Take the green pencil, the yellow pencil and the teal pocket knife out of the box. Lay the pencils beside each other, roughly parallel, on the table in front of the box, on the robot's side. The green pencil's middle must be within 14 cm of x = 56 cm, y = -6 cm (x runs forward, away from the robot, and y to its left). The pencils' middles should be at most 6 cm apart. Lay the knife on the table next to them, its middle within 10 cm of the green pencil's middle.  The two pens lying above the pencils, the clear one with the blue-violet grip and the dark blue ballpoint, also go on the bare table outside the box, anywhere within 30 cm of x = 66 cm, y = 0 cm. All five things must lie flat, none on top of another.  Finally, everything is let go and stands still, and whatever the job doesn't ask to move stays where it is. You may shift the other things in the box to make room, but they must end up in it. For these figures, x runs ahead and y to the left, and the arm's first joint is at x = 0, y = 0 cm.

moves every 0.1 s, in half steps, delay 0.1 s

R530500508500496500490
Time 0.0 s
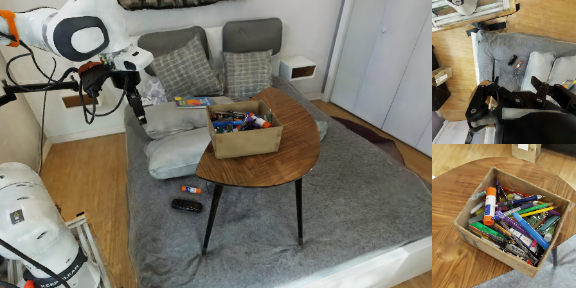C536 R441598418507599511458493591082e362529316

R557500516498490500490
R583498523498488500492
R603496526496486500490
R610494531494484502490
R610494533494484502490
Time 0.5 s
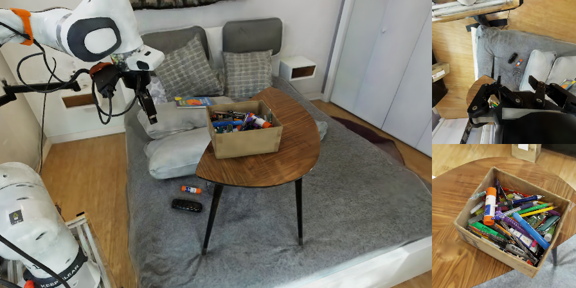C536 R451599420508599512453493588065e368526321

R612494537494482502487
R614494537494482502490
R612492535494482500492
R612492535496484500491
R612492535496484500490
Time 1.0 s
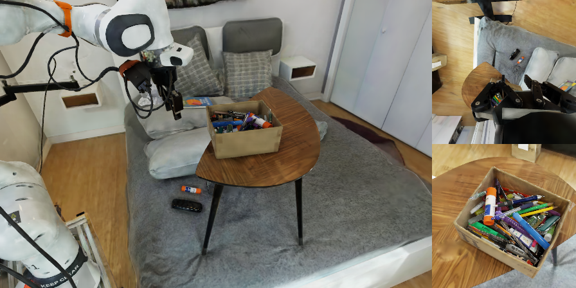C536 R468599425506599510445495583052e381521331

R608492533496484500490
R610492533494482500486
R612492533494482500490
R612492533494482500492
R612494533494482500490
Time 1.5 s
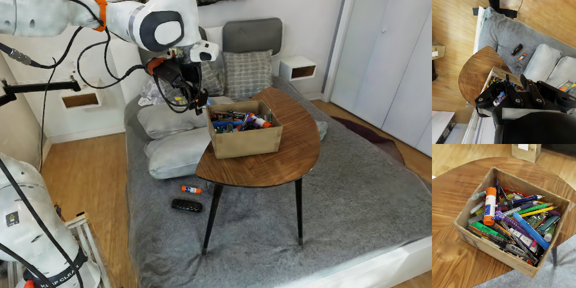C536 R485599430506599510437496578031e394520341

R612496531494482500490
R608496529494482502492
R609496527492484502494
R609496527492484502494
R607496527492484502494
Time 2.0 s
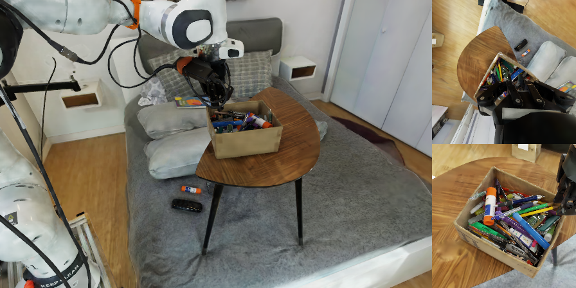C536 R503599436506599509430497571015e408522351

R607498527494484502500
R609500525494486502500
R603500524494488502500
R581498517494490502500
R571498516494492502500
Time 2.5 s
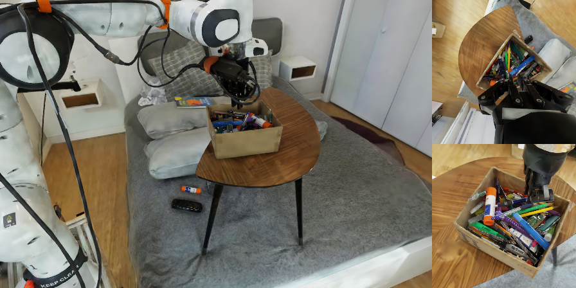C536 R519601440505600508425498566015e421527359

R561498514494492502500
R558496510494492502500
R552496507496494500500
R546494505496494500500
R540494502496496500500
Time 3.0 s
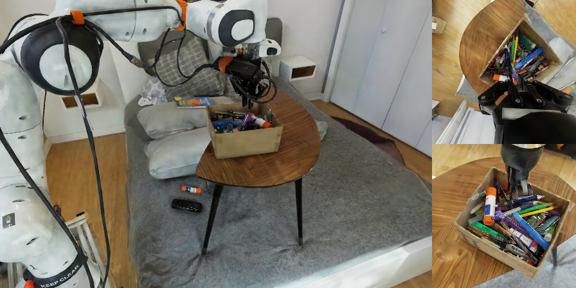C536 R526602443504600508423498564015e428531363

R534494500496496500500
R532494500496496500500
R532494500496496502500
R530494498494496502500
R526494498496496500500
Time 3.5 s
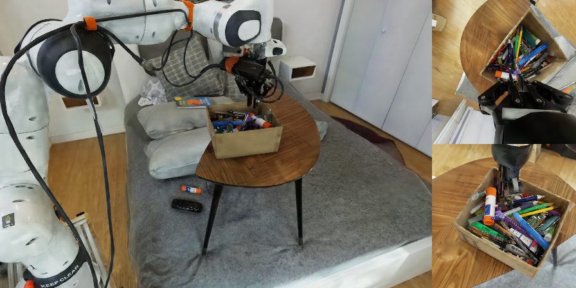C536 R531602444504600507422498563015e432534365

R520494495
R514492495
R512492493
R512490493
R512492493
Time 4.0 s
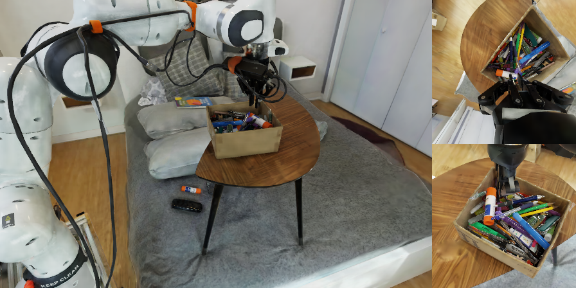C536 R532602444504600507422499562015e433535366

R510494493
R506496496
R504500498
hold
hold
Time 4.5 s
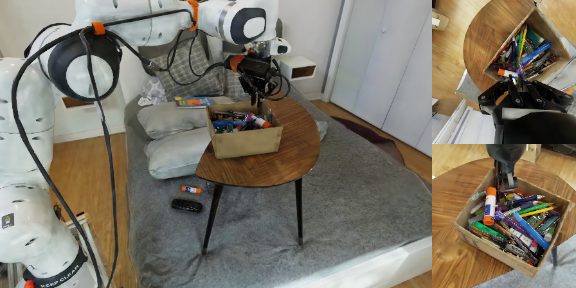C536 R533601444504600506421500562015e434535366

hold
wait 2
R483518487500496500500
R468538474498492502500
R468538474498492500500
R466546472500494500500
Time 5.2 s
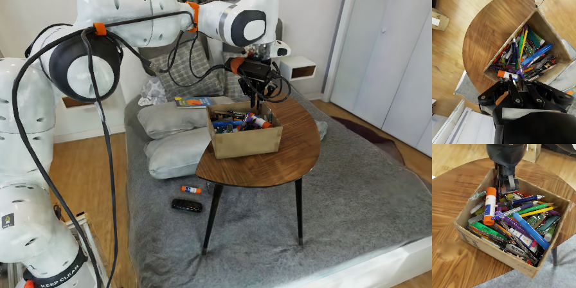C536 R532604443503600505420499560015e434535366

R466546472502494498500
R468540472502496496500
R473540478
R477534485
R481530487
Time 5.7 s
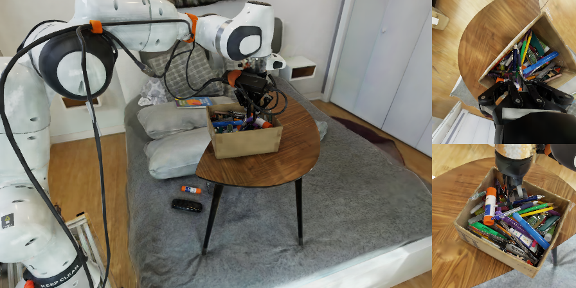C536 R529613440502600504418500557015e432534365

R485526491
R487518491
R486514493
R488514493
R488516493
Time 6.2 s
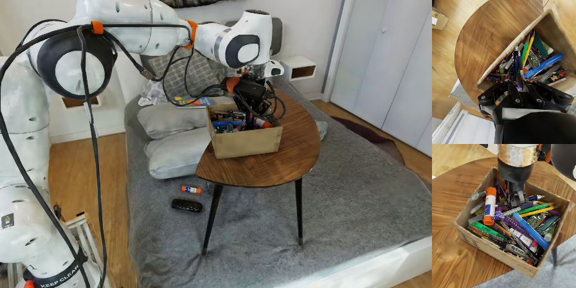C536 R529617439502600504418500557015e432533365

R490518495
R490516495
R490510495
R490506495
R490504495
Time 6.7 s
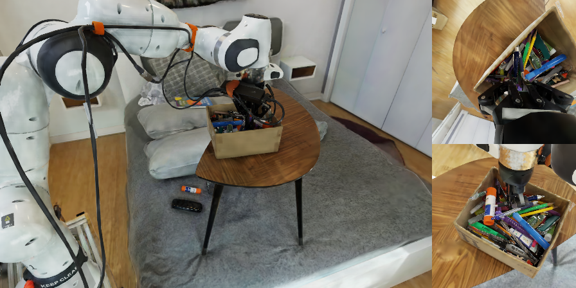C536 R529619439502600504418500557015e432533365

R492502496
R492502496
R490500495
R488500495
R490498495
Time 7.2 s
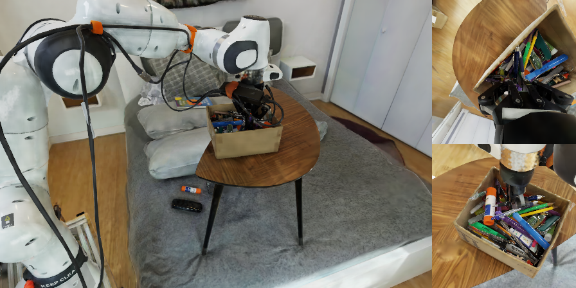C536 R528620439504600505418500557015e431533364

R494498498
hold
hold
R502502502
R504502502
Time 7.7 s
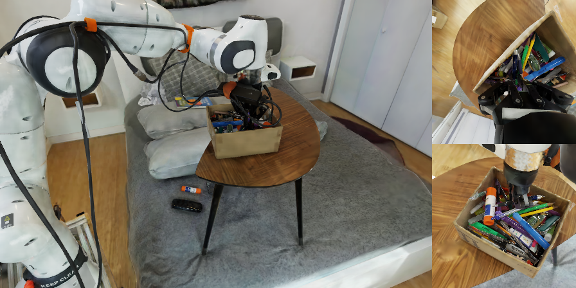C536 R527620438504600505418500557015e430532363

R504502504
R504502504
R504502504
R504502504
R504502504
R504502504
R504502504
R504502504
R504500504
R502500504
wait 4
R498498500500500502485
R498498498500500502485
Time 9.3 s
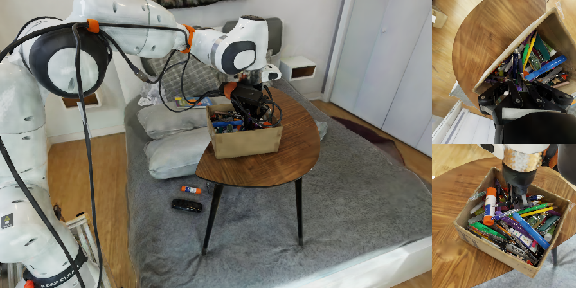C536 R528620439504600505418500557013e430532363

R498500498500500502488
R498500498500500502491
R498500496500500502491
R498500496500500502491
R498500496
hold
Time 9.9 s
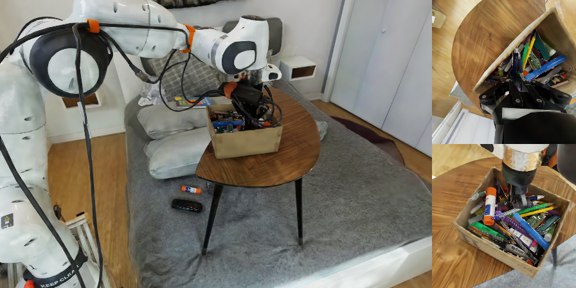C536 R528620439503600506418499558009e430532363

hold
hold
hold
R500472504
R501444510
R516412495498498500491
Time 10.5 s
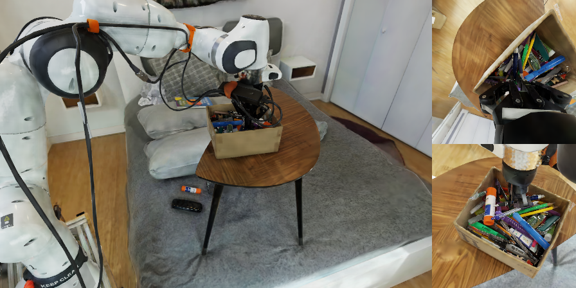C536 R528619439503600505418499557009e431532363

R531392482
R547414457496498500491
R560444436
R567476424
R554496443
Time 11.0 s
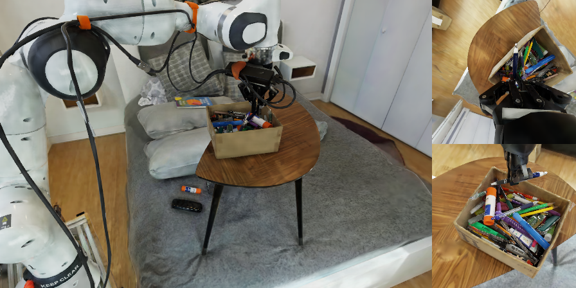C536 R534602431502600504418500557009e432532362

R553508445498500502491
R551512445
R556514437
R547510449
R543526453498500500491
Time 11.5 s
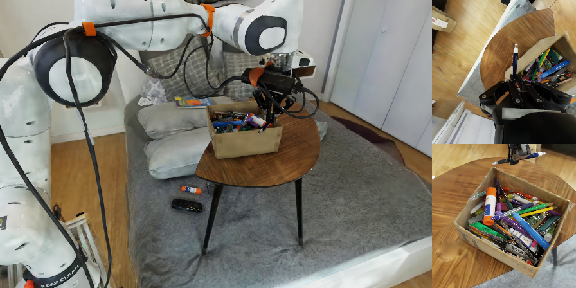C536 R544605419501600503418499557009e437534360

R539544458
R541560456
R536550468498500500491
R529562478
R521574487
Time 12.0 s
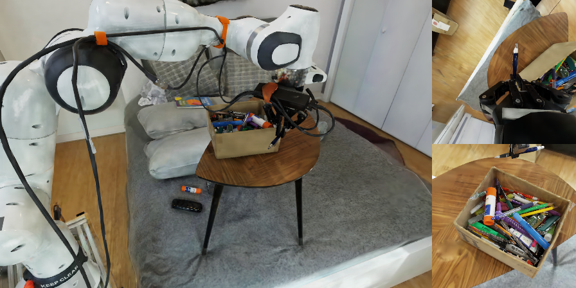C536 R549613411499600501418498557009e441537360

R516586493
R510572495
R506570494
R504562496
R502558496
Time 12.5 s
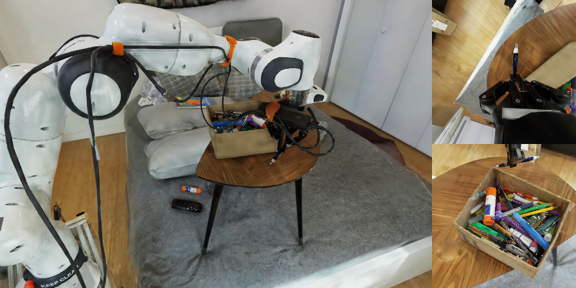C536 R552627410498600501418498557009e444540360

R500552496
R500546496
R500536496
R500526498500500496491
R500522498
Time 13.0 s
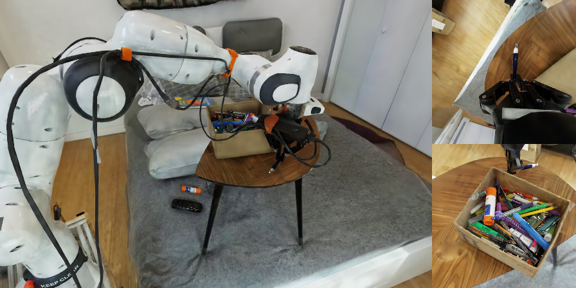C536 R551635410498600501418498557009e445541361

R502520498
R502522498
R502524498
R502522498
R502516500
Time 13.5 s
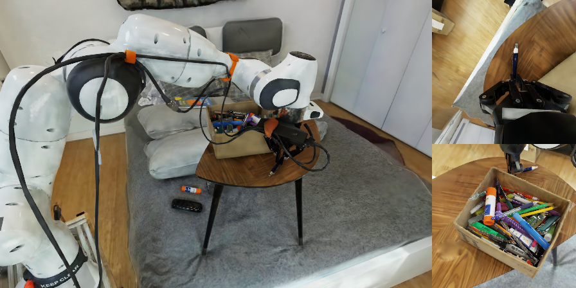C536 R551638410498600501418498557009e446542361

R500510500
R500506500
R500504500
hold
hold
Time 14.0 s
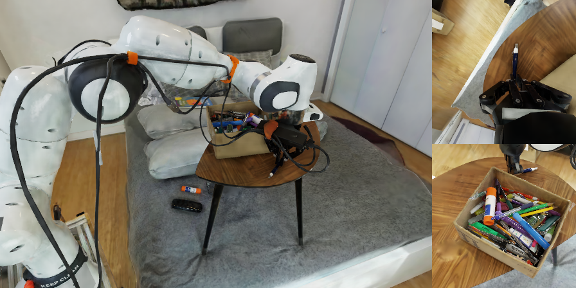C536 R552639410498600501418498557009e446542361

hold
R496500498
R494496498
R494496496
R494498496
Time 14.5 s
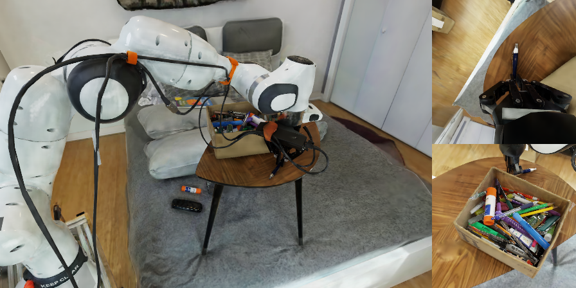C536 R552640410500600502418499557009e446542361

R496498498
hold
hold
hold
hold
R502498500500500500514
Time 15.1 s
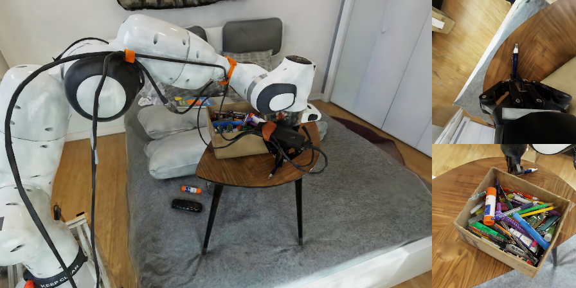C536 R551639410500600501418499557009e445541361

R502498500500500500511
R502470500500500500511
R502442500
R500398500
R498364500
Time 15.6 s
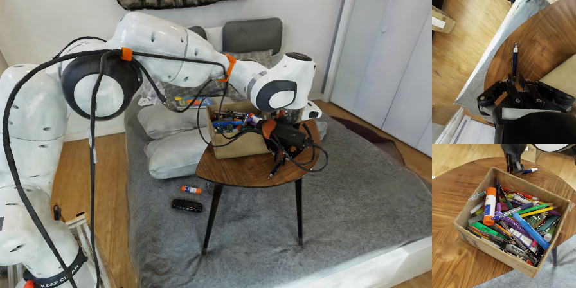C536 R552634410501600502418500557020e443539360

R477352515500498502500
R458356529500496502500
R439398546504492500500
R426438558508488498500
R418470561510486499500
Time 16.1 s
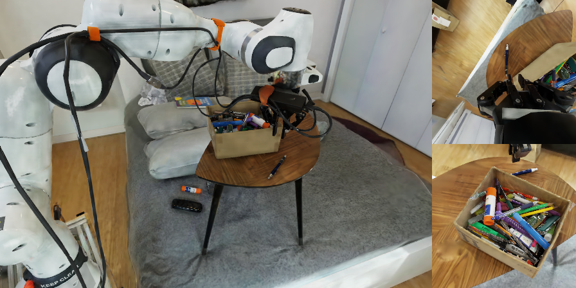C536 R546609416503600504415501553020e436534359

R433494542508490498500
R433502540508488496500
R431506542510488497500
R425508548512486497500
R433506542510488497500
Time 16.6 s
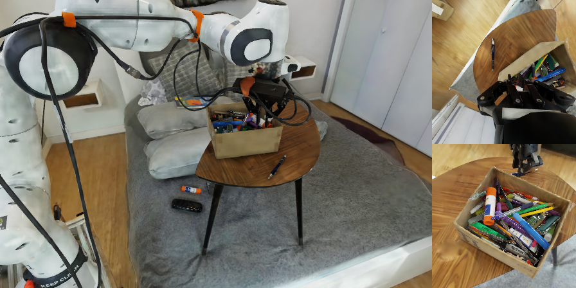C536 R534608425504599510411499546020e428529357

R442510537508490496500
R452512529506492496500
R460516526506494496500
R467516522504496498500
R473512520
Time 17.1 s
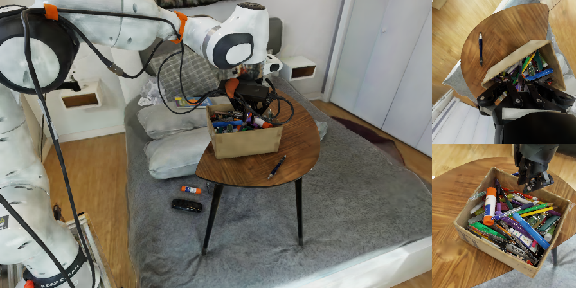C536 R525610431506599513409500542020e422526356

R477510519504496500500
R481506519
R483506517
R483506517504498498500
R483506517
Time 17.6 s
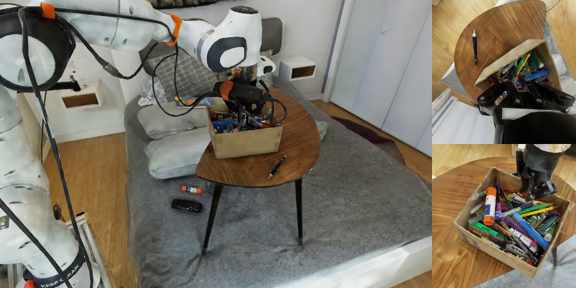C536 R522612433506599515408500540020e420525355

R487504513
R489502509
R494500508
R496500506
R498500506
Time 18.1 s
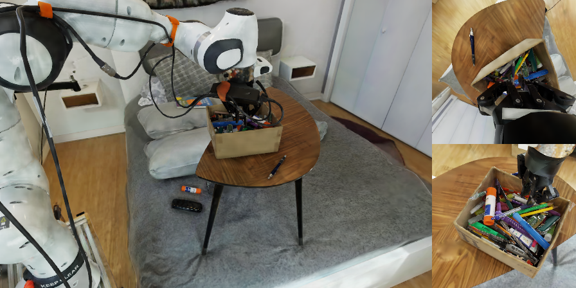C536 R520613434507599515408500539020e419525355

R498500508
R498500506
hold
hold
hold
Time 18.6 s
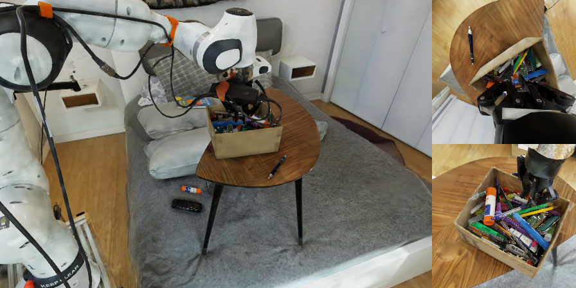C536 R520613435506598516408500539020e419525355

hold
hold
hold
hold
hold
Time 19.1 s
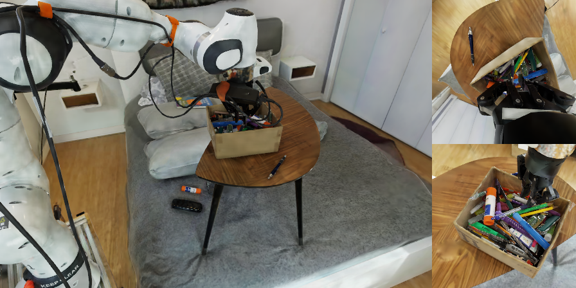C536 R520613435506598516408500539020e419525355

R502514502
R504524504
R506532504
R508534506
R510528507
R509526509
R509524509
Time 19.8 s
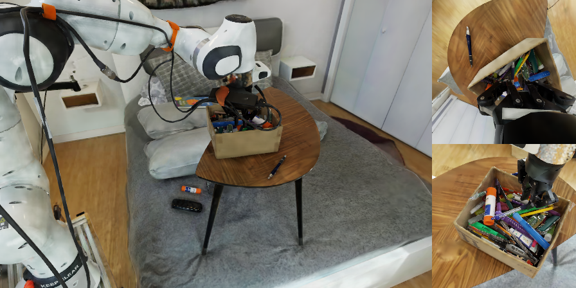C536 R520617435507598516408500540020e420525356

R509526511
R509528511
R509526511
R509520509
R509514509
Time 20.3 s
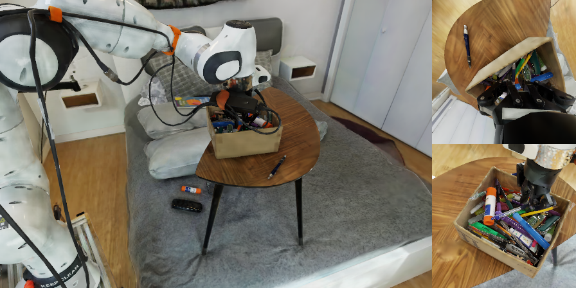C536 R520620435507598516408500540020e421526356

R509510509
R507508508
R508508506
R508504506
R506502506
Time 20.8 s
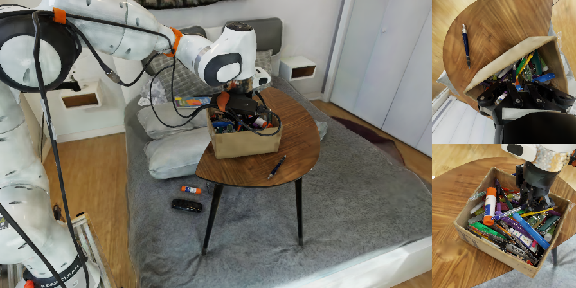C536 R520621436506598516408499540020e422526357

R506498506
R504496504
R502496502
hold
hold
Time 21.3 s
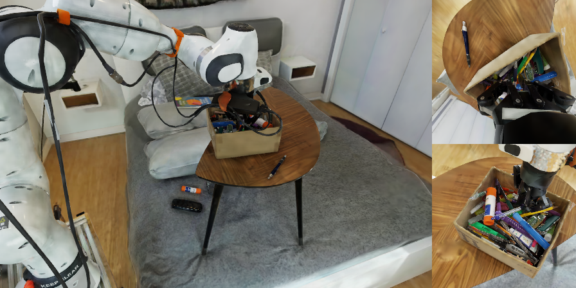C536 R521621437507598517408500540020e422527357

R496500498
R496502496
R498502496
R498502496
R498500496
R498500496
R500500496
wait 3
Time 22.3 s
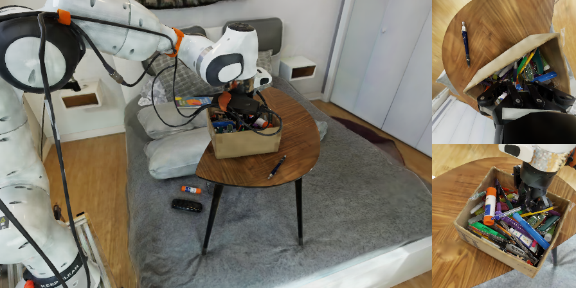C536 R521621436506598516408499540020e423527357

hold
R498498500500500500480
R500498500500500500480
R500498498500500500483
R500498498500500498491
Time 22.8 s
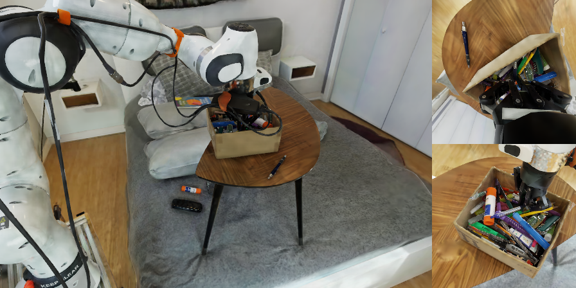C536 R521621437506598516408499540009e422527357

R500498498500500498491
R500498500500500498491
R500474500
R500450500500500500491
R519422487494504504491
R538402472488508505491
R563422460488508505491
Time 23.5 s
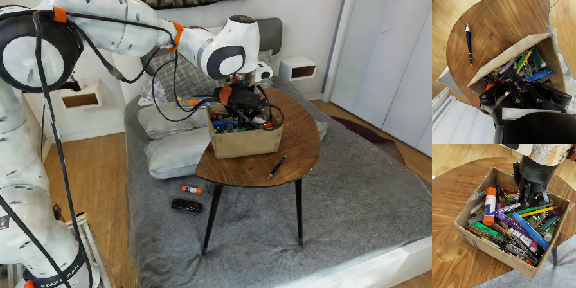C536 R522615436506599515408499540009e423527357

R581452457490508505491
R591484459492506505491
R599508462494504506491
R602514464494502506491
R600514464496500506491
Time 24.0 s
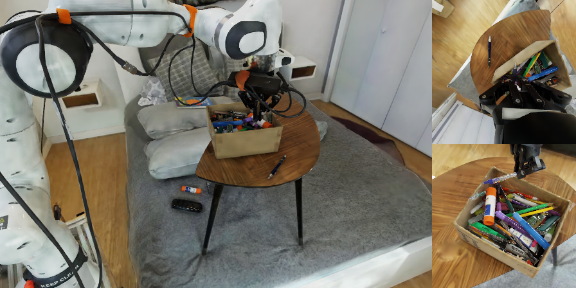C536 R534605426504600508411500545009e428529358

R601514462496500504491
R601514462496498504491
R599516462496498504491
R592534468496498504491
R588552471498498504491
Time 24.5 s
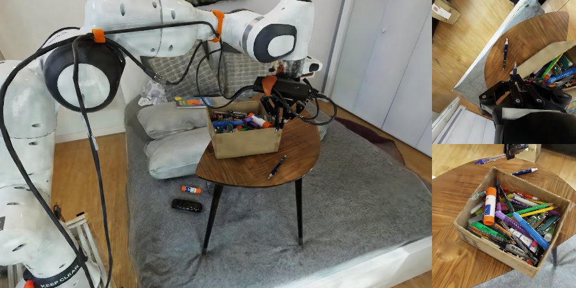C536 R550607417503600504412501548009e440537360

R582564475498498504491
R565580482496498506491
R551590487
R538592494498498504491
R528568500
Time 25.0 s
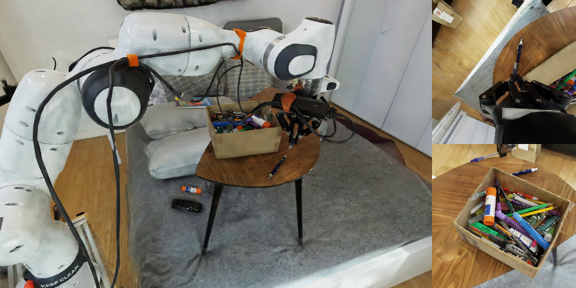C536 R560622411499600499413499549009e450547363

R524558501500498500491
R522550503
R520550503
R518548505
R514546505502500496491
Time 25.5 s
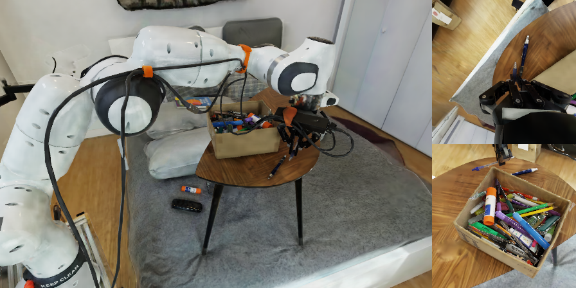C536 R562630411497600498413499549009e454550364

R512540503
R508530502
R506528502
R506526502
R506528502
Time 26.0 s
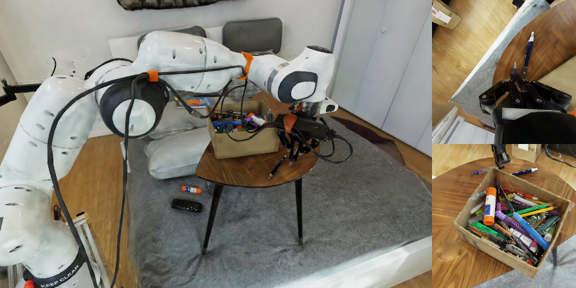C536 R563635411498600498413499549009e455552364

R506532502
R506528502
R504522502
R504516502
R504512502
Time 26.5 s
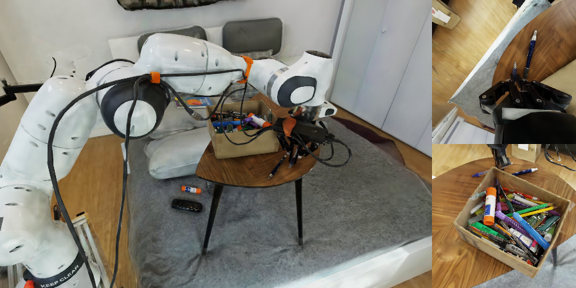C536 R563638411498600498413499549009e455552364

R504512502
R504512502
R502510502
R500506502
hold
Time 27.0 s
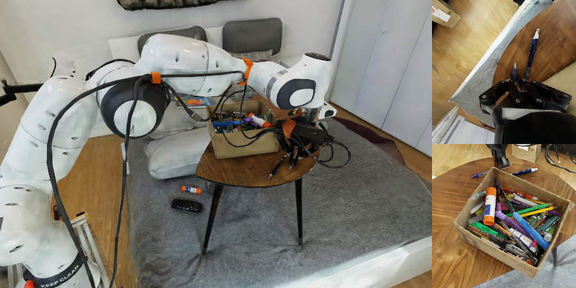C536 R563640412499600498413500549009e455552364

hold
hold
hold
hold
hold
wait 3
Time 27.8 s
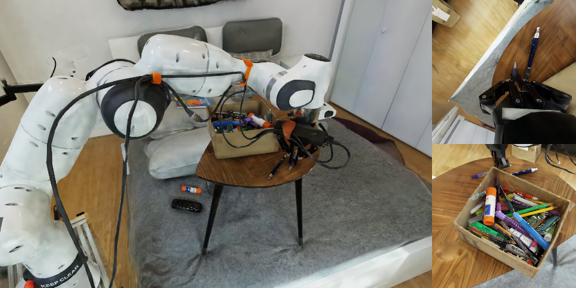C536 R563640412499600499413500549009e455552364

hold
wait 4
R498500498498500502514
R500500498498500502505
R500474500498500502505
R500448500
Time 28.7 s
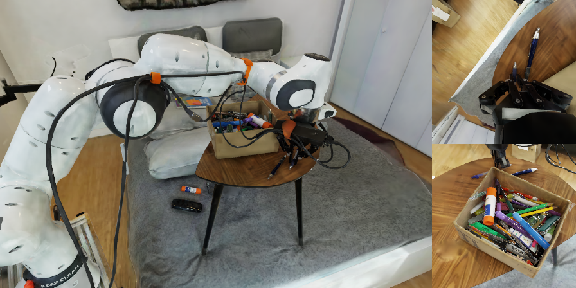C536 R563639412499600499413500549014e455552364

R502404500
R504368500
R496350504
R490346507
R465384518498502502500
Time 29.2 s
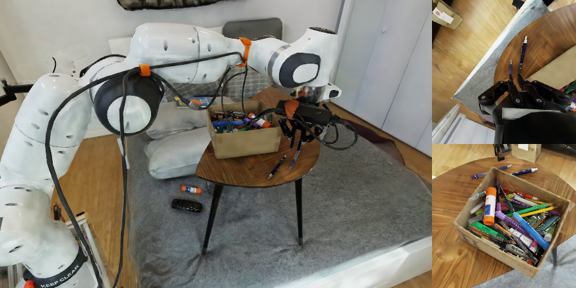C536 R562617412499600499413500549014e452549363

R444424527498506506500
R430458534496506508500
R418482537493508510500
R408496534493508510500
R402502532493508510500
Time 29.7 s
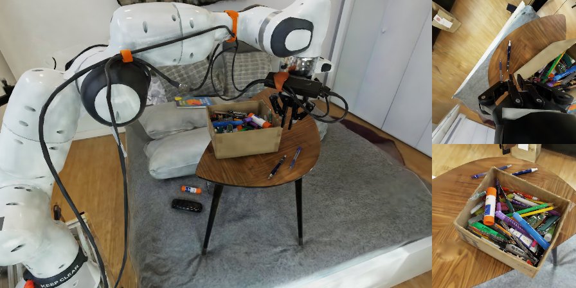C536 R552606417496600498414497551014e448544364

R423502517496506508500
R421502517496506508500
R419502517496506508500
R408502524496506508500
R427502522498506506500
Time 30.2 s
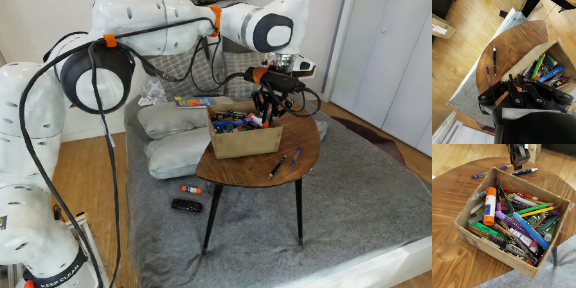C536 R536607423490599496416494555014e440538363

R423504521498506506500
R425506519498508508500
R427508522498508508500
R433508522500508508500
R451506517500506506500
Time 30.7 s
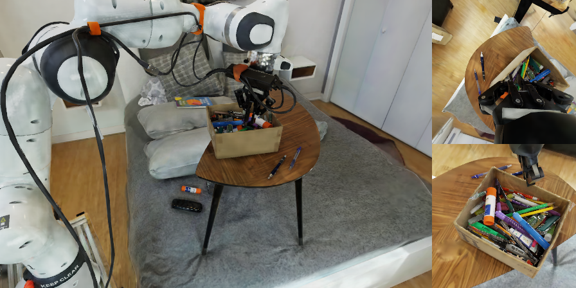C536 R524607426487599493418493557014e434534363

R461512512500508508500
R469516508499510510500
R473520508499510512500
R477520509499510514500
R479518511499510512500
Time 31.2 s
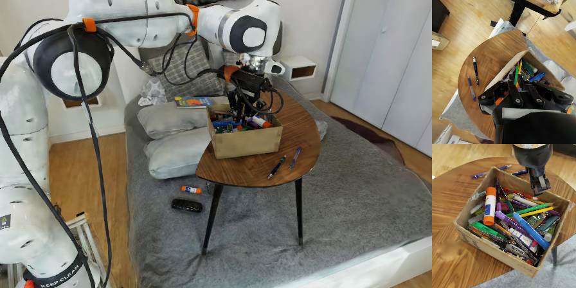C536 R518610427483598492421491560014e432533363

R483518513499510512500
R485518515499510512500
R487520515499508512500
R491516515499506510500
R497512516502504508500
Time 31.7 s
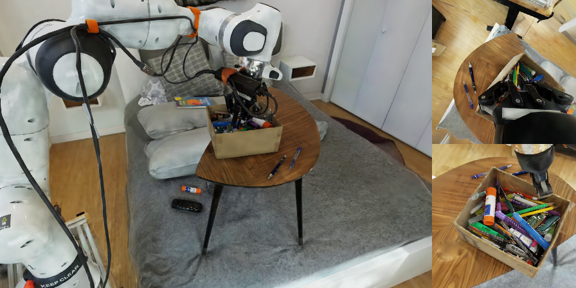C536 R515612426478597491424489564014e433533363

R499508516502504506500
R501504516502504504500
R501502516
R501502516
R503502514
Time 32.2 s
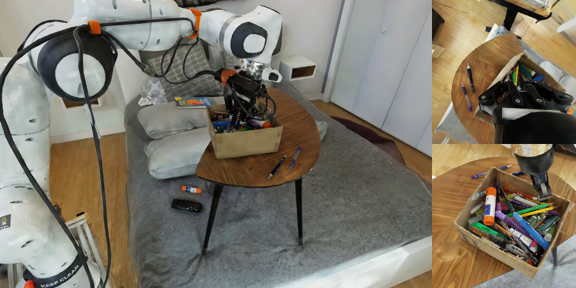C536 R514613427476597491425488565014e433534363

R505502510
R508500506
R506500502
R504498500
hold
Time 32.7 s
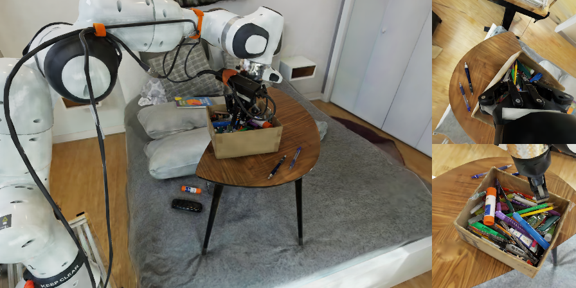C536 R514614429475596492426486566014e435535365

hold
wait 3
R494514498
R492524498
R490532497
R490536497
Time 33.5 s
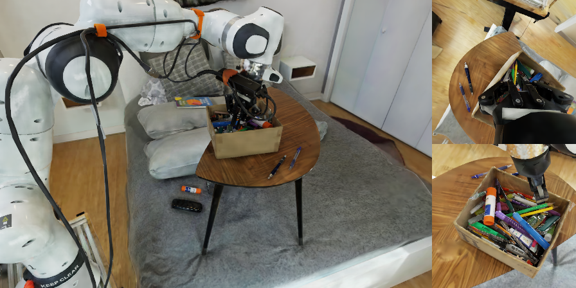C536 R514615428474596491426486565014e435535365

R494532498
R494528498
R494526498
R494526500
R494526500
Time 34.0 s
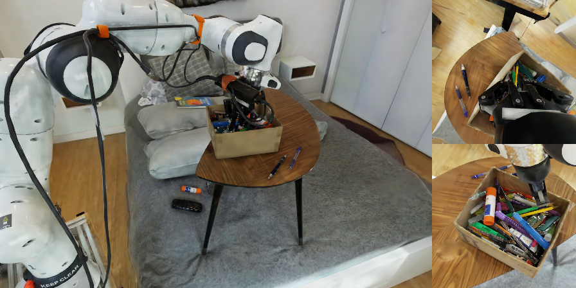C536 R513619428473596491426486566014e435535365

R494522498
R494518498
R496512498
R496508498
R496506500
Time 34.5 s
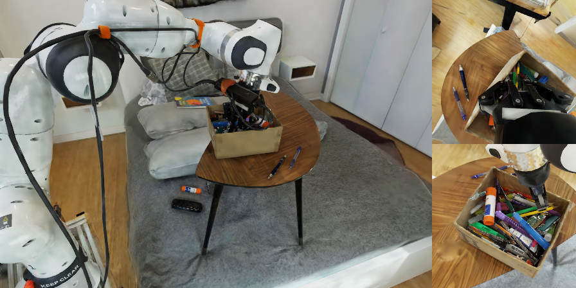C536 R512621428473596490426486566014e435535365

R496504500
R496504498
R496502498
R494500496
R494496496
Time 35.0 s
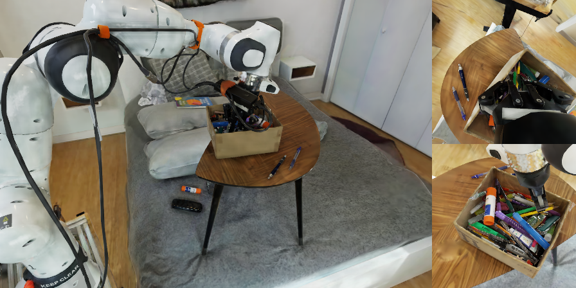C536 R513622428475596491426486566014e434535365

R496498498
hold
hold
hold
hold
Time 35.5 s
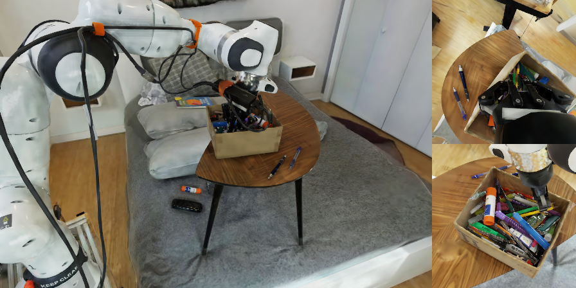C536 R512622428475596492426487566014e433534364

hold
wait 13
R502498500500498502486
R500498500500498502486
R498498498500498502489
R496498498
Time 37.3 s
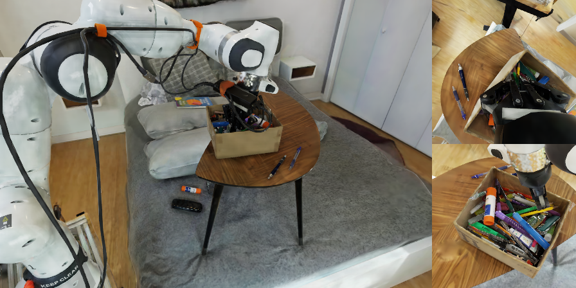C536 R513622428475597492425486565004e434534364

R496498498
R496498498
R496498498
R496498498
hold
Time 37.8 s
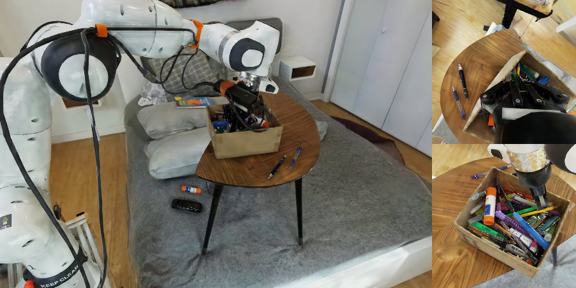C536 R512622428475596492425486565004e434534364

hold
hold
hold
R496486502486504503496
R492474505470508506496
R486464503460510506496
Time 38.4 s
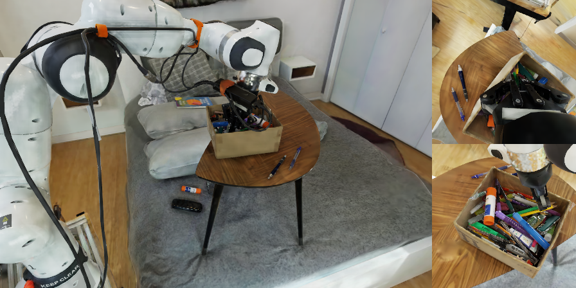C536 R510620427471595488426486566004e435535366

R484464501454510499496
R483464491454506497496
R479462479456502499496
R474460462464498502496
R471458452470498502496
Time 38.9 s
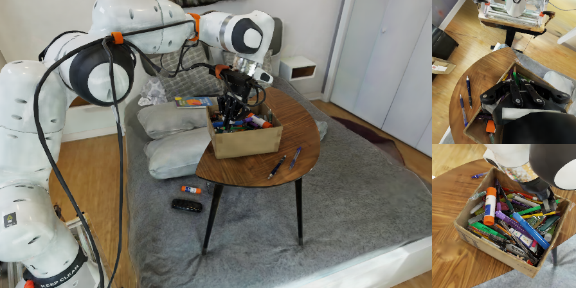C536 R505613425468589468427499568004e437540371

R477454454484504495496
R482450459497512488496
R490444459509522479496
R491442455518530473496
R493458443526536470496
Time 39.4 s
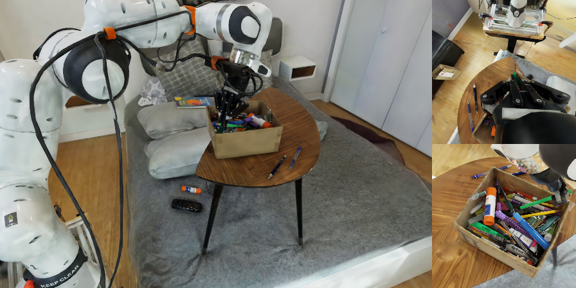C536 R503604419469589466431503572004e433536368

R492474429530540468496
R491502413530542468496
R490524405530542470496
R483558417528536474496
R478584433524532475496
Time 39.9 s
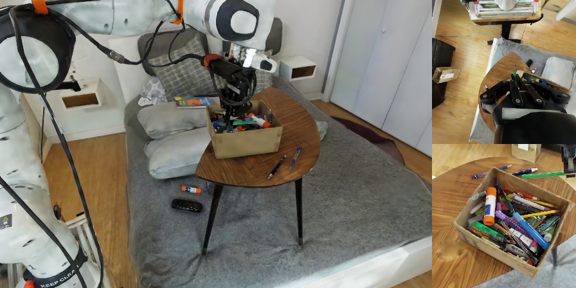C536 R507601409478597487446499584004e421526355

R475594450519528479496
R472604468515522483496
R475604478513520485496
R479602485511518487496
R481576485509514489496
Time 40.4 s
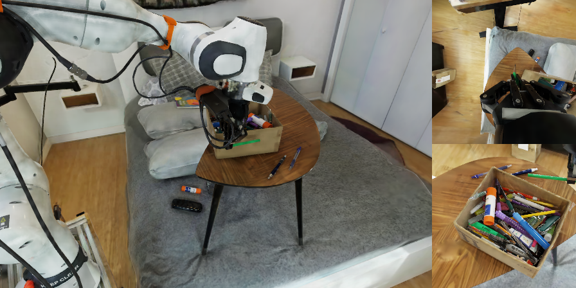C536 R507617403486599500457494590004e412522348

R483566487509514491496
R487556489509512491496
R489552489507512490496
R489548489507510490496
R489542489505510490496
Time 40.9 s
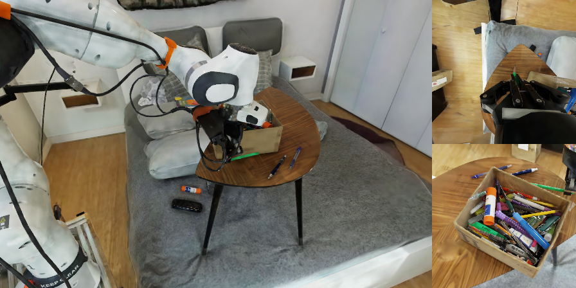C536 R506631402490599505462492592004e412522348

R491534489504510492496
R491524489504508494496
R493520492502508494496
R493520492502506494496
R495524492502506494496
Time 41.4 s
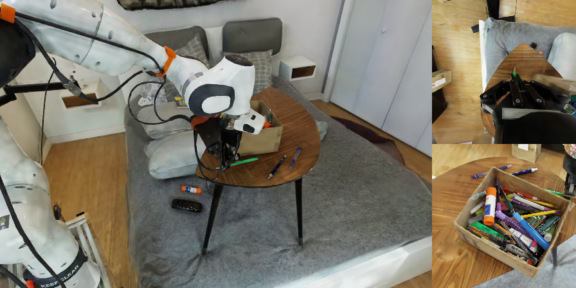C536 R505635402491599506463491593004e412522348

R495526492502506496496
R494524494500504496496
R496520494
R496514494
R496510494500504496496
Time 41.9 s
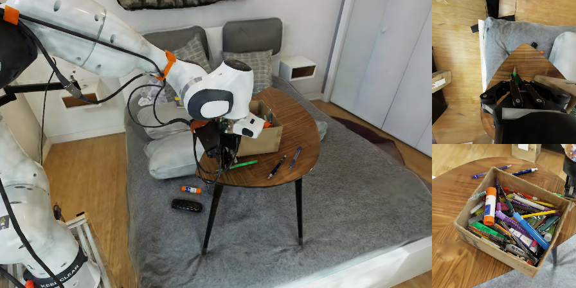C536 R505637402491599507464491593004e412522348

R496510494500504496496
R496508494500504496496
R496508494
R496504496
R496498498
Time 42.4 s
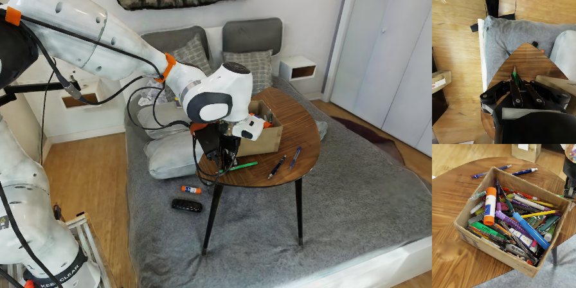C536 R505639401493599507465491593004e413522348

R494496498
R494496498
R496496498
R498496498
hold
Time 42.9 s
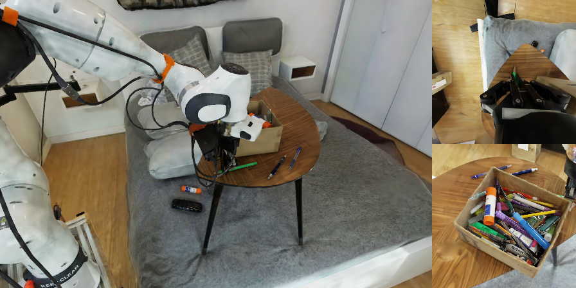C536 R504639401493600507466491593004e412522348

hold
hold
hold
hold
R500500500500500500514
R500500500500500500512
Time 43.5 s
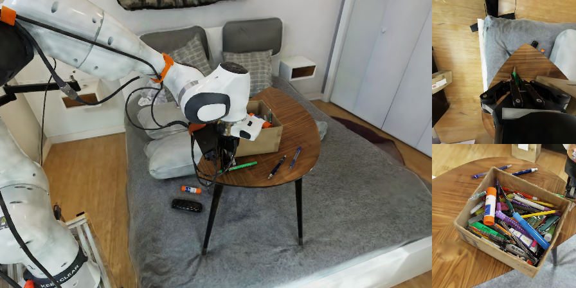C536 R504639401493600507465491593005e411521347

R502472498500498500511
R502444498
R502398498498490500500
R500362498496482502500
R503342512494474504500
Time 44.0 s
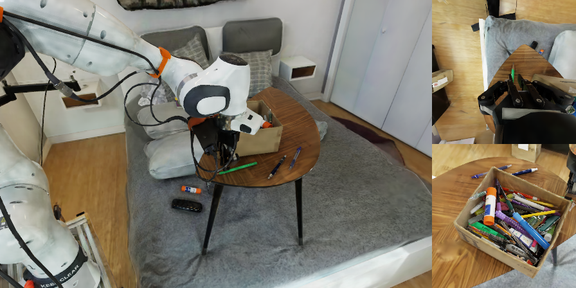C536 R505629400494600506463492592016e409521346

R506338528494470504500
R513382557494468506500
R519428579492468505500
R524468596492468505500
R525494580492474507500
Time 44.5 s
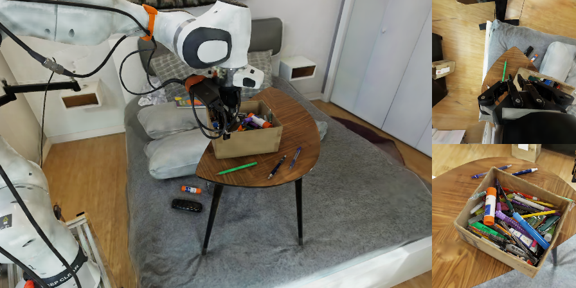C536 R504606408495600502449496586016e406521346

R531510582492474507500
R531516580492474507500
R531514580494474508500
R527512578494476508500
R524510560496482508500
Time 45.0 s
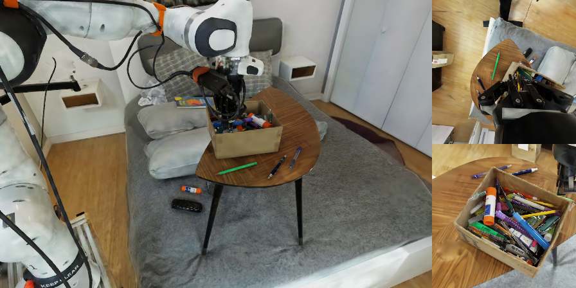C536 R507607422494600497439499579016e414523353

R519516543496480508500
R516522531496478508500
R513526525496478506500
R511526523496480506500
R509524521496480506500
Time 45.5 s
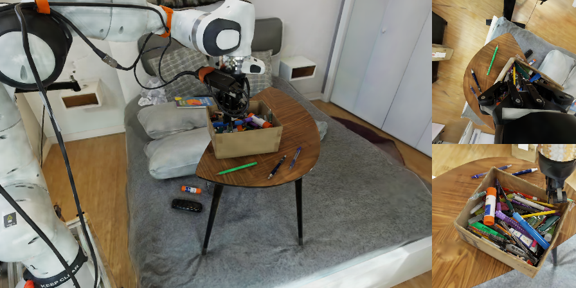C536 R509610426493600493432500573016e419526357

R509522521496482506500
R509522521496482506500
R509522521498482506500
R509516517498486506500
R509512515500490504500
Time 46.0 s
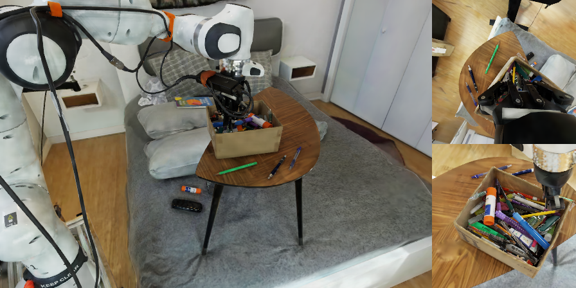C536 R509614428493599491427501568016e421527359

R509506513500492504500
R507504512500492504500
R507504512500492504500
R507504512500494504500
R505506510500494504500
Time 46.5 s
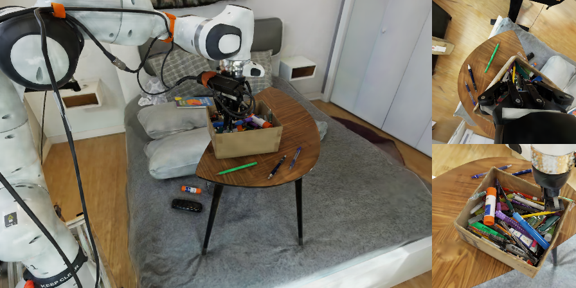C536 R509614428493599490426501567016e422527360

R506504506
R504502502
hold
hold
hold
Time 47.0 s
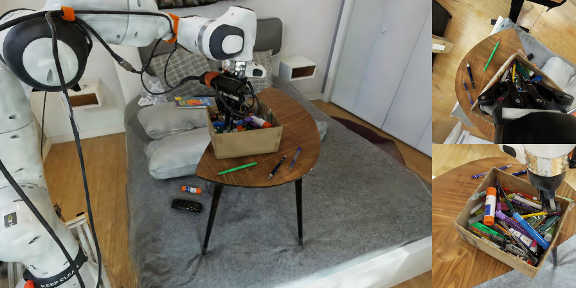C536 R510615429491599490424500565016e424528361

hold
R496500500
R496500500
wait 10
R485514491492502500500
R477526487486504497500
R477526487486504497500
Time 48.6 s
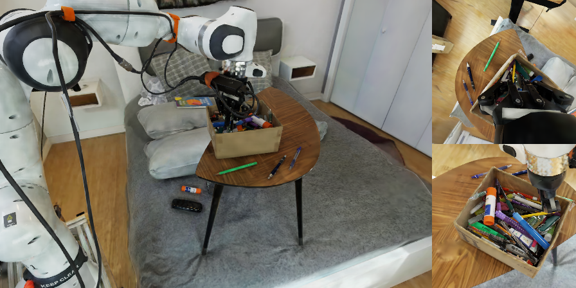C536 R509615429491599489424500565016e424528361

R477528485484504495500
R481524485484504493500
R483522485484504493500
R487518485484504493500
R493512490488502493500
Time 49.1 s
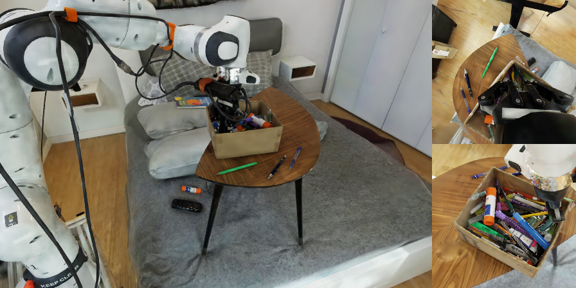C536 R505621427490598482425505566016e423528361

R496510492490502493500
R500512492494502494500
R502514492494502494500
R504518492496500494500
R506514496496500494500
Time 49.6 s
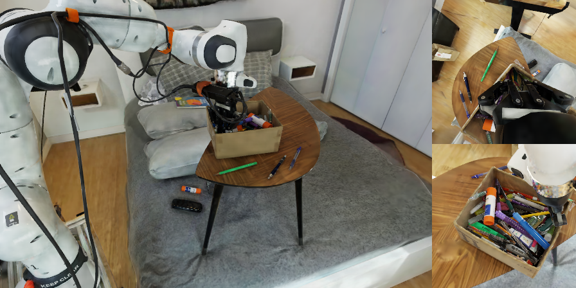C536 R503623426490597479426507566016e423528362

R508510498498500494500
R510506499498500492500
R512504501498500492500
R512502501498500492500
R510500501498500492500
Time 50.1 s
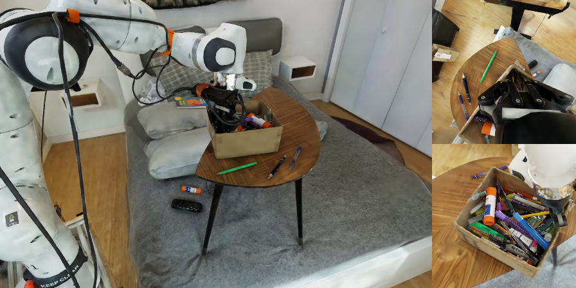C536 R503625425490597479425507566016e423528362

R508500500498500494500
hold
hold
hold
hold
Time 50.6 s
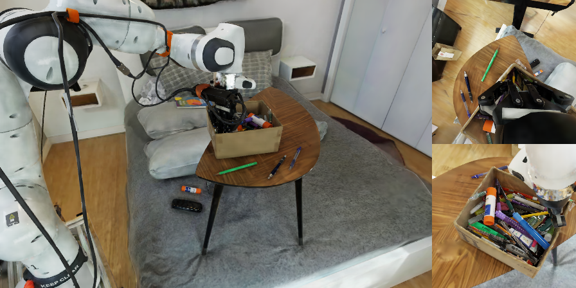C536 R504625426493597478426510566016e422528362

hold
R500500498500502500484
R500500500500500500484
R500500500500500500487
hold
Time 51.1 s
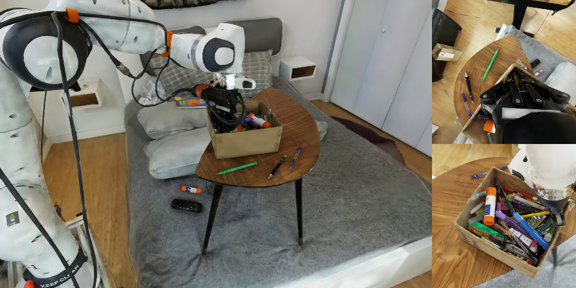C536 R504624425493597478426510567002e422528362

hold
hold
R500482502489500509500
R502466504479500519498
R505448508470500528498
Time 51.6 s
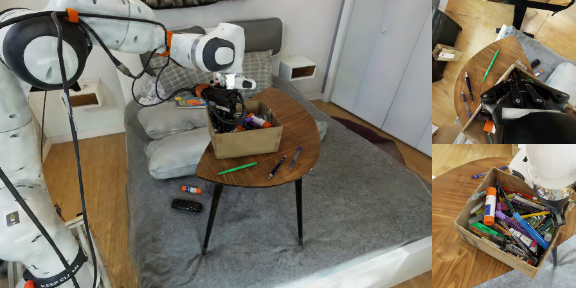C536 R503623424491596475426510566002e424529363

R513442517466500534498
R511450515468500532498
R509460509472498530498
R496470492477496523498
R483474477481494517498
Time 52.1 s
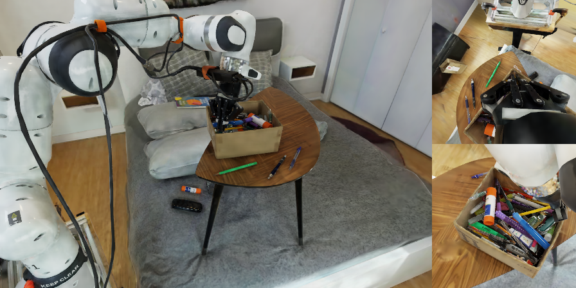C536 R501613423476588458425511565002e430535370

R468468462485492509498
R455460449486492505498
R457430449498502500498
R459406451510510497498
R467414454522524493498
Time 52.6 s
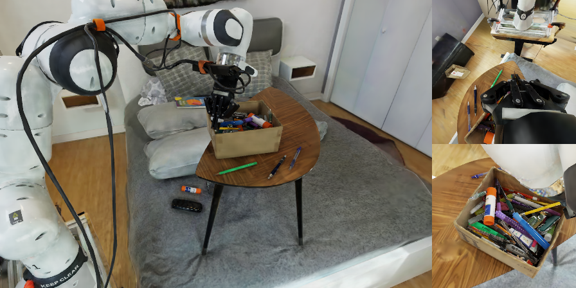C536 R497607418476585452424514564002e429534369

R469436456530532494498
R471468458536538494498
R474492460539540492498
R474508462541542492498
R472514464541542490498
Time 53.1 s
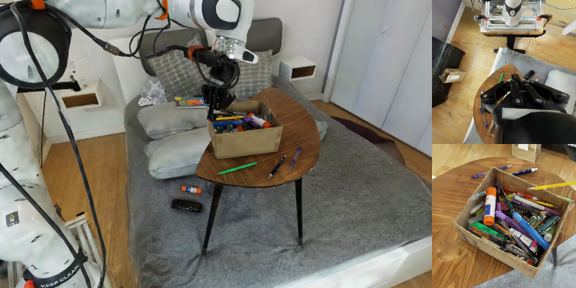C536 R495596410475593473439506579002e418525356

R472522468541542490498
R472526472539542490498
R471550478530532494498
R475574484522522495498
R479592491516516497498
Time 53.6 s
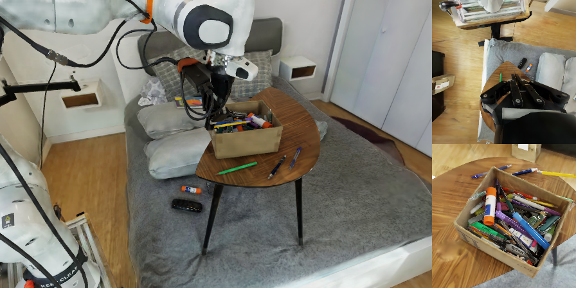C536 R493601405478598499458491590002e405520344

R484576497510510499498
R488576499510508501498
R494576504510508501498
R498584504510510501498
R498568502508506500498
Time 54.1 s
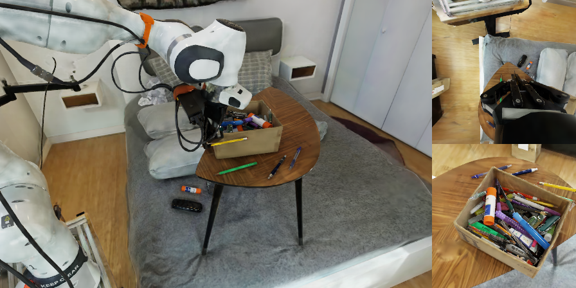C536 R490618403481598506464487592002e402520342

R500566502508506500498
R504560506508504500498
R508556506508504500498
R508552506508502500498
R510546507508502502498
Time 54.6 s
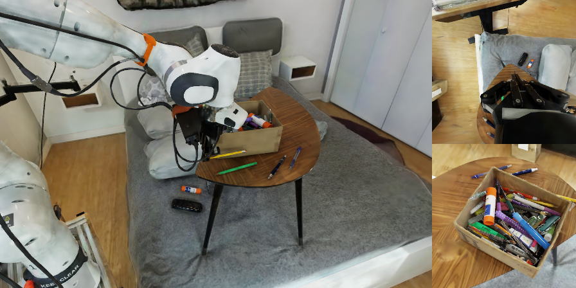C536 R489629403482598509467486593002e403520342

R510538507506500502498
R510528507506500502498
R512522507
R509520509
R510522507
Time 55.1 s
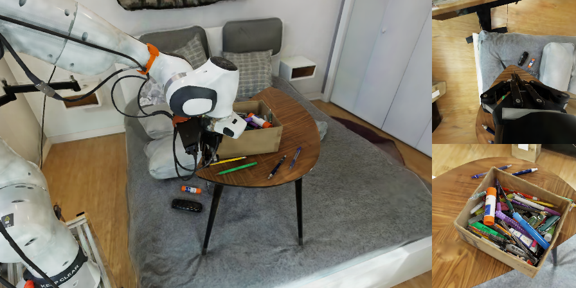C536 R489635403483598510468485594002e404520343

R510524507
R509522509
R511516509
R511510509
R511506509
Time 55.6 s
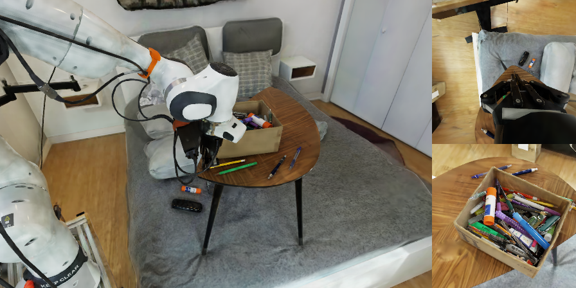C536 R489638403483598510469484594002e405520344

R509504509
R509504509
R510504507
R510502505
R510500505
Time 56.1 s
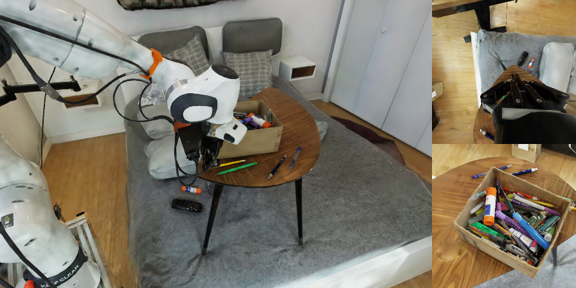C536 R489638403482598512468482593002e406520344

R506498506
R502498504
hold
hold
hold
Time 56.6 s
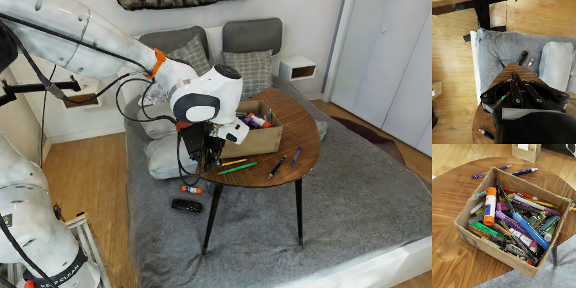C536 R490638404482598512468482593002e407521345

R496498498
R496498498
R496498498
R496498498
R496498498
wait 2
R498498498500500500514
R498498498500500500514
R502474496500498500512
R506448494500496498500
R508416495502480496500
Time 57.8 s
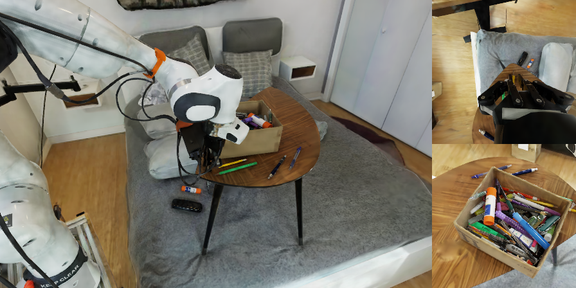C536 R490637404481597512468482593016e406520344

R508396495504464492500
R508388496507452488500
R510390497507446486500
R517406511507444486511
R526422526507444488511
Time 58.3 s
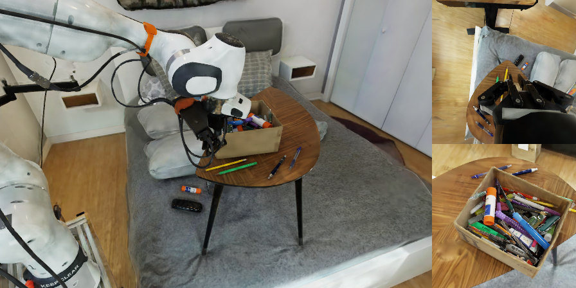C536 R491617405482598513444479580018e402520342

R537446544505444488509
R545464557505444488500
R556482570503444488500
R563496580503444490500
R554504563500456492500
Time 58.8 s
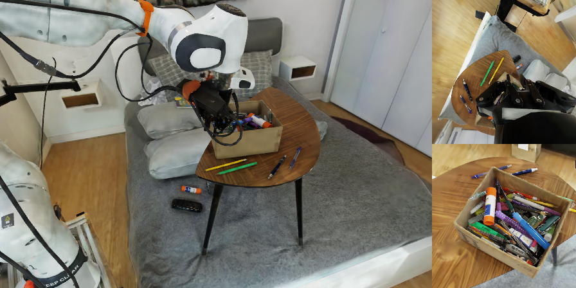C536 R496607415485598513420480557027e404520344

R558510568500458492500
R560512574500456492500
R550508561500462492500
R550510563500460492500
R548512561502458492500
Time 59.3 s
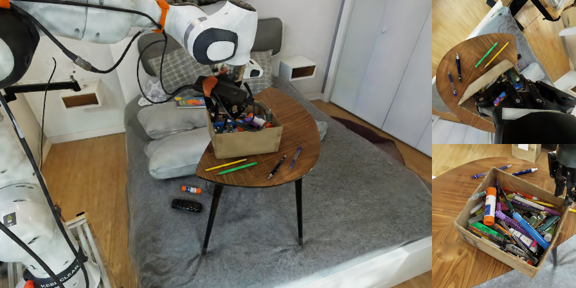C536 R503608426486598513408482536027e413523351

R543512551500464492500
R539518546500472494500
R534522540498480496500
R528524536498486496500
R526524532498490496500
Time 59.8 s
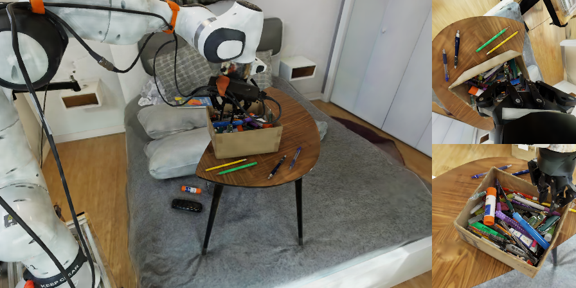C536 R507610432486598512404483521027e419525356

R522522529498490496500
R522520527498492494500
R522518525498492494500
R522518525498492494500
R524516526500492494500
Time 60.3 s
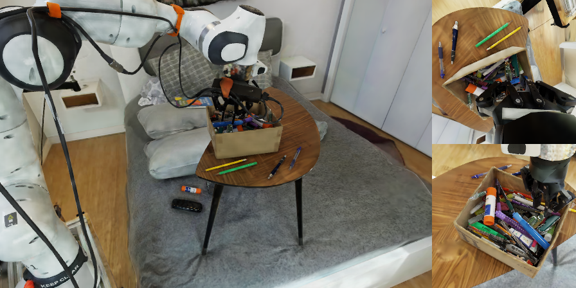C536 R508612436485598512403483518027e422527358

R523514521500494494500
R521512517498496494500
R519510515498496494500
R517508513498496494500
R515508513498496494500
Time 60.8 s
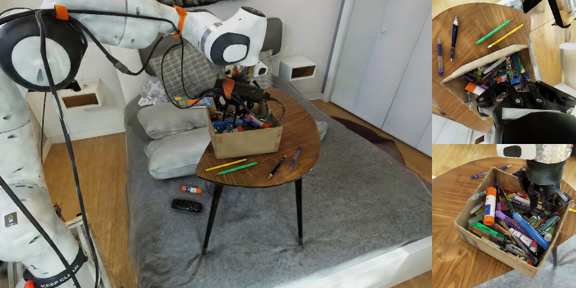C536 R509613437485598512403483517027e423528360

R515508511498496494500
R513508509500498494500
R512508507
R508504502
R504502498
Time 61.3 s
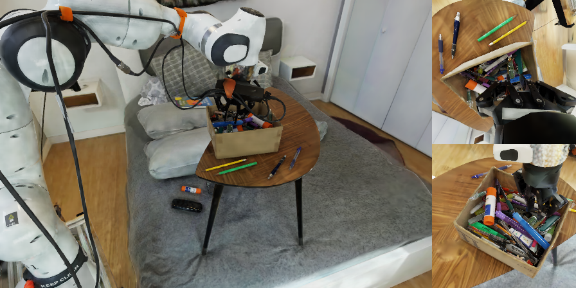C536 R511614439487599511402485515027e424528360

hold
hold
hold
hold
hold
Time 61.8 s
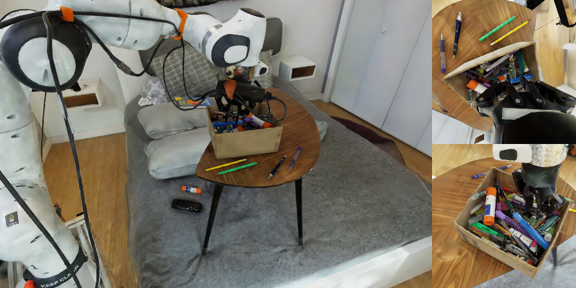C536 R511614439488599511402486516027e424528360

hold
hold
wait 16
R500514504
R498524504
R496532506498498502500
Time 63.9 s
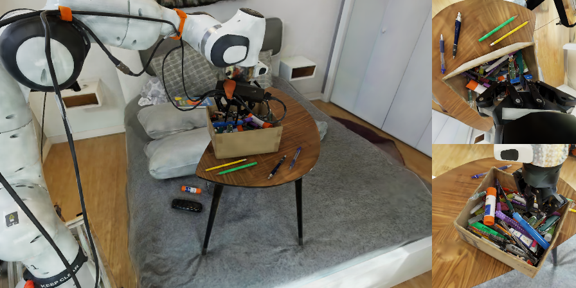C536 R511615438488599511402486516027e424528360

R494532508
R498524508
R502524508
R504524508
R503526510
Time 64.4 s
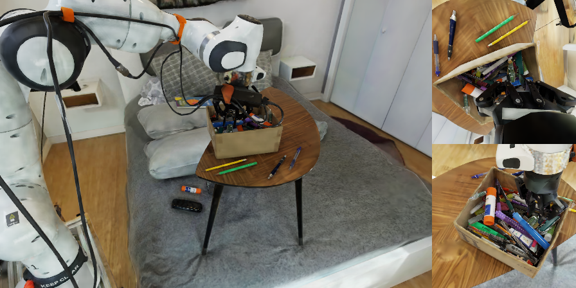C536 R510619438487599511402485516027e424528360

R503528510
R503526510
R505520510
R505516510
R505510510
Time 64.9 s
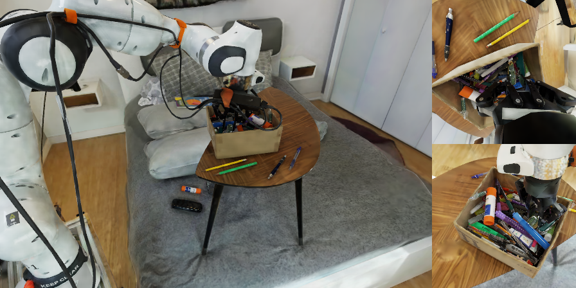C536 R509622438487599510402486516027e424528361

R505510510
R505508510
R505508510
R505508508
R505506508
R506502506
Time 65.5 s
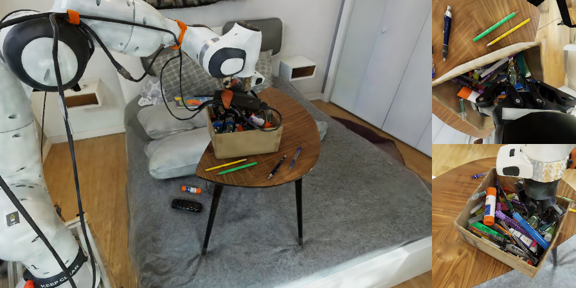C536 R509623439487599510402485515027e424529361

R506498504
R506496502
R504496500
hold
hold
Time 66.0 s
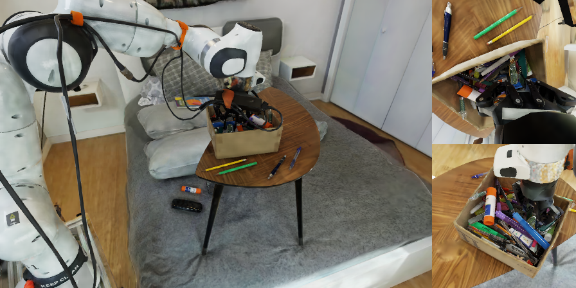C536 R510623440487599511402486515027e425529362

R498498496
R496500496
R496500498
R494500498
R496500498
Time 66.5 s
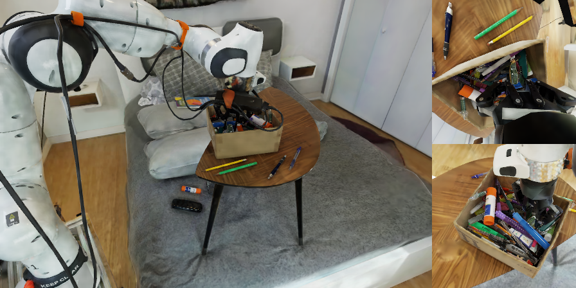C536 R510623440487599511402486515027e425529362

hold
hold
hold
hold
R498498500500500498473
R498498500500500498473
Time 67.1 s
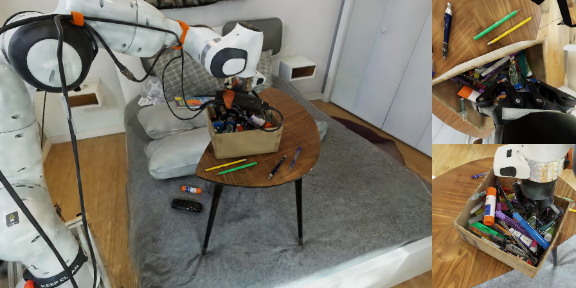C536 R510623440487599510402485515026e425529362

R498498500500500498476
R500498500500500498481
R500498500500500498481
R500498500500500498481
R498490498516502497490
R498480496530506494490
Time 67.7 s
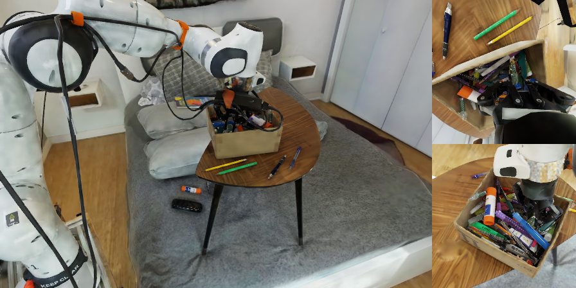C536 R510623440487598511402485515019e424528361

R498470498545508493490
R498462496549508491490
R498452506547508489490
R497448514541508488490
R495460516525506491490
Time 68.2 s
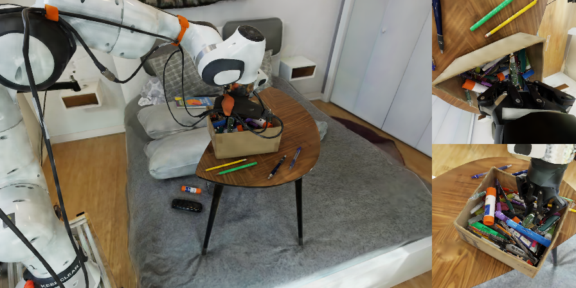C536 R511617442490593536402484514019e420525356

R493472514512504495490
R500470508500516502490
R506460504491528509490
R518458499483540515490
R529460492479544519490
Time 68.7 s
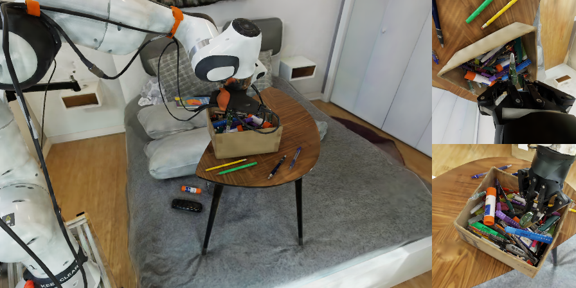C536 R511609444493591541404483523019e417524354

R541474486477546521490
R553490481475546522490
R566506476475546522490
R574516474475546522490
R576518475475548522490
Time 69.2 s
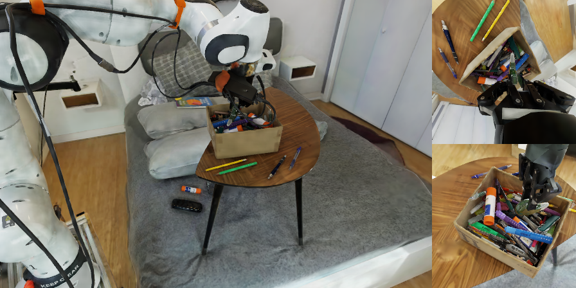C536 R517604441492595531417476550019e421526356

R576518477473548522490
R573516478473546522490
R571516480473546522490
R557514487479534515490
R551520489481532513490
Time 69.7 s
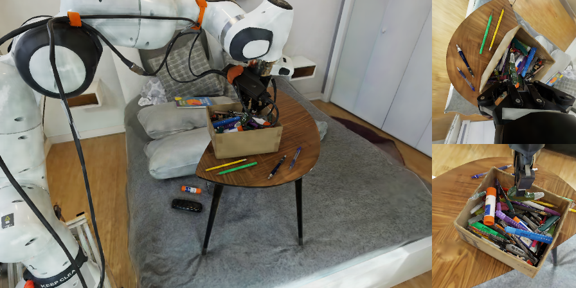C536 R527606436486597522436474572019e431532361

R543522491481530513490
R535520490481528513490
R531522492483522509490
R526524494486518507490
R522526493488516505490
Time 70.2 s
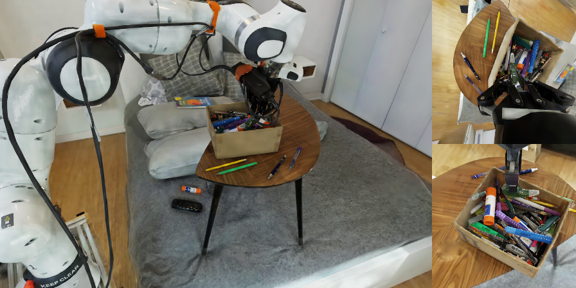C536 R531608435483597518447475581019e437537364

R518526493488514505490
R516526493490514505490
R514522493490512505490
R512516493492510504490
R510510495492508502490
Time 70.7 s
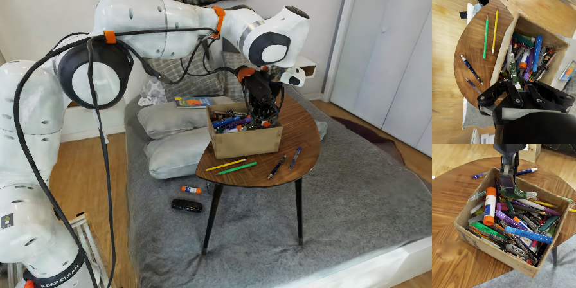C536 R532612435481597516453477585019e440539366

R510506495492506502490
R508504495494506502490
R508506495494504502490
R508508495494504500490
R506506496
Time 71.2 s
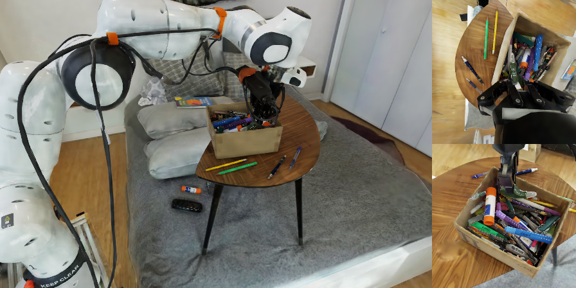C536 R533613434480597515455478586019e441540367

R504504500
hold
hold
hold
hold
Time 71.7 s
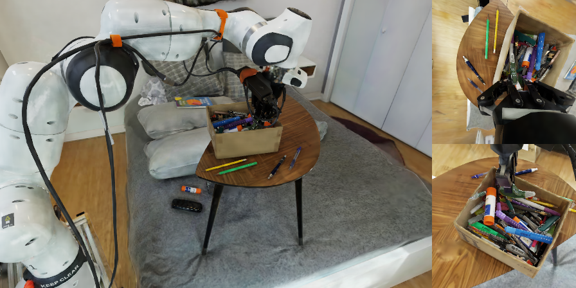C536 R534613434481597513456479587019e442541367

hold
hold
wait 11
R496500498500500500514
R496500498500500500512
R494476496500500500512
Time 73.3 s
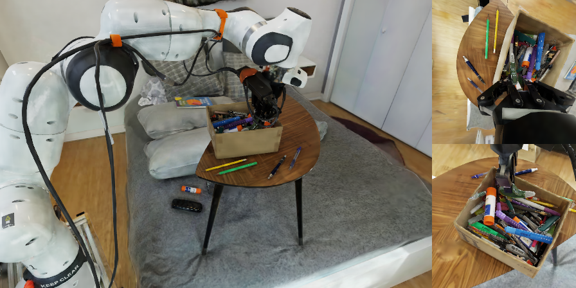C536 R534613434481597513456479587022e441541367

R493452492500500500506
R477452491506486500500
R463460490510474501500
R452478491514462499500
R442492492518454501500
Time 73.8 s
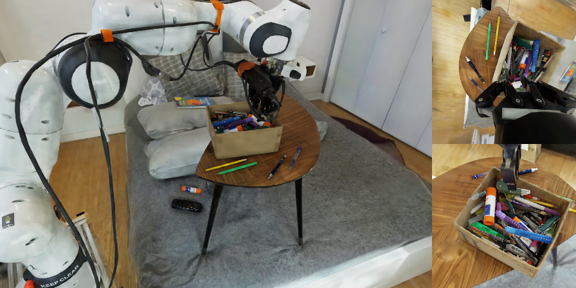C536 R531607433480597514448478582031e439538365

R432500494522450501500
R428502496524450501500
R430504496526450500500
R432504498528450498500
R438508500528450498500
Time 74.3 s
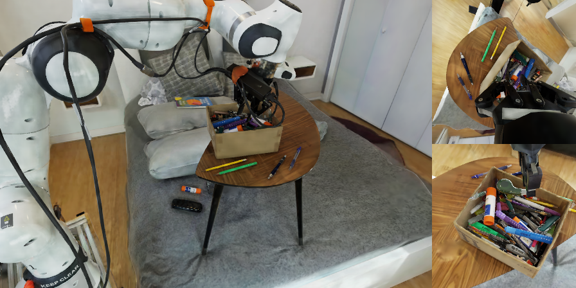C536 R520607432475595515427471562031e433533362

R444512501528450498500
R454516503528450498500
R462518506526450498500
R475514509522466497500
R483514511520468497500
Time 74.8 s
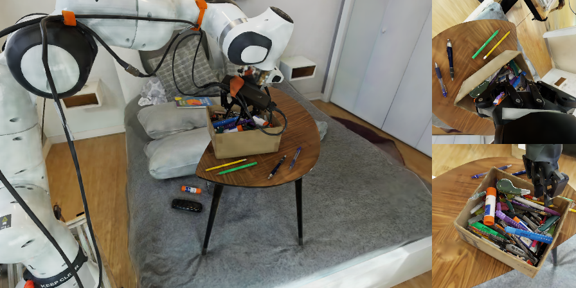C536 R510610431468593518412464530031e429530359

R487512511520470497500
R489512511520470497500
R491512513520470497500
R493514514520472497500
R495514514520472499500
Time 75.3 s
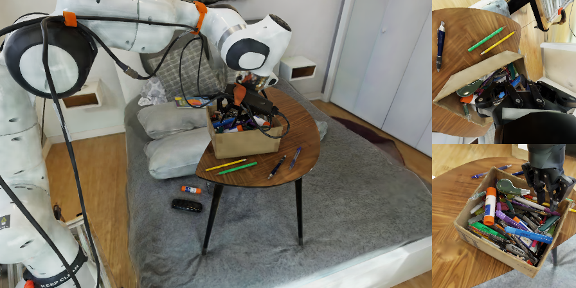C536 R507612431465592518408463510031e429529358

R497514514518476499500
R503510514514484499500
R505506514512492499500
R507504514510496501500
R509504515510498501500
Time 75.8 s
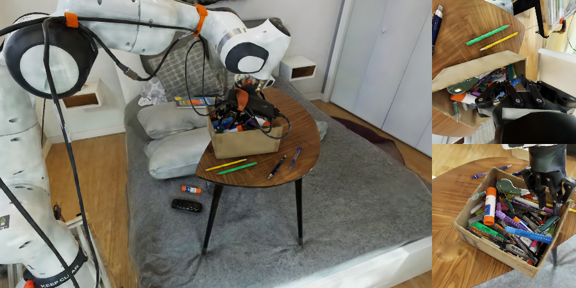C536 R505614431463591519407463500031e429529358

R509502513508500500500
R509504513508500500500
R509504511506500500500
R509504509
R508502506
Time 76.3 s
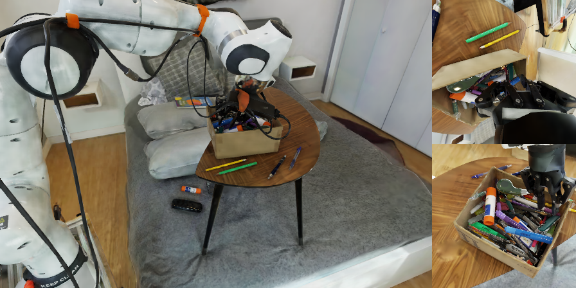C536 R506614432463590521407462498031e429530358

R506500506
R504498504
R502496502
R502496502
hold
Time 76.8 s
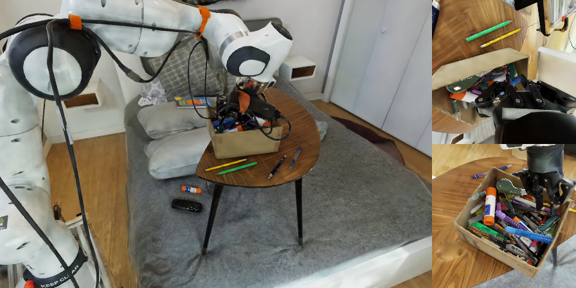C536 R506614433463590522407463498031e430530358

hold
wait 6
R492520504
R486536507
R483542509
R481548509
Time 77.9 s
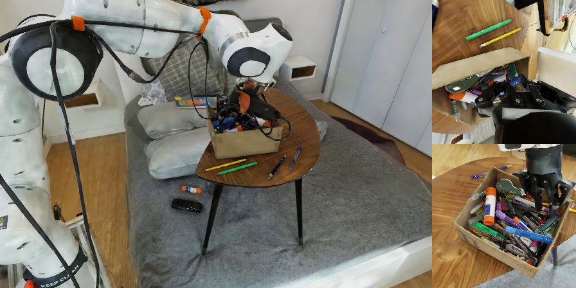C536 R506617434462590521408462497031e430530359

R481544509
R484538507
R484532505
R488522501
R488520501
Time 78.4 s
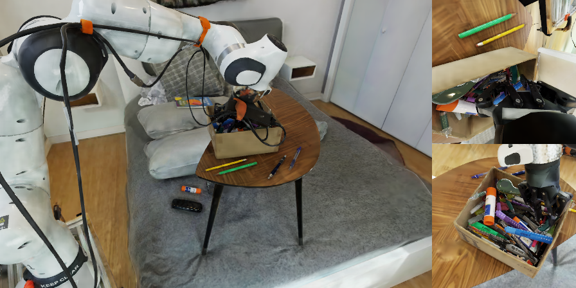C536 R504623435462590521408461497031e431531360

R488520501
R488522503
R486522503
R488518501
R490514501
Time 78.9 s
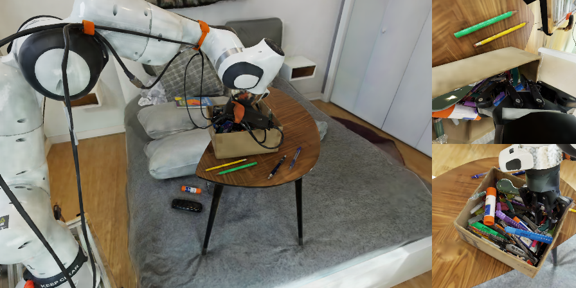C536 R503625436462590521408461498032e431531360

R492510500
R494508500
R494506500
R494506500
R492504498
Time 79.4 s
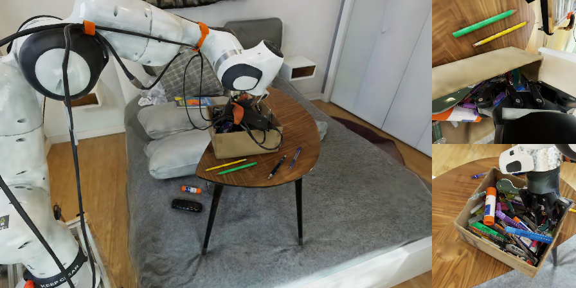C536 R503626436462590521408462498032e430531360

R492502498
R492502498
R492500498
R492500498
R494498498
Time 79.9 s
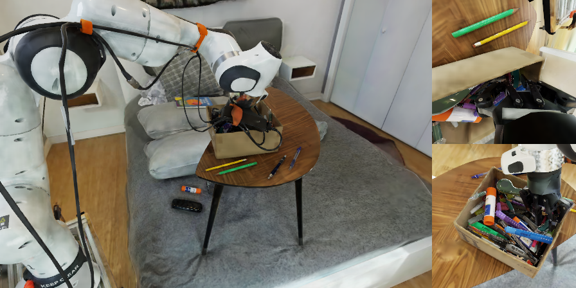C536 R502627436463590522407463498032e430530360

hold
R502496498
R504496498
R504496498
R504496498
R504498498
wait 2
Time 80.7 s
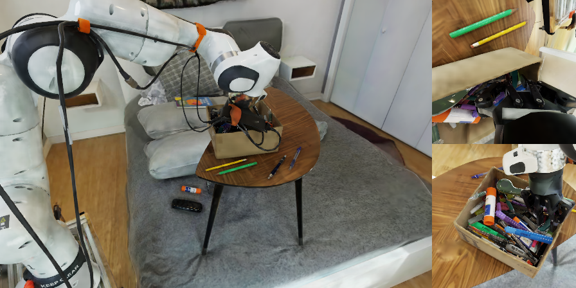C536 R501627436463590522407463498032e429530359

hold
hold
R502500502500500500468
R502500502500500500468
R502500502500500500471
R502500500500500500479
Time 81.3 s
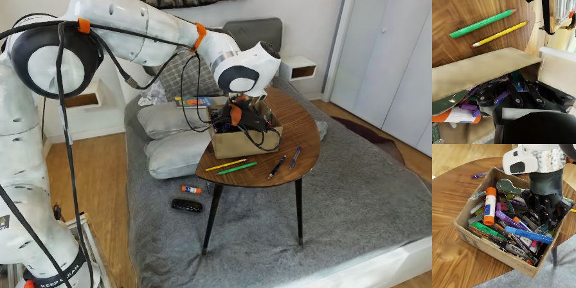C536 R501627436463590522407463498021e429530359

R502500500500500500480
R502500500500500500480
R504476504
R505450508
R509406513
R513368517
R524356501496510498490
R535364484492518496490
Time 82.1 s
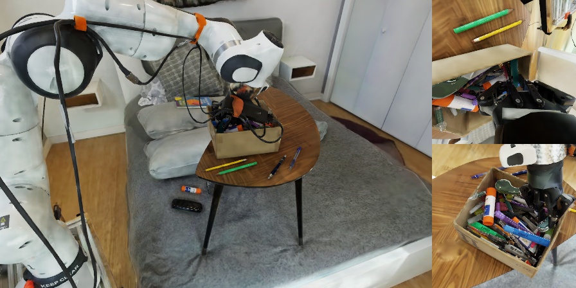C536 R503617438463590523407463496020e429530359

R541414448484530497490
R547460423478538499490
R536490432480532499490
R536502428480534499490
R535504424478538499490
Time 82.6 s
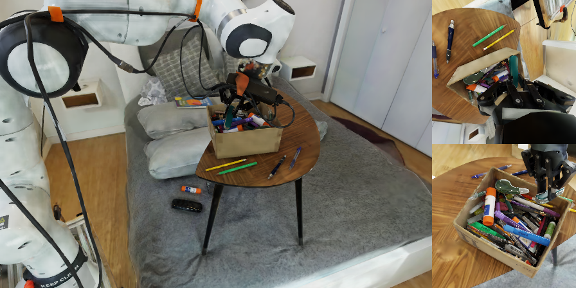C536 R511603429470593522407466515020e427528356

R526502437482532499490
R528500430482536497490
R533500422480540497490
R526500431482534495490
R531500426480538495490
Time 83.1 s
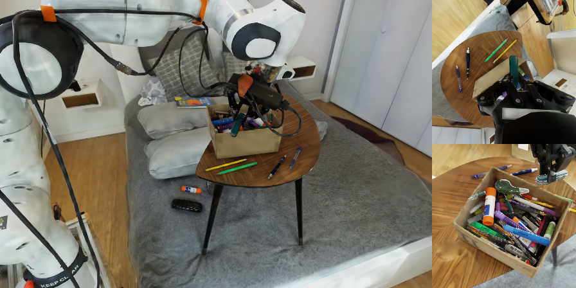C536 R517603419474595519412468535020e427528354

R535502422480540493490
R526504437482534495490
R528508432482538495490
R530514428480542493490
R528536436476548493490
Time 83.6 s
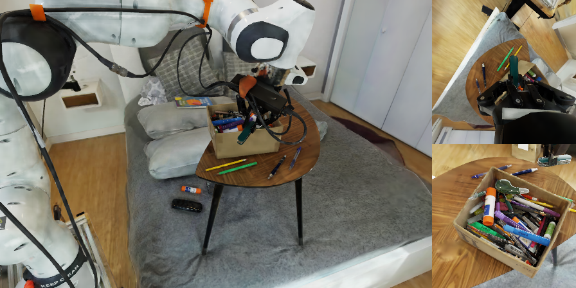C536 R524603406480597514422475557020e427527353

R519558447476550493490
R508580468476550493490
R499594482476548493490
R495576490480536495490
R492578494480536495490
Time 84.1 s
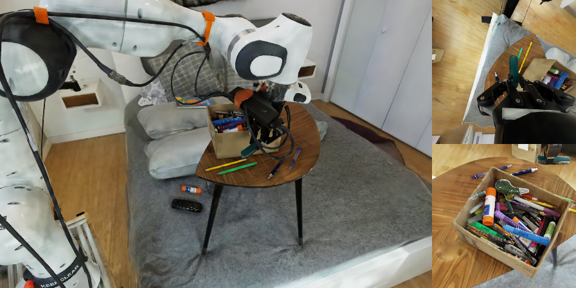C536 R527615400485599507440486579020e427527353

R496576494480538493490
R500570494482534493490
R500568494484530495490
R502560494486526495490
R502552492486524495490
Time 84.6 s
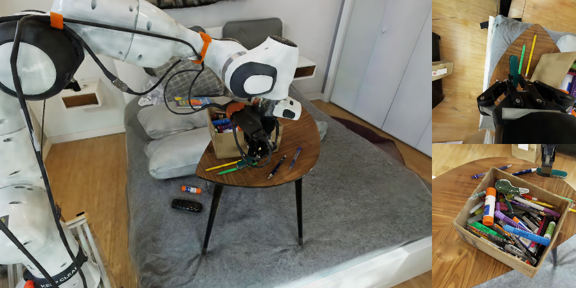C536 R527626400488599502454493589020e427528354

R502546492488520495490
R502538494488518495490
R502528494490512495490
R504524494492508496490
R504524494494506496490
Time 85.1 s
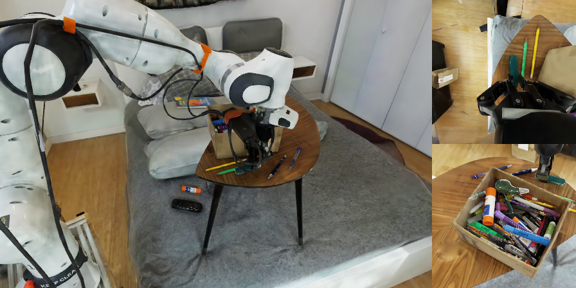C536 R526633400489599498463497593020e429529356

R504526494496506496490
R502528492496504498490
R502526494496504498490
R502520494496504498490
R502514496
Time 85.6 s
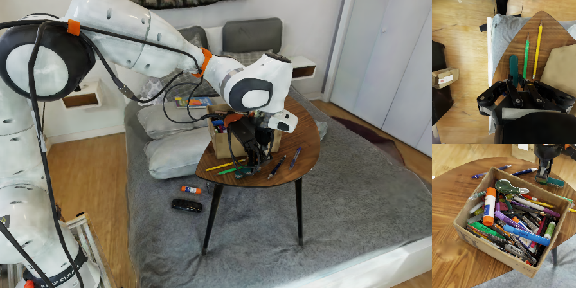C536 R527636400489599498464498593020e429529356

R502510496
R502508496
R502508496
R500508496
R500506498
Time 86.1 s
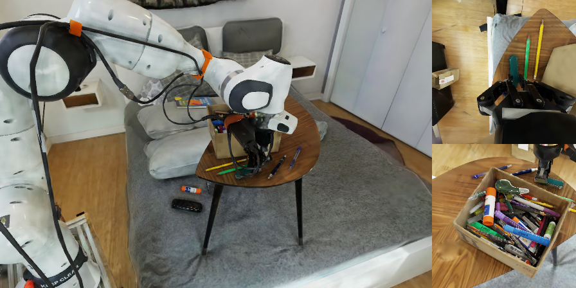C536 R527636399489599498465498593020e430529356

hold
hold
hold
hold
hold
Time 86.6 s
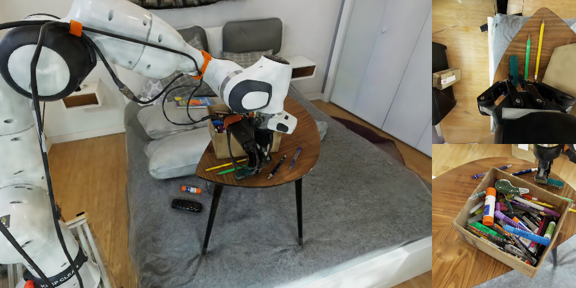C536 R527637399490599497465500594020e429529356

hold
R500502500500500500516
R500502500500500500516
R502482500500500500516
R504460502500500500509
R510430505502500494500
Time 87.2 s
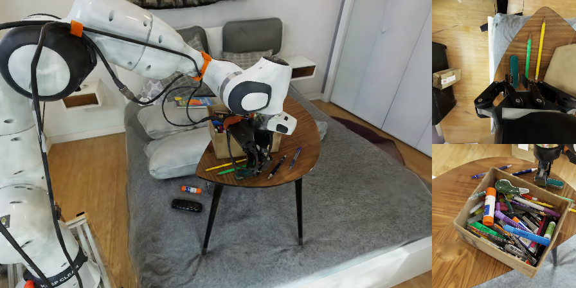C536 R527637399490599496465500594036e429529356

R514404507505500488500
R516378507509500479500
R517362509512500469500
R517354509514500463500
R512358507517500459500
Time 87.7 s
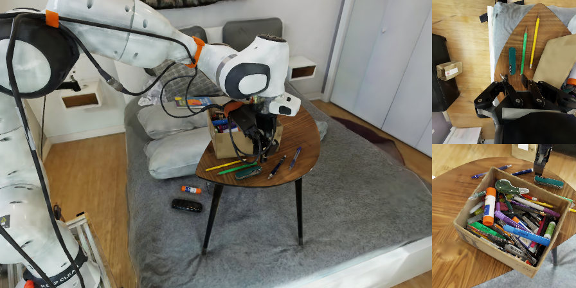C536 R534619401506600502465500594036e422526352

R508364504517500459500
R506368502517500459500
R498406500512500473500
R488444497507500484500
R486476495502500494500
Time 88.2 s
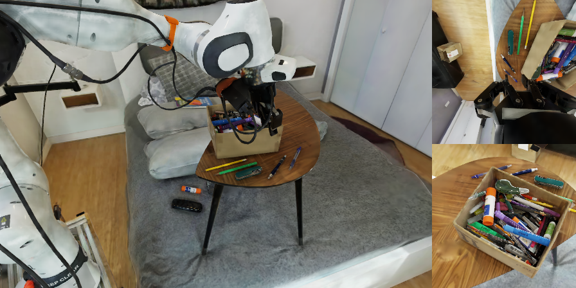C536 R537600403527596510465500594036e412521346

R490492495
R492494498
R492492498
R494488498
R494490498
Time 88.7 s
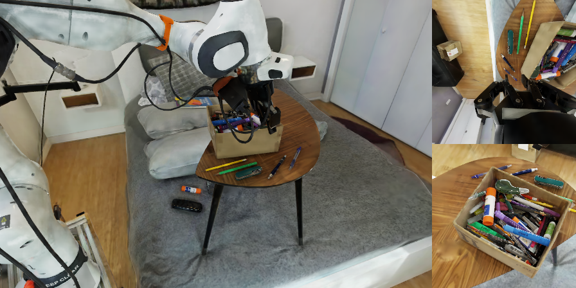C536 R537599403529595511465500594036e409521345

R494492498
R494498498
R496500498
R498502498
hold
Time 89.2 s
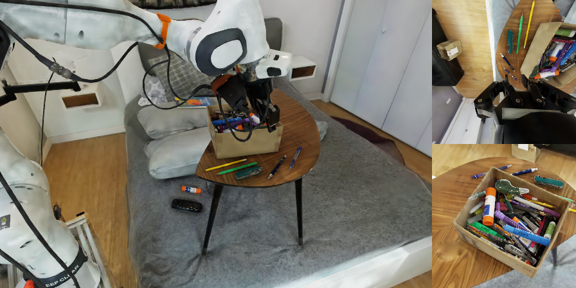C536 R536597403530595511465500594036e409521345

hold
hold
hold
hold
hold
hold
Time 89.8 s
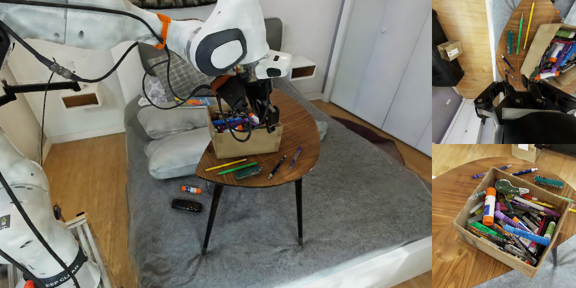C536 R536598402529595511465500594036e409521345

hold
hold
hold
hold
hold
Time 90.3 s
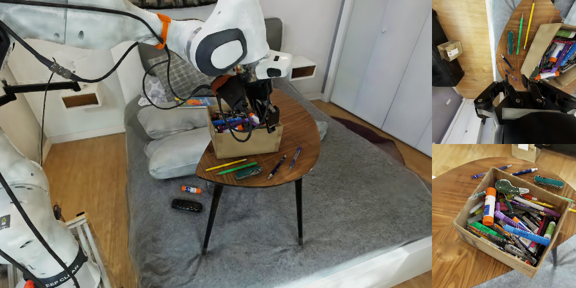C536 R536598402529595511465500594036e409521344

hold
hold
hold
hold
hold
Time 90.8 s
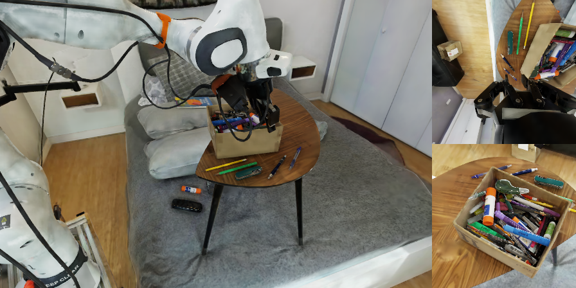C536 R536597402529595511465500594036e409521344

done
